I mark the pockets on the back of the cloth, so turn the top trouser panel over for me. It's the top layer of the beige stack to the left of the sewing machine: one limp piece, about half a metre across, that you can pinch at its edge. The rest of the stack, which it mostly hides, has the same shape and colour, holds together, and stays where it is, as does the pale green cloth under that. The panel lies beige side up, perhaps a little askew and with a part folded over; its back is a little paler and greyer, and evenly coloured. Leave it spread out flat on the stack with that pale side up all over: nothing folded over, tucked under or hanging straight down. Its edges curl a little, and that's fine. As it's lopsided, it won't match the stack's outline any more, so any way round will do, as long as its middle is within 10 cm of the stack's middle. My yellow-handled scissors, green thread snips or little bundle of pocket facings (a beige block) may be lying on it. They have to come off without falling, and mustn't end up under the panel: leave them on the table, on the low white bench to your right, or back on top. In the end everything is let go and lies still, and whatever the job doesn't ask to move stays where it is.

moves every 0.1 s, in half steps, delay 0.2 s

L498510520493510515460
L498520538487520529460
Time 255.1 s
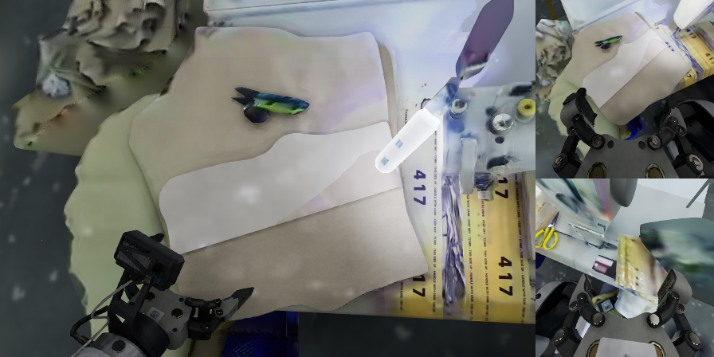C571 R658676252473558577594500533121e634660140 L439671267535560572589503454121e448655154

L498528562480530546460e404446570
L496536577475538555460e391424591
L496542579472542561467
L494542581472542561480
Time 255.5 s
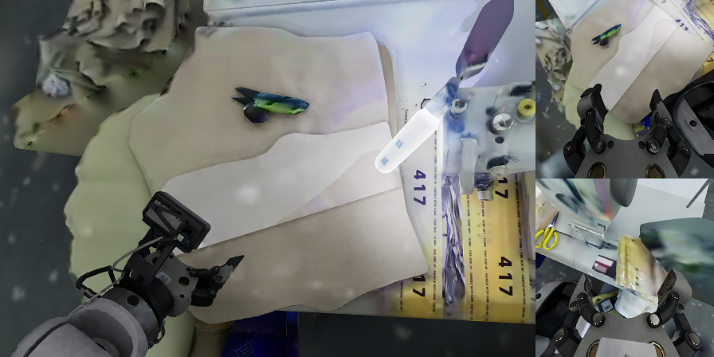C571 R658676252473558577594500533121e634660140 L439676276529575559578518440072e437649165

L497534575478536544493e464434620
L495528569483528530500e482444602
L489528553484524524500
L497524549488520517500
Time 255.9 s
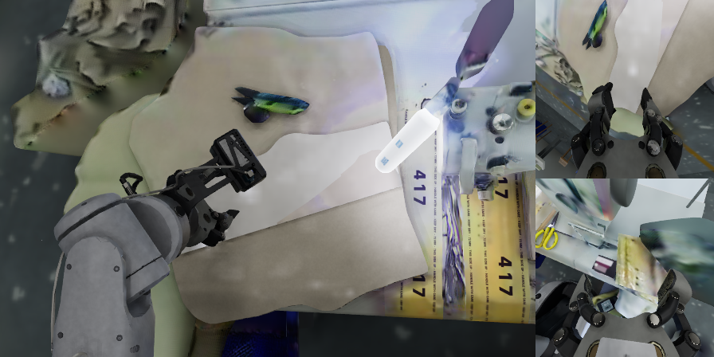C571 R658676252473558577594500533121e634660140 L438684291512591539549528418046e426636188

L492520541490518517500
L491520535490516517500
L491520529487514515500
L492520525487514513500
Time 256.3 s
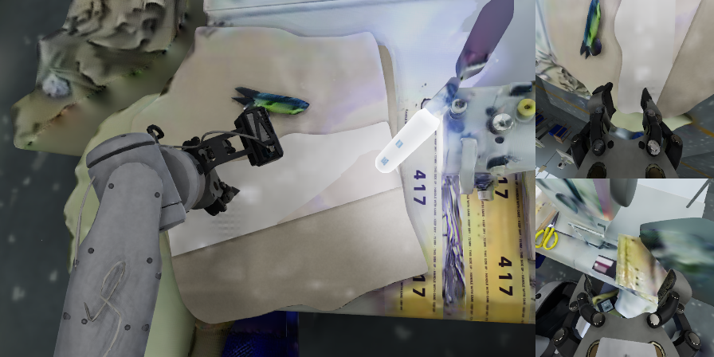C571 R658676252473558577594500533121e634660140 L438690300506595529533526409046e425624203

L490520519487512511500
L492520517487510509500
L491518515487508509500
L491516513489508509500
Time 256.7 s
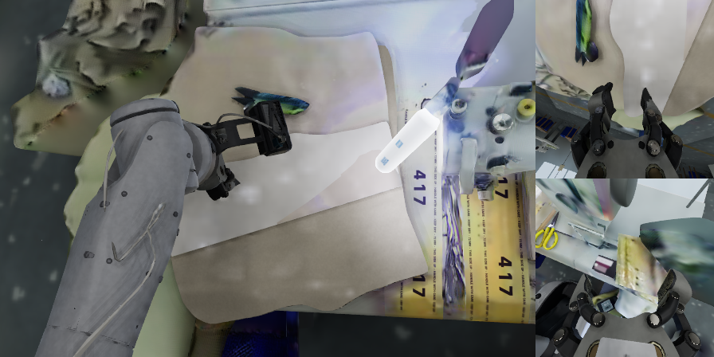C571 R658676252473558577594500533121e634660140 L437695304501598520523519405046e428613215

L495508509495506507500
L494500503
hold
hold
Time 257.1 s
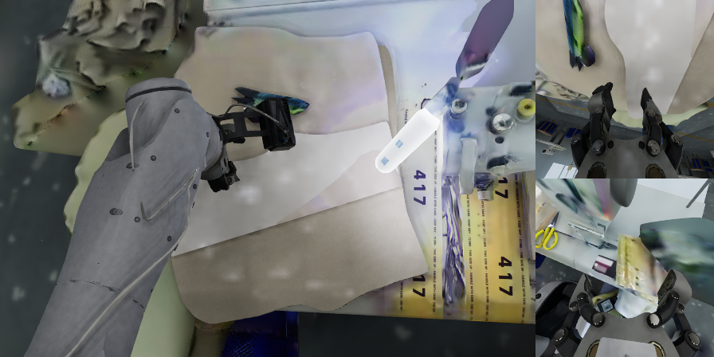C571 R658676252473558577594500533121e634660140 L437698306498599514518514403046e433607223

hold
L499528506496500498500
L497556512494498499500
L493558509494500503500
L496548502
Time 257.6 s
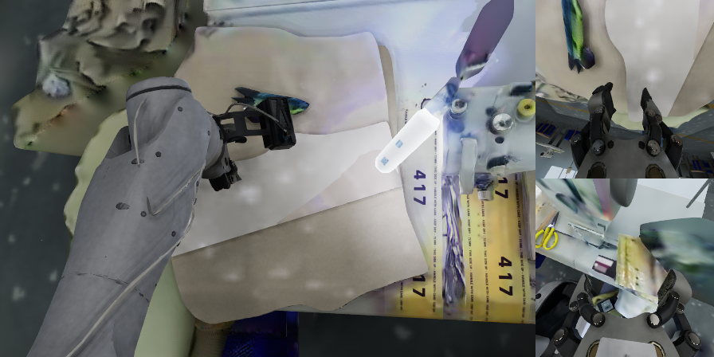C571 R658676252473558577594500533121e634660140 L437702307499599513518513403046e436608225

L496538500496500500500
L500534500e534516519
L498520498
L498510496
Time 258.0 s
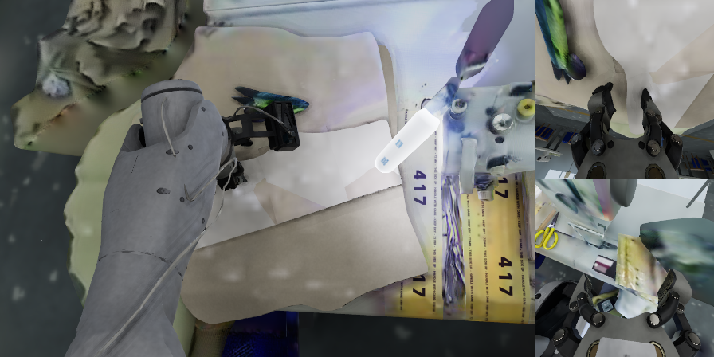C571 R658676252473558577594500533121e634660140 L437710308500599511518510402046e444612231

L498506496
L498506496
L498506496
L500506496
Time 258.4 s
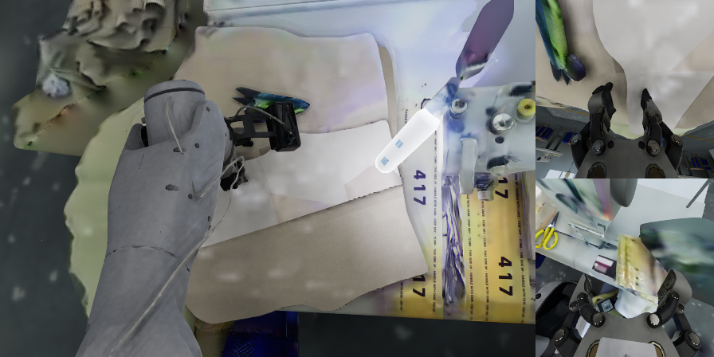C571 R658676252473558577594500533121e634660140 L436711308499599510518510402046e445612232

L500506496
L500506496
L500506496
L500506496
L500506496
L500506496
L500506496
L500506496498500502460
L500506496498500502460
L502506496498500500467
L501506494498500500486
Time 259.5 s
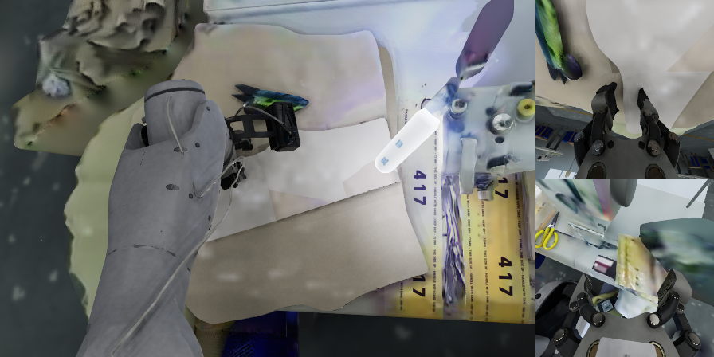C571 R658676252473558577594500533121e634660140 L436711308498599510518510402025e446613232

L502502498500500500492
L502502498500500500492
L500500498500500498492
hold
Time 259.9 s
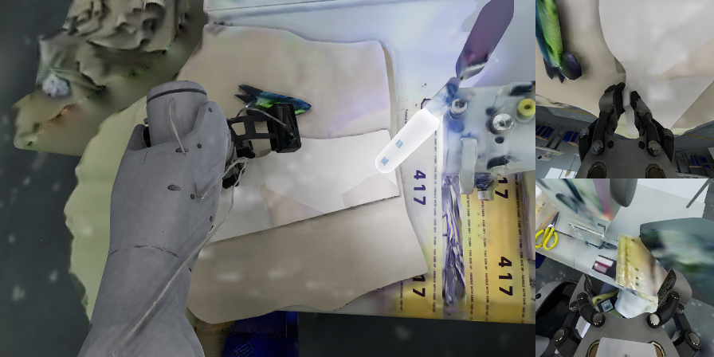C571 R658676252473558577594500533121e634660140 L436712308498599510518510402009e446613232

hold
hold
hold
hold
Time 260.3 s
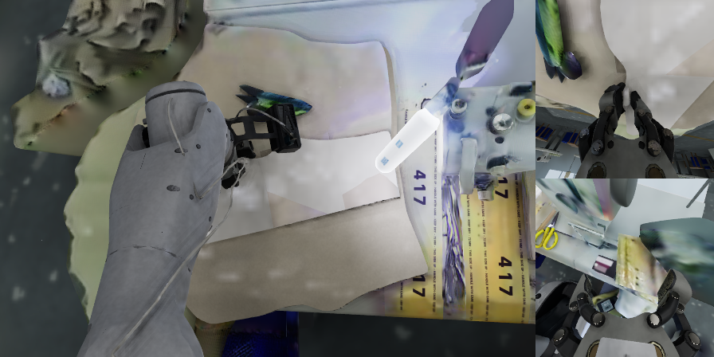C571 R658676252473558577594500533121e634660140 L436712308499599510518510402008e445612231

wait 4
L502468496
L501436490500500504493
L507410489
L515404484506498499493
L517406464506498499493
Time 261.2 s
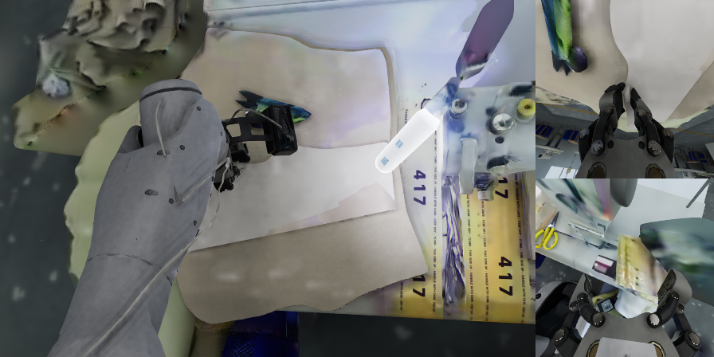C571 R658676252473558577594500533121e634660140 L436705305496600508518509402008e439607228

L519408448
L521420430508500499493
L524432419512498501493e436460406
L527456403514498501493
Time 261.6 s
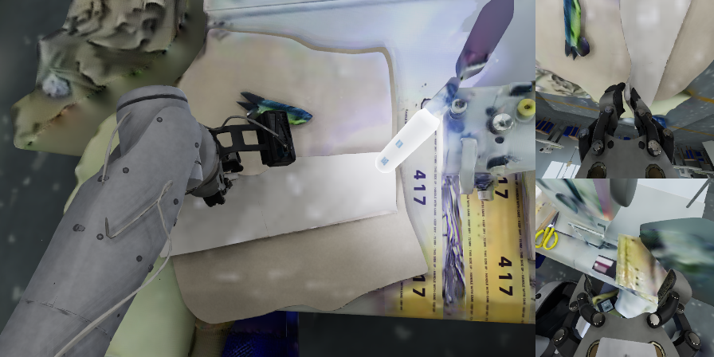C571 R658676252473558577594500533121e634660140 L438688295495599511519512403008e426597216

L526472399514500503493
L526498395514500503493
L526516397516498500493
L524536399512498501493
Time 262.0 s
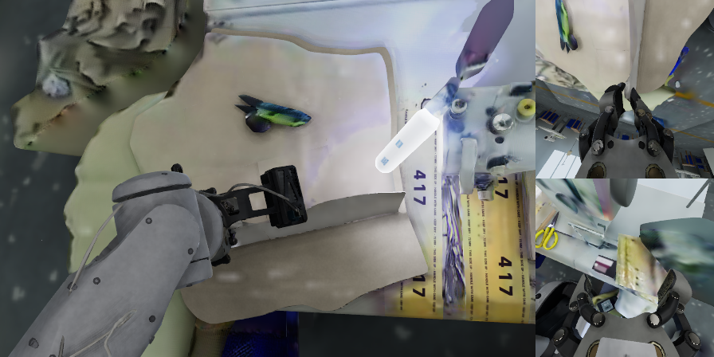C571 R658676252473558577594500533121e634660140 L442681276493598520520521404008e415593196

L521546407510500501493
L520556418510500501493
L516564422510498499493
L515564432508498499493
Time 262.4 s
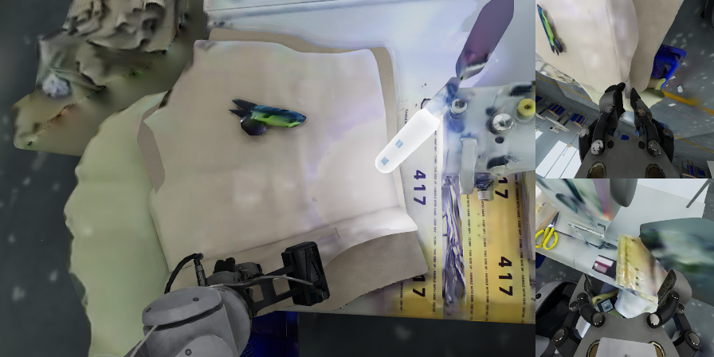C571 R658676252473558577594500533121e634660140 L447688257491595530520532407008e411594180

L512560442
L512556455502500500493
L510556463
L507548469502500498493
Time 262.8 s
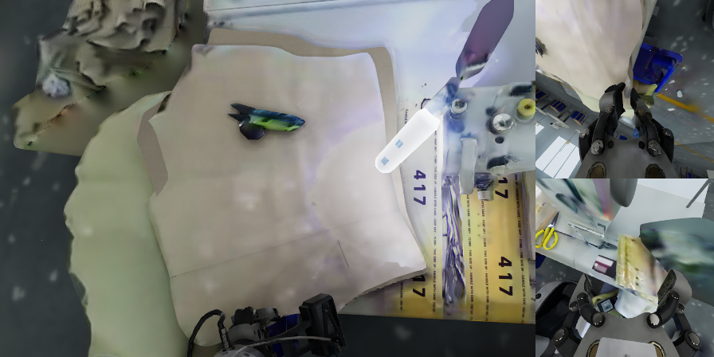C571 R658676252473558577594500533121e634660140 L449700245491593536522537410008e411595175

L504538478
L501518490
L500506500
L499498508
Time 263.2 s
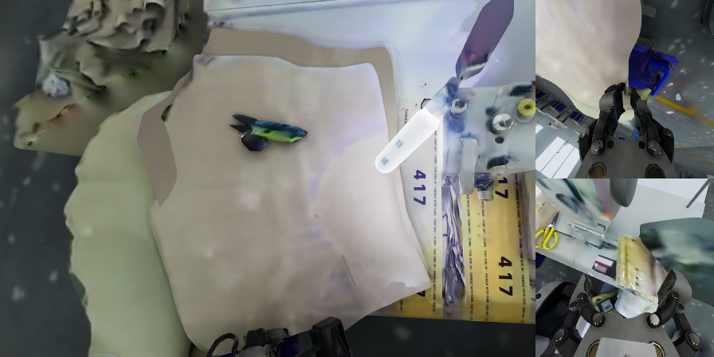C571 R658676252473558577594500533121e634660140 L451709239492593536522537410008e411596178

L499498506
L499498506
L499498506
L499498506
L501498506
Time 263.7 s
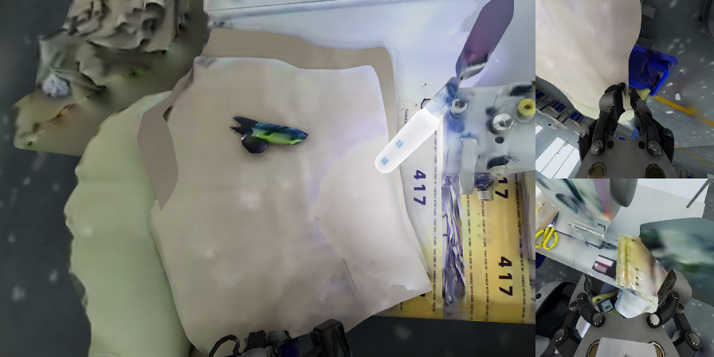C571 R658676252473558577594500533121e634660140 L451709238492593536522537410008e411596179

L500498504
hold
hold
hold
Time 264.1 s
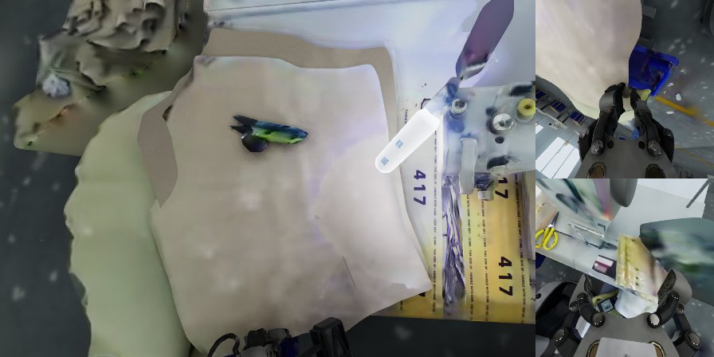C571 R658676252473558577594500533121e634660140 L451709239492593537522538410008e411596179

hold
L500500500500500500540
L500500500500500500540
L500500500500500500533
L500500500500500500513
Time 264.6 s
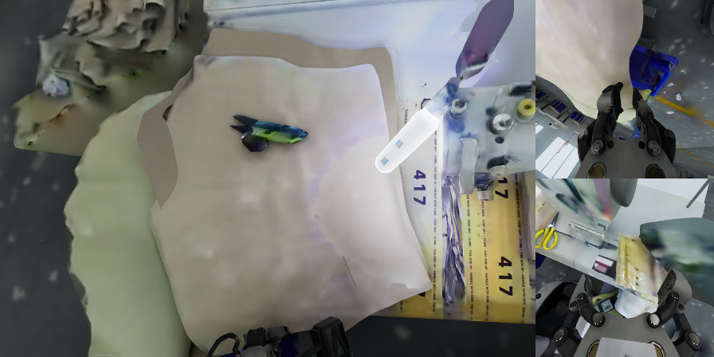C571 R658676252473558577594500533121e634660140 L451709239492593537522538410025e411596179

hold
hold
hold
hold
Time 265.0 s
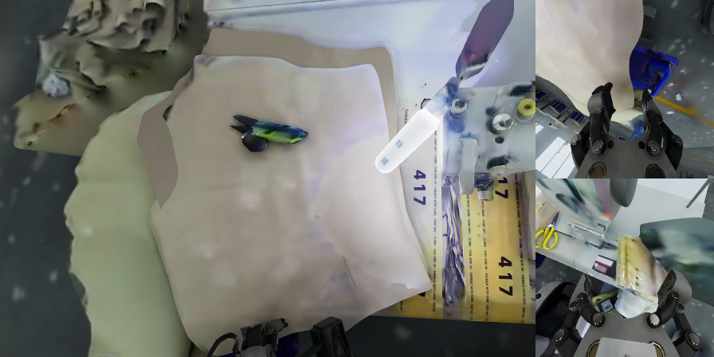C571 R658676252473558577594500533121e634660140 L451709239492593537522538410047e411596179

hold
hold
L499470494500502500500
L499440490498504500500
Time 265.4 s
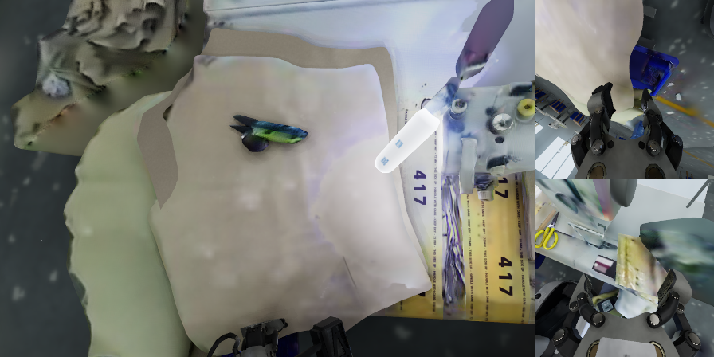C571 R658676252473558577594500533121e634660140 L451709239492593537522538410047e411596178

L490436541498514498500
L481448588496522498500
L474464621498520502500
L482480626498518504500
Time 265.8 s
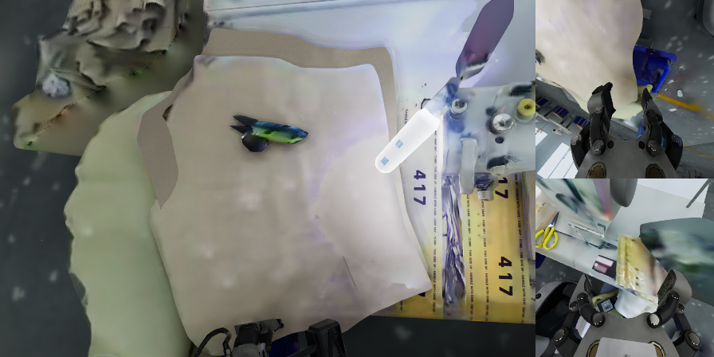C571 R658676252473558577594500533121e634660140 L450700242495594533514533407047e411594173

L488492626497518506500
L488498624497518506500
L490500624497518506500
L488500624495516509500e536524595
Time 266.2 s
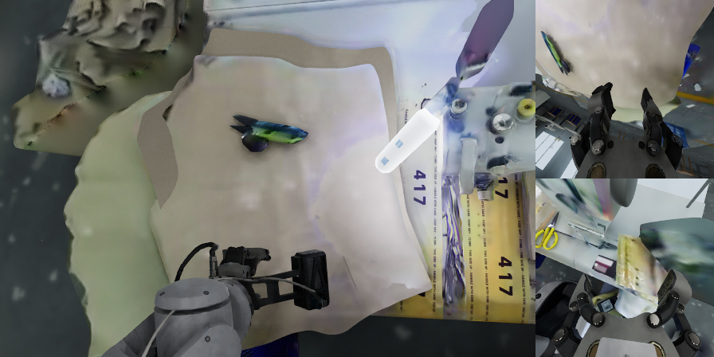C571 R658676252473558577594500533121e634660140 L446697266497595531501531405047e413596188

L498502625495516509500e546530596
L512508619495516507500
L525510614493518511500
L535508613493516515500
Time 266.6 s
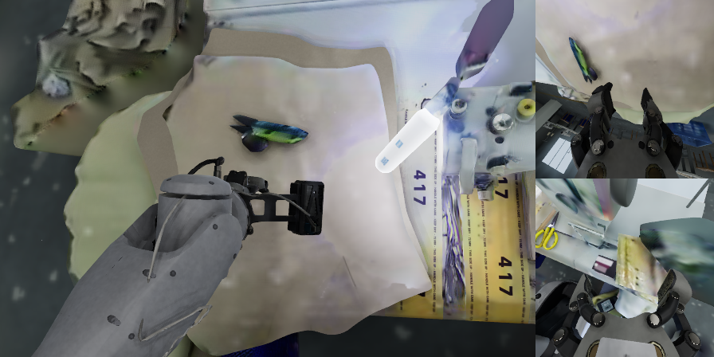C571 R658676252473558577594500533121e634660140 L445697290496596527487526404047e421599209

L540508599495514515500
L536508581495514513500
L523508554497510508500
L518506536499506506500
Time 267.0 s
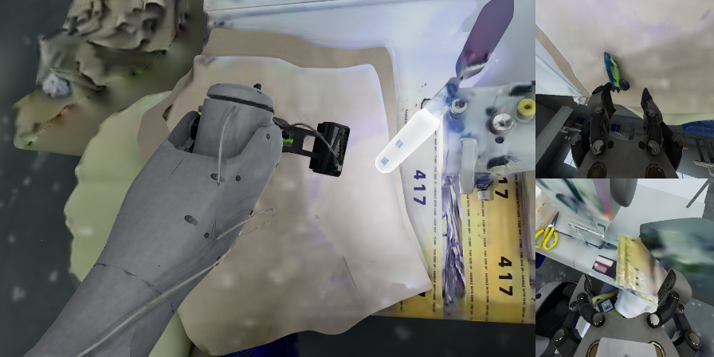C571 R658676252473558577594500533121e634660140 L452699311490597523474520405047e437603227

L506504516e532490523
L502504504e517486512
L494498501
hold
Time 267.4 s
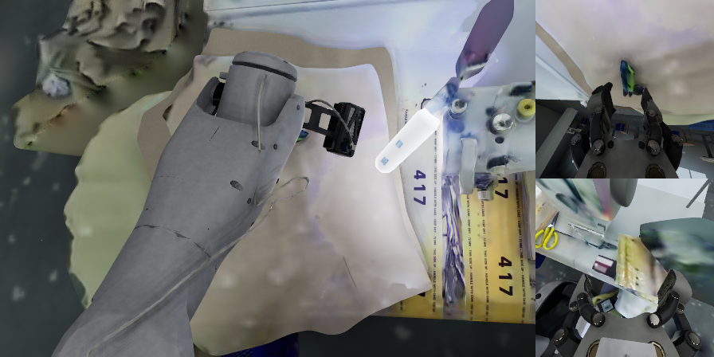C571 R658676252473558577594500533121e634660140 L455700317488597522470518406047e446603234

hold
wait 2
L505522506496500502500
L507544509492500503500
L505548506492500503500
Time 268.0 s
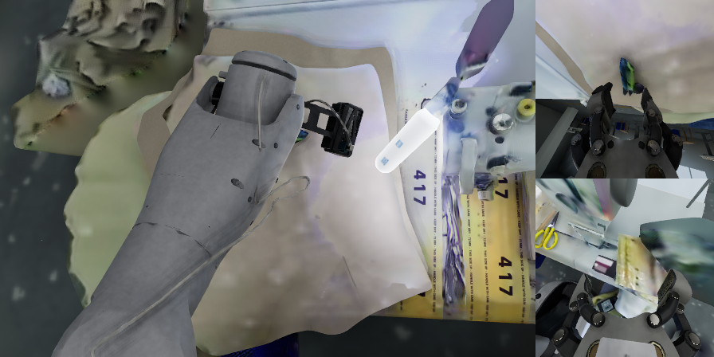C571 R658676252473558577594500533121e634660140 L455700318487597522470518406047e448603235

L496540502494498503500
L494532503
L498532500496500502500
L498520500e525508508
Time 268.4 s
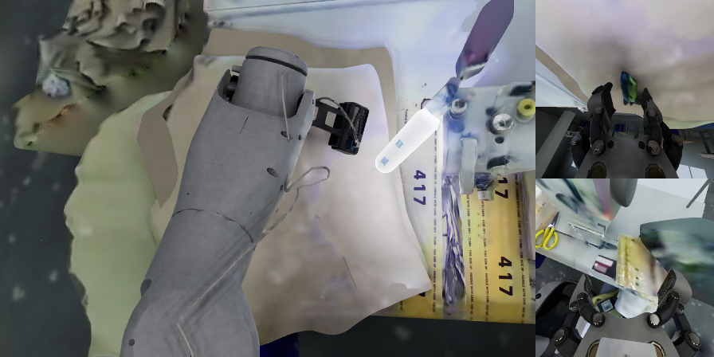C571 R658676252473558577594500533121e634660140 L456708319487597518471514405047e457609238

L498508498e511498505
L496502498
hold
hold
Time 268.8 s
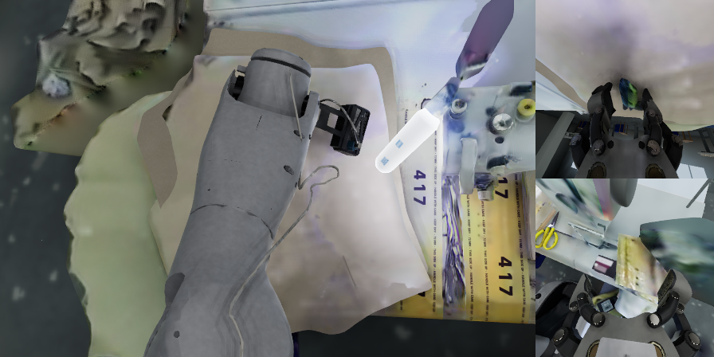C571 R658676252473558577594500533121e634660140 L456711319486598517470512405047e461611239

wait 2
L498502498500500502460
L498502498500500502460
L504502498500500498465
L506500499500500498473
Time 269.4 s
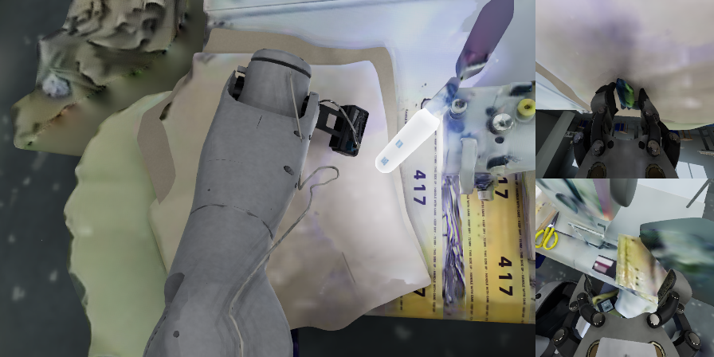C571 R658676252473558577594500533121e634660140 L455711319485597517470512405032e461611239

L504500500500500498473
L504500500500500500473
hold
hold
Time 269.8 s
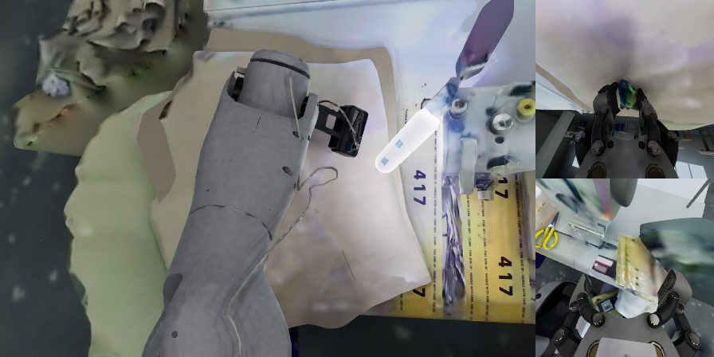C571 R658676252473558577594500533121e634660140 L455711319485597517470512405028e461611239

hold
hold
L499472490
L498444482
L502444456502516500490
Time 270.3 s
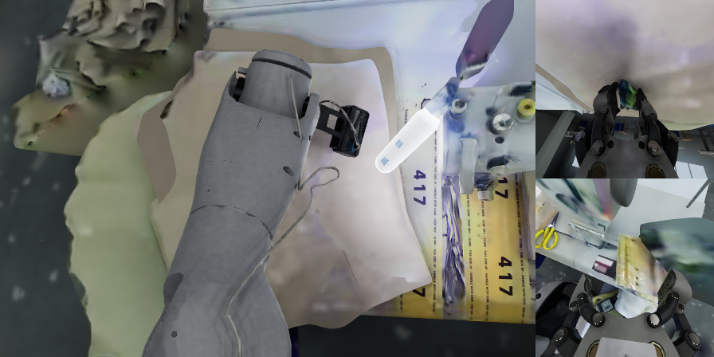C571 R658676252473558577594500533121e634660140 L455711318485597517470512405028e459610239

L509464429502532500490
L516482398500540500490
L519484392502540500490e424438443
L533488390502542500490e443446449
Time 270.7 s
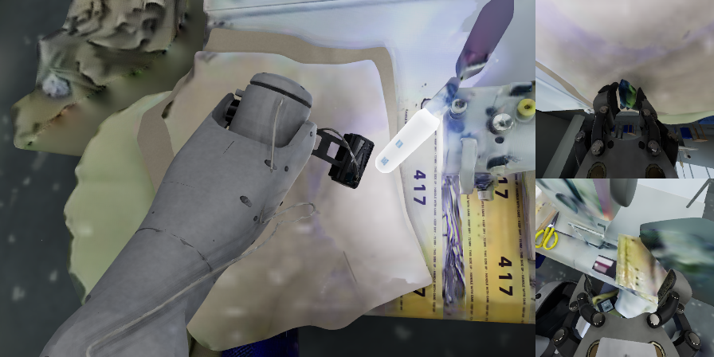C571 R658676252473558577594500533121e634660140 L458703306488598518457512411028e443599233

L540490396500544502490
L559492408500544502490
L574494416500542502490
L587498425502540502490
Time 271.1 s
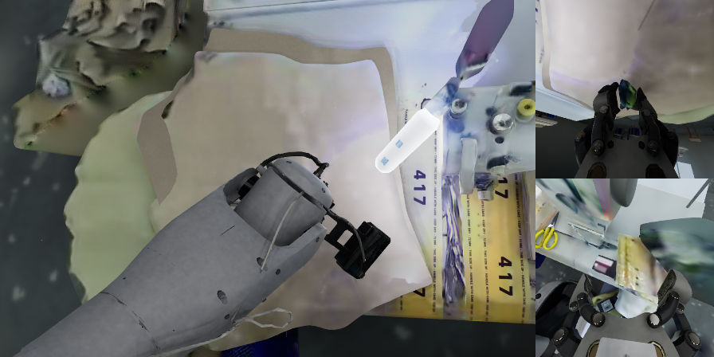C571 R658676252473558577594500533121e634660140 L466702284495598521432512428028e432590224

L590500431500540502490
L597504440500540500490
L602508450500540502490e551490545
L609514463502540502490e570494557
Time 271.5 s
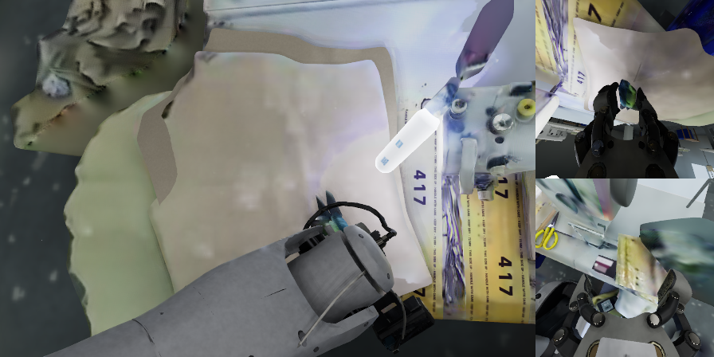C571 R658676252473558577594500533121e634660140 L484702268500598521414511450028e433588224

L610518475502538500490
L609524487502534500490
L610526497502532500490
L599524504502526500490
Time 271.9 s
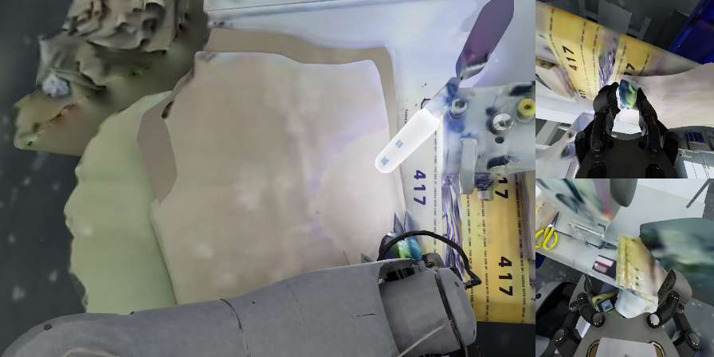C571 R658676252473558577594500533121e634660140 L506705260506598520404511475028e446589234

L585524508502520500490e586512532
L566526514504510500490e575512525
L552530517
L528532517
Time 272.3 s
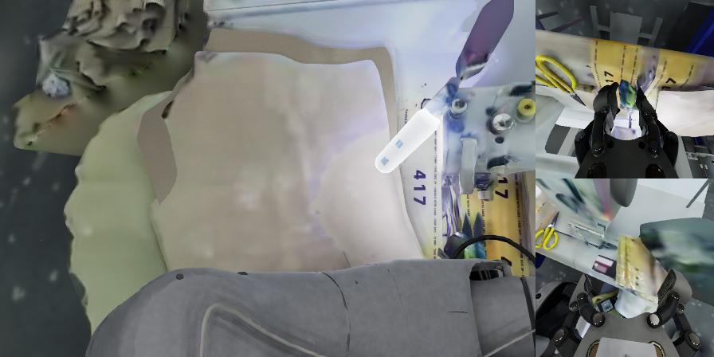C571 R658676252473558577594500533121e634660140 L525710259509598518401511491028e462593241

L513532513
L501520510
L499508506e510498503
L500500500500500500490
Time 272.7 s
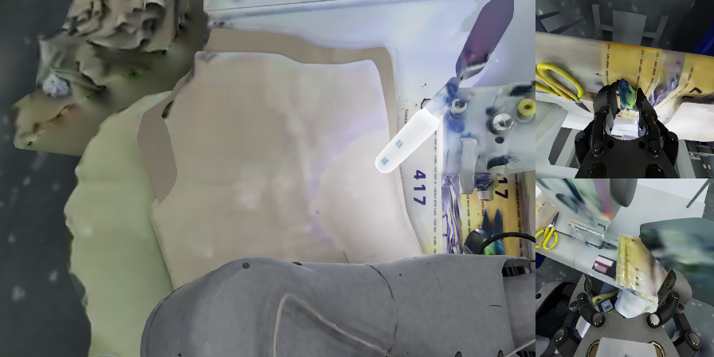C571 R658676252473558577594500533121e634660140 L531715260509598519401511492028e469597243

L500500500
L497496508
L497494508
L499494508
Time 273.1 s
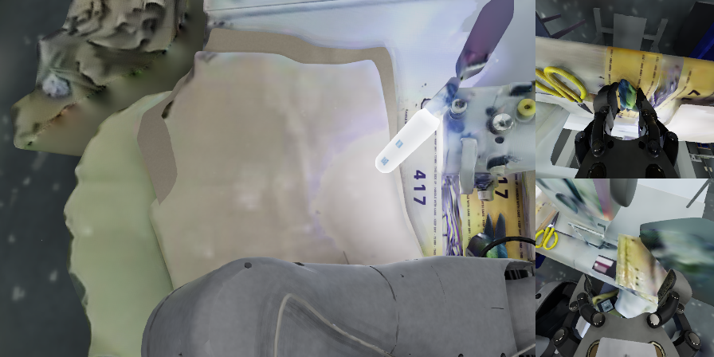C571 R658676252473558577594500533121e634660140 L531715259510598518401511492028e470596243

L499496510
L499496508
L499498508502500500515
L497498510502500500515
L499498508502500500513
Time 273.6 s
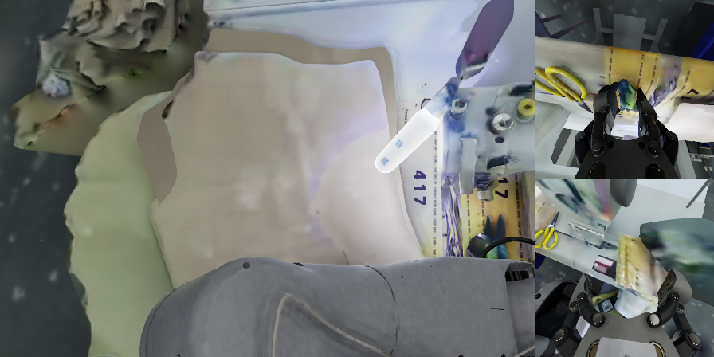C571 R658676252473558577594500533121e634660140 L531715258510598518401511492029e470596243

L498500504
hold
hold
hold
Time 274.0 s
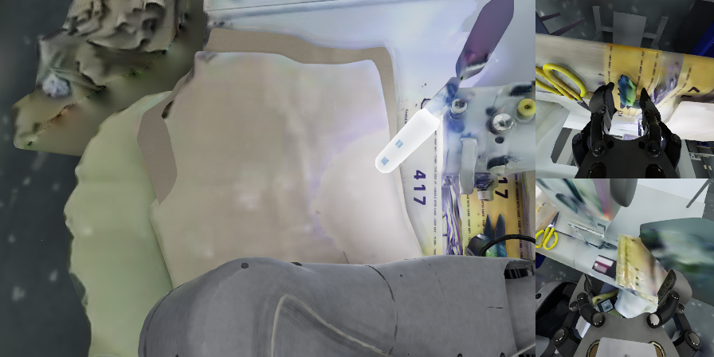C571 R658676252473558577594500533121e634660140 L531714259510598519401511492041e469595243

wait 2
L494464499
L488430497500496500500
L454420507498478500500
L421430514496460500500
L397438516496450500500e420444462
L393442515496448498500e423444455
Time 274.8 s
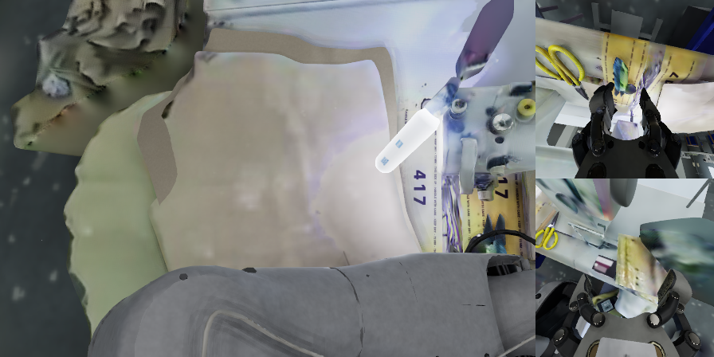C571 R658676252473558577594500533121e634660140 L524703260507598518402510481041e461588240

L387452515493432493500
L389460513491414487500
L387470511488408485500
L385476513490408485500
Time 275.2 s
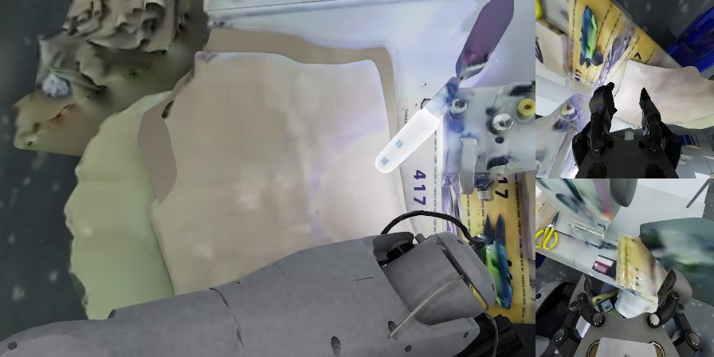C571 R658676252473558577594500533121e634660140 L502692263503599515421511440041e443580231

L380484522494406484500
L376488524498406484500
L374496529500406484500
L376500530502406484500e446542419
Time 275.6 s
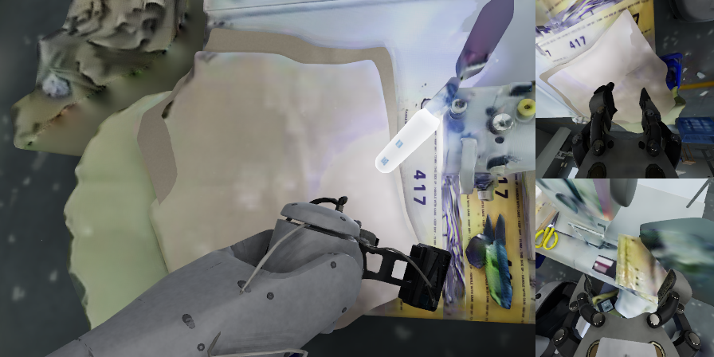C571 R658676252473558577594500533121e634660140 L478688266506599512478513403041e427581215

L374504531502406484500e457544428
L376506528502406482500
L376510530500406484500
L376512530500406484500
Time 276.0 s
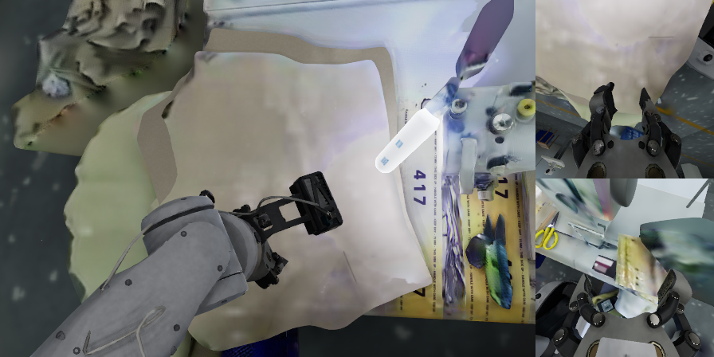C571 R658676252473558577594500533121e634660140 L453688273508598518546513412041e417588201

L376520530501412488500
L376528530499416490500
L383534532499418492500e509524527
L383538534499420492500e514530539
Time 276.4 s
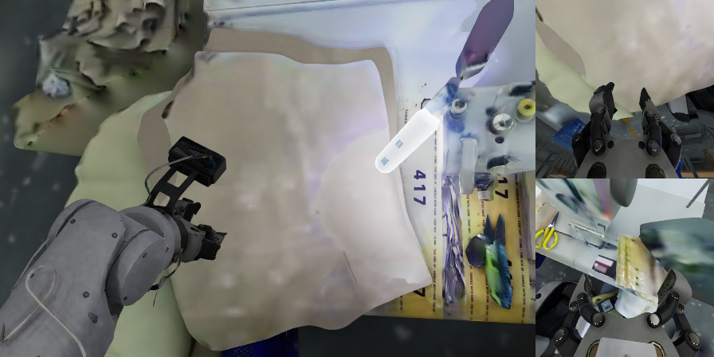C571 R658676252473558577594500533121e634660140 L427691280505597523591505460041e415591197

L396540528497426490500
L400538528497432494500
L422530524500446496500
L438526518500456496500
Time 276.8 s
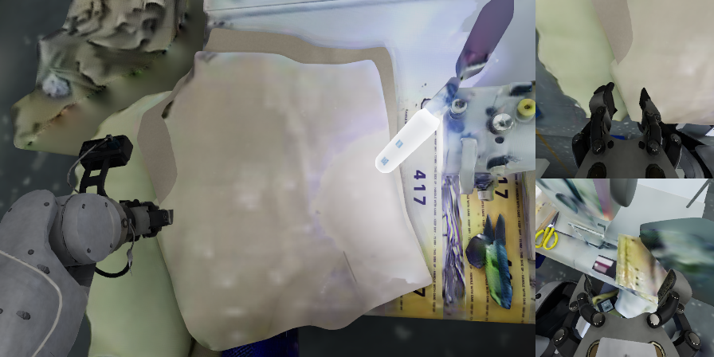C571 R658676252473558577594500533121e634660140 L404698286498597523599499516041e418595204

L461518512500472496500
L475512509498482498500
L490506505498492500500
L500502504e500508498
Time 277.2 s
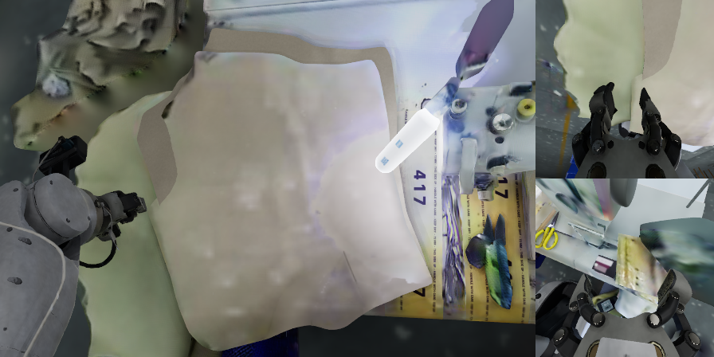C571 R658676252473558577594500533121e634660140 L392703289494598521590496542041e423601212

L504500502e497506494
L506502499
L504502500
hold
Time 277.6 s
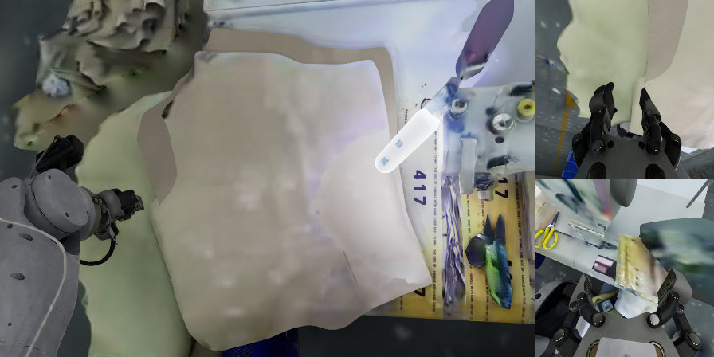C571 R658676252473558577594500533121e634660140 L392703290493598521590497544041e423602213

L504500502
hold
hold
hold
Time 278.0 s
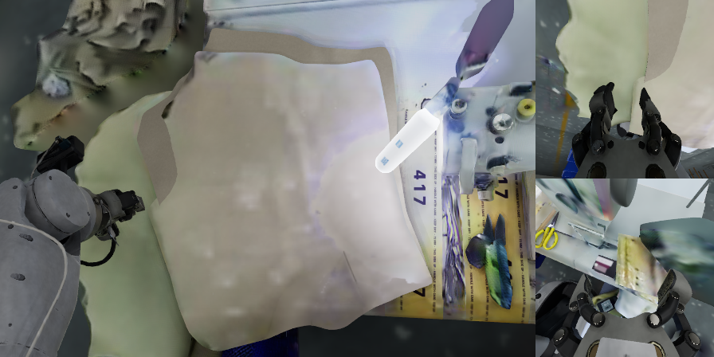C571 R658676252473558577594500533121e634660140 L392703289493598520590497544041e423602213

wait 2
L508518499
L516536498500502500500
L520540496
L514532497
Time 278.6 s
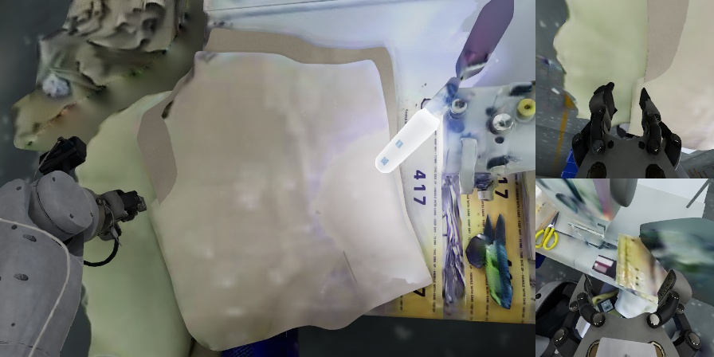C571 R658676252473558577594500533121e634660140 L393705289493598521590497544041e424603213

L508524499
L506522501
L502520502
L502518502
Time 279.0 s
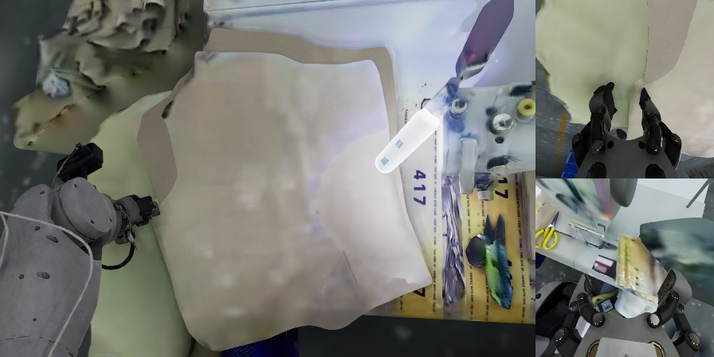C571 R658676252473558577594500533121e634660140 L395711289493598521590497544041e425606214

L502512502
L504508498
L506508495
L506508495
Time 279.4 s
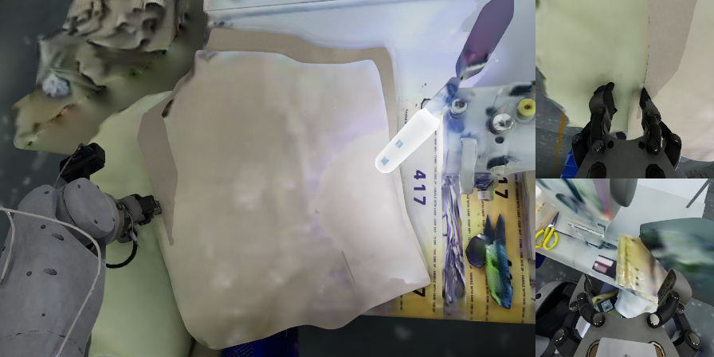C571 R658676252473558577594500533121e634660140 L395713290493597521590496544042e426608215

L506508495
L506508495
L506508495
L506508495
L506508495
L506508495
L506508495
L506508495
L506508495
L506508495498502498460
L506508495498502498460
L497508490498502502470
L501506494498502500489
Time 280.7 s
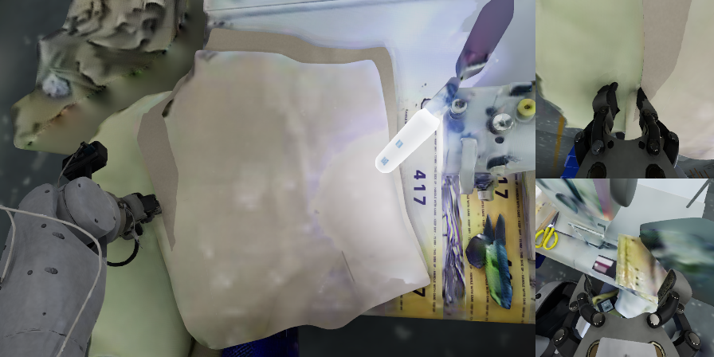C571 R658676252473558577594500533121e634660140 L395713290495597522590495544021e427608216

L502500498500500500492
L502500500500500500492
L502500502500500500492
hold
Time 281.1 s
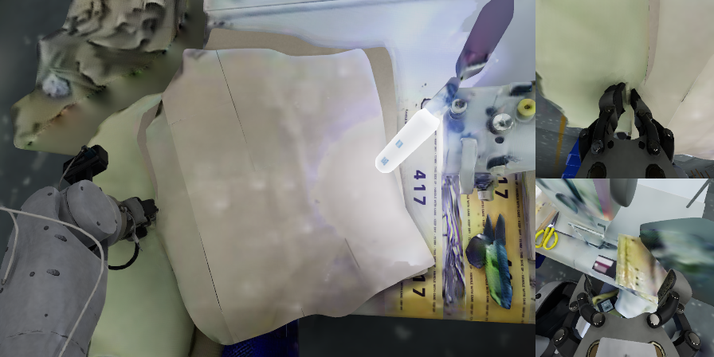C571 R658676252473558577594500533121e634660140 L395714289494598521590496543009e427608215

hold
hold
hold
L506466503501506506492
L511432505503512514492
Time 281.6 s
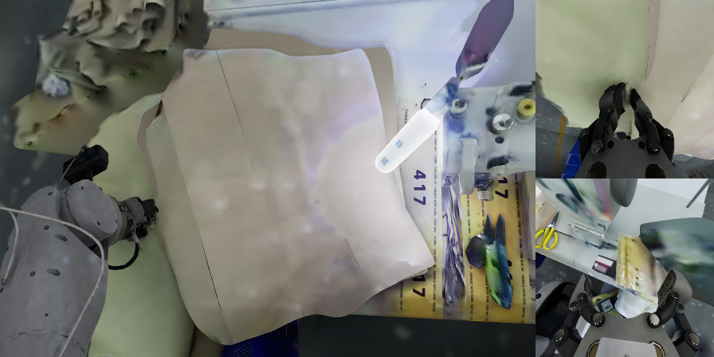C571 R658676252473558577594500533121e634660140 L395714289494598521590497543009e426607215

L522400518506526523492
L532390521505536532492
L548386537510552535492
L551386545512564535492
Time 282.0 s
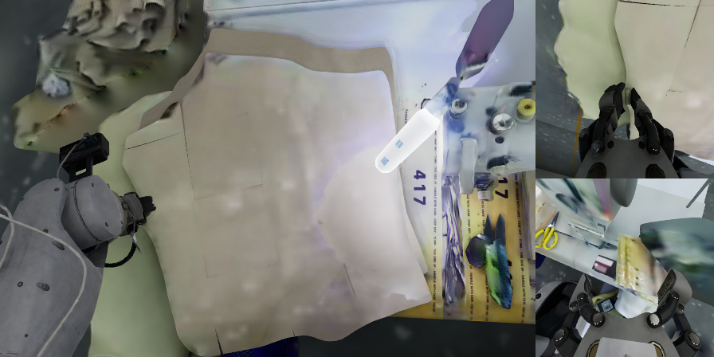C571 R658676252473558577594500533121e634660140 L398701290483596523595510531009e421599209

L551388551516574535492e477484452
L550388557519580534492e479494450
L544388558519580528492
L538388559517582524492
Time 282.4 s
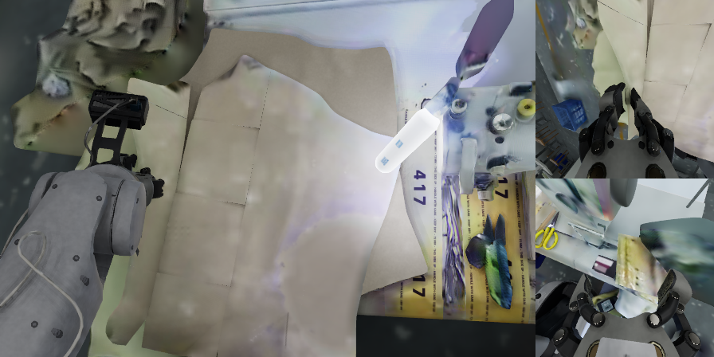C571 R658676252473558577594500533121e634660140 L408679299474587542592535484009e417591201

L527384554518576518492
L525386546517570512492
L525388546521564512492
L529392549525562510492
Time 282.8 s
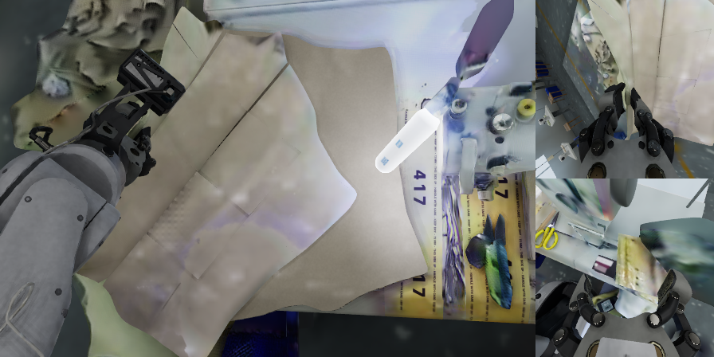C571 R658676252473558577594500533121e634660140 L418657310494578562562552441009e414590195

L535406547523560506492
L533416547521558506493
L526440536515550505493e517496545
L517460524508542501493e519498548
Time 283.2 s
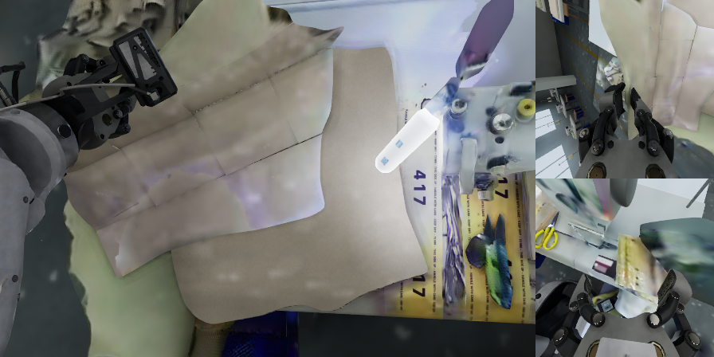C571 R658676252473558577594500533121e634660140 L427638319522568570526565428008e415588196

L505484514502520500493
L495496507
L494498501
L496498500
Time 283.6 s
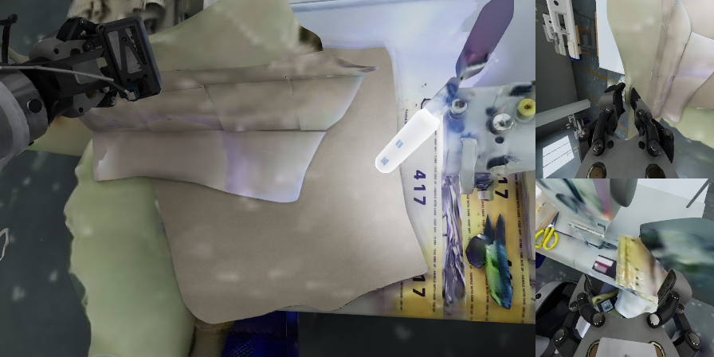C571 R658676252473558577594500533121e634660140 L431631323538565566508568428008e418587203

L496498500
L496498500
L496498500
hold
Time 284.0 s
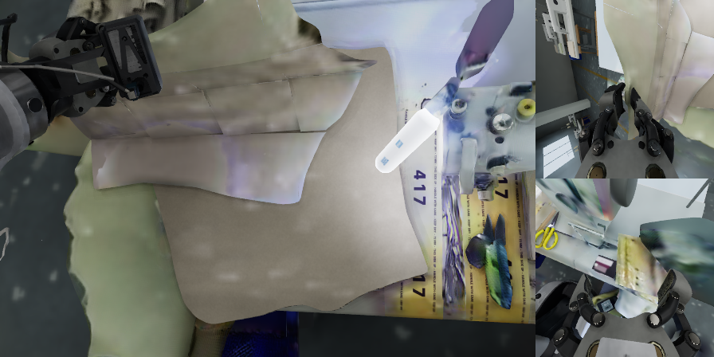C571 R658676252473558577594500533121e634660140 L431631323537565566508569428008e418587203

hold
hold
hold
L514478537520498498493
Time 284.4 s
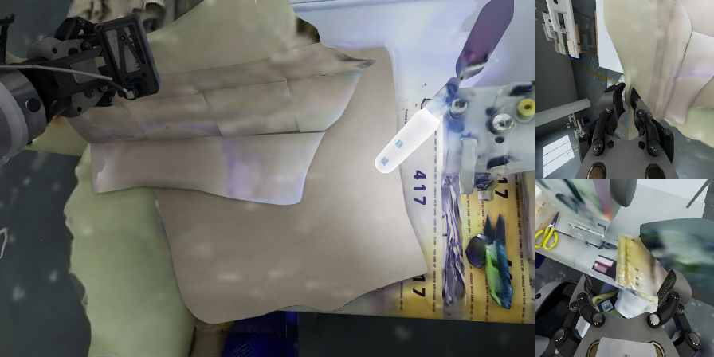C571 R658676252473558577594500533121e634660140 L431631323537565566508569428008e418587203

L525458574540494496493
L542460594538494496493
L547466604532496499493
L543462612534496499493
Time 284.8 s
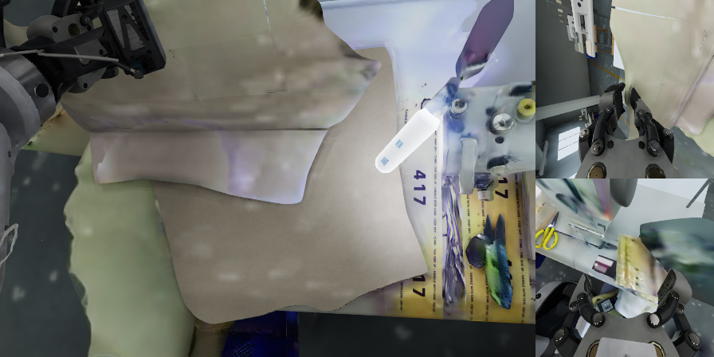C571 R658676252473558577594500533121e634660140 L433625333535551578512581442008e419588206

L537462611534494497493
L526436578522496498493
L519406548512498499493e534496539
L505388510508498499493e504486504
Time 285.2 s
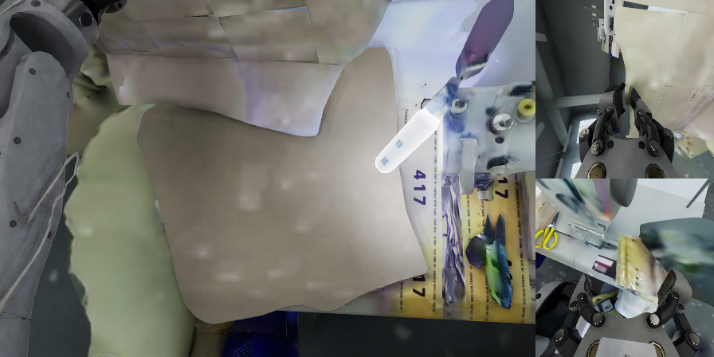C571 R658676252473558577594500533121e634660140 L440615354533531589515592462008e427589218

L502402482
L496482444500502500493
L494550420496502500493
L492592402486502501493
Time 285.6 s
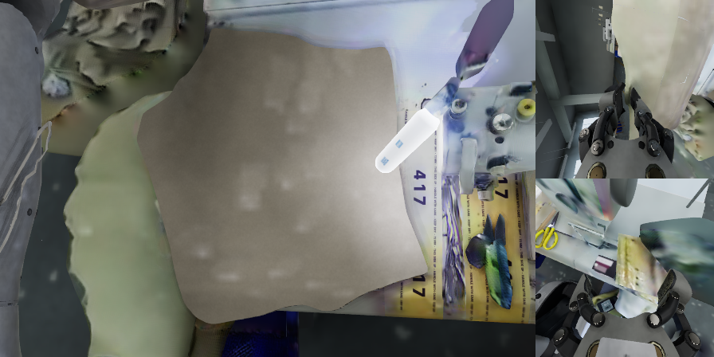C571 R658676252473558577594500533121e634660140 L441598355532528591515593466008e428587218

L496586400484504502493
L496576396488504499493
L493574392490502499493
L491572390490502501493
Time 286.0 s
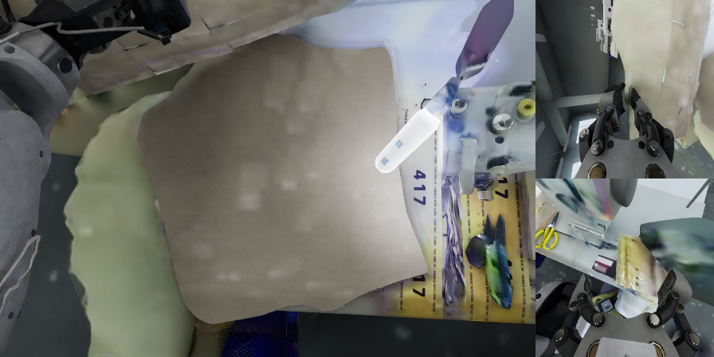C571 R658676252473558577594500533121e634660140 L440612336533535588514590459008e417590201

L493572392490504501493
L494578398490502501493
L496584400490502501493
L498592404486502501493
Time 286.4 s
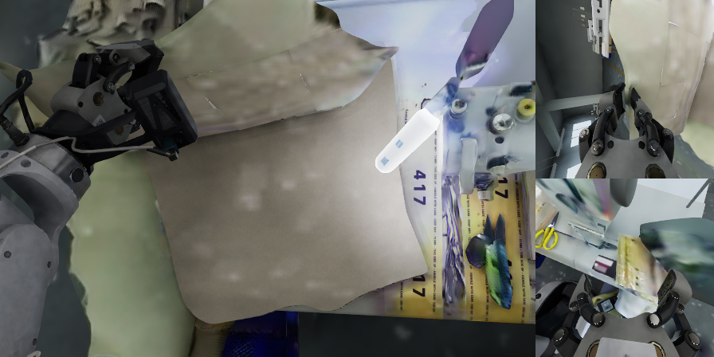C571 R658676252473558577594500533121e634660140 L438627315534540585513587453008e412593182

L499596408484502500493
L501596407486502499493e503478449
L503596405488502501493e506470455
L502600397486504501493
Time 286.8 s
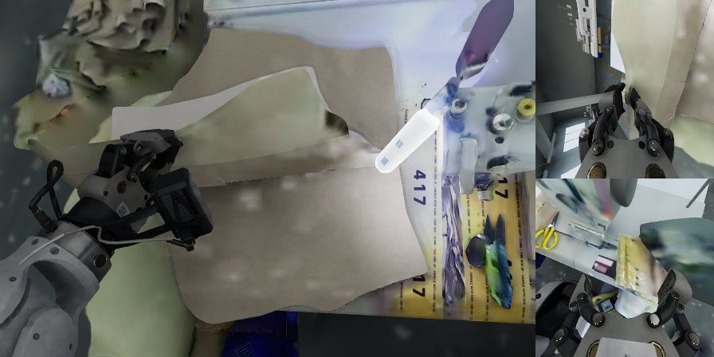C571 R658676252473558577594500533121e634660140 L437644296535547581512583446008e411593168

L501598393488504499493
L497594392486504501493
L499592390484506506493
L503590389485508510493
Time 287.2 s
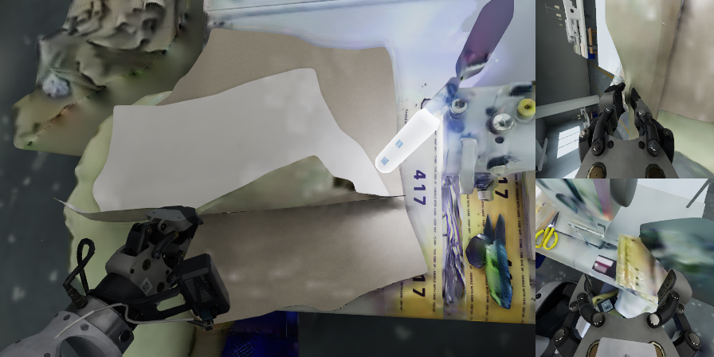C571 R658676252473558577594500533121e634660140 L437662276537553576510579440008e412588159

L507590387483512510493
L510592397485514512493e501474510
L509592409485512514493e497482526
L515598424485512512493
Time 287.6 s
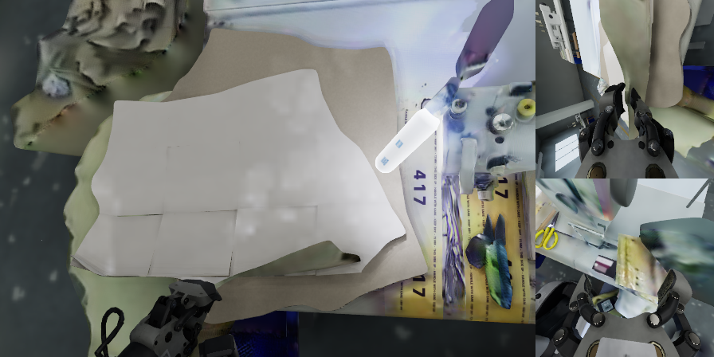C571 R658676252473558577594500533121e634660140 L437680255537563568500574433008e414585155

L514594442489514511493
L511586465491512511493
L508576481495510509493
L509552511496506504493
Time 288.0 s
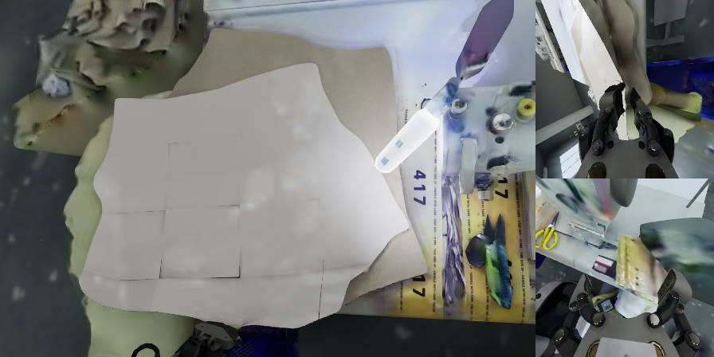C571 R658676252473558577594500533121e634660140 L439698242536571560487568428008e412585162

L509536529494502503493
L509516549
L508506556
L505500546
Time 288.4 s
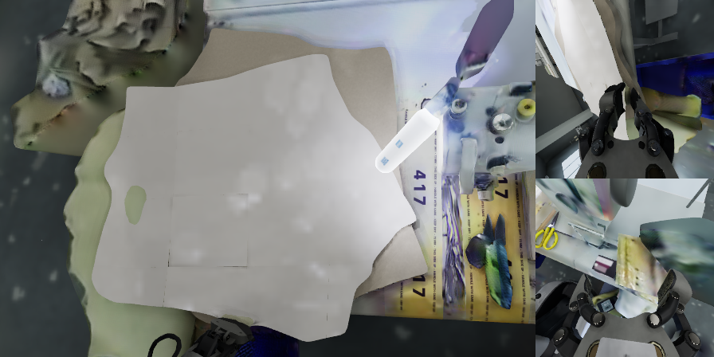C571 R658676252473558577594500533121e634660140 L440708245536574557483565426008e411591170

L505500532
L504500516
L503500506
hold
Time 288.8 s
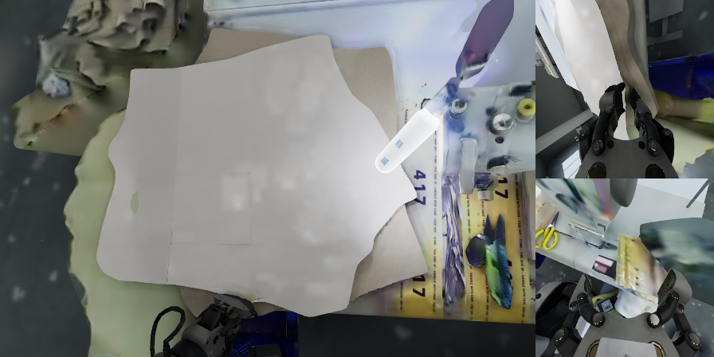C571 R658676252473558577594500533121e634660140 L440708253536574557482565426008e411593175

hold
hold
hold
hold
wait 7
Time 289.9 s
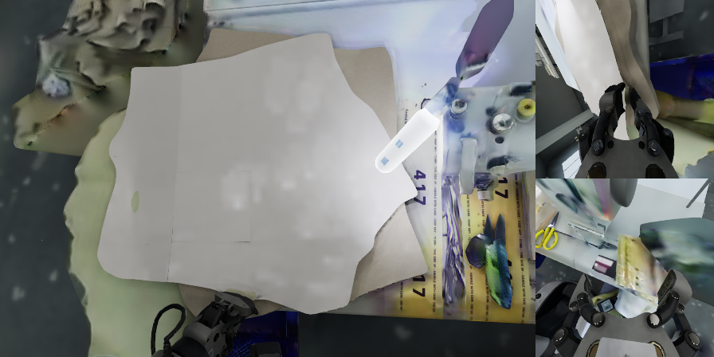C571 R658676252473558577594500533121e634660140 L441708253536574557482565426008e411593175

hold
hold
hold
hold
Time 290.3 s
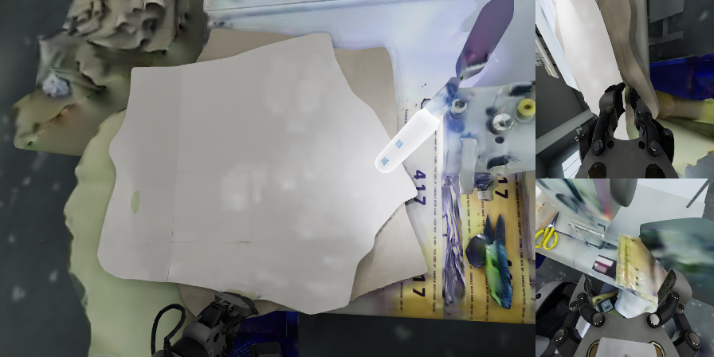C571 R658676252473558577594500533121e634660140 L441708253536574557482565426008e411593175

hold
hold
L500500500500500500533
L500500500500500500533
L500500500500500500526
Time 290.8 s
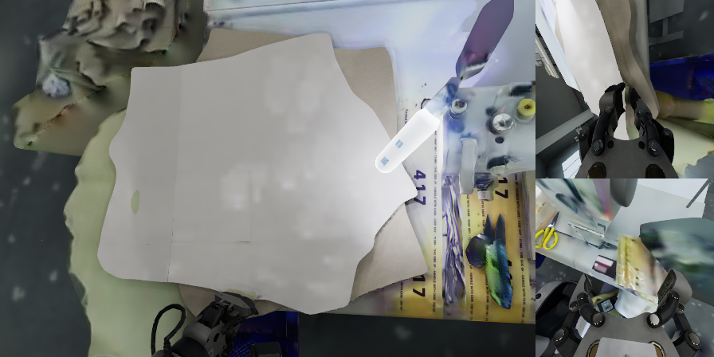C571 R658676252473558577594500533121e634660140 L441708253536574557482565426011e411593175

L500500500500500500508
hold
hold
hold
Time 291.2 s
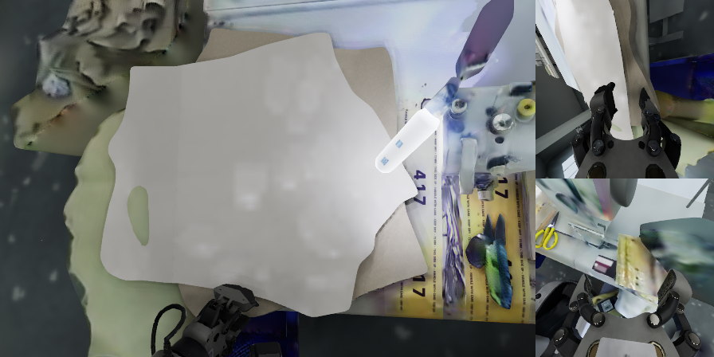C571 R658676252473558577594500533121e634660140 L441708253536574557482565426040e411593175

hold
hold
hold
L497482474
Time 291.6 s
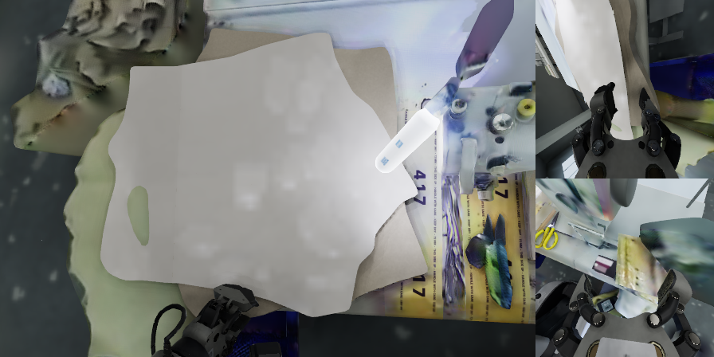C571 R658676252473558577594500533121e634660140 L441708253536574557482565426040e411593174

L493466448
L487446435
L490432437
L491428449
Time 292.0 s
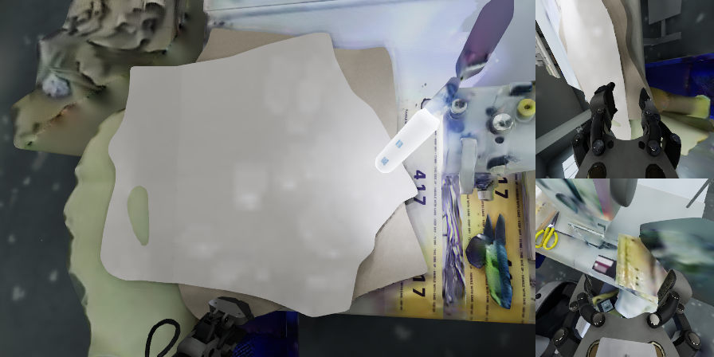C571 R658676252473558577594500533121e634660140 L440703247536574557482565426040e412589168

L492430457
L495448468
L496464478e516464478
L499484488e508478497
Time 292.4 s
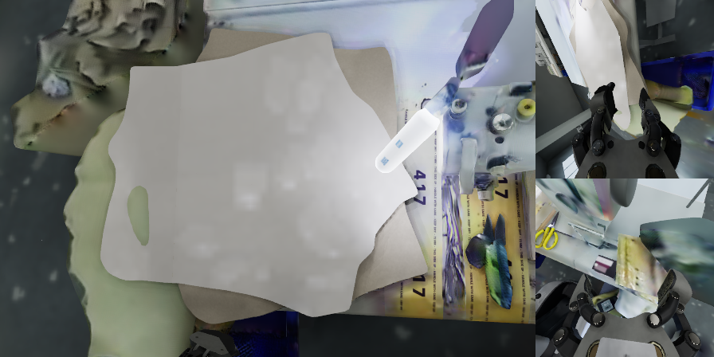C571 R658676252473558577594500533121e634660140 L438690237536574557483565426040e415580154

L497496494
hold
hold
hold
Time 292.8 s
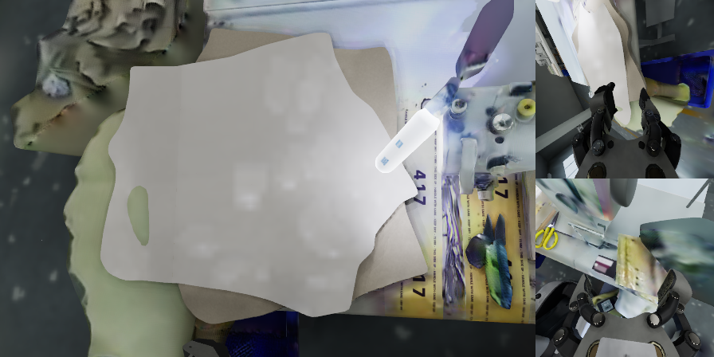C571 R658676252473558577594500533121e634660140 L438687234536574557482565426040e417576151

hold
hold
hold
hold
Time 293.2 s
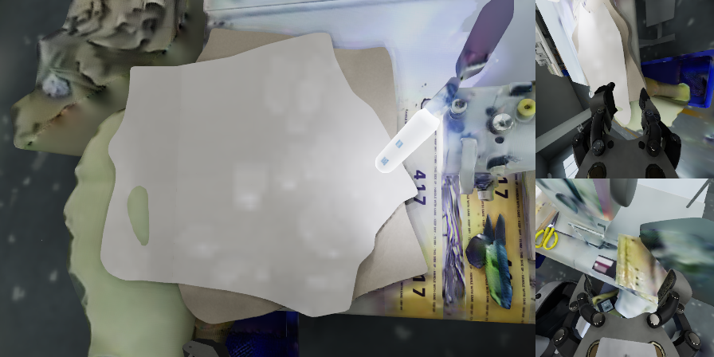C571 R658676252473558577594500533121e634660140 L438687234536574557482565426040e417576151

hold
hold
hold
hold
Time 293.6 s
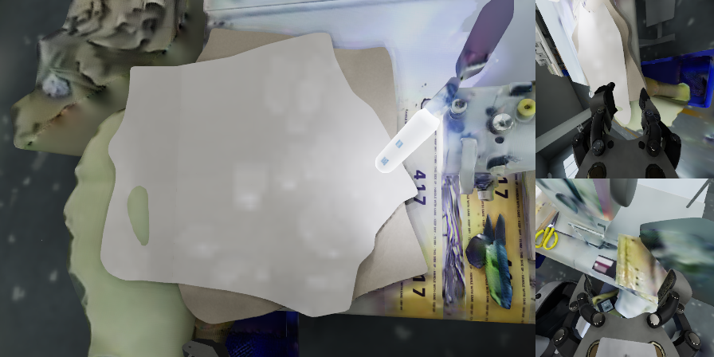C571 R658676252473558577594500533121e634660140 L438687234536574557482565426040e417576151

hold
hold
hold
hold
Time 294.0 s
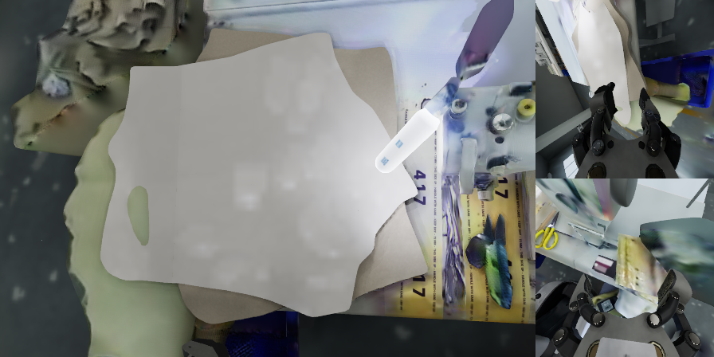C571 R658676252473558577594500533121e634660140 L438687234536574557482565426040e417576151

done
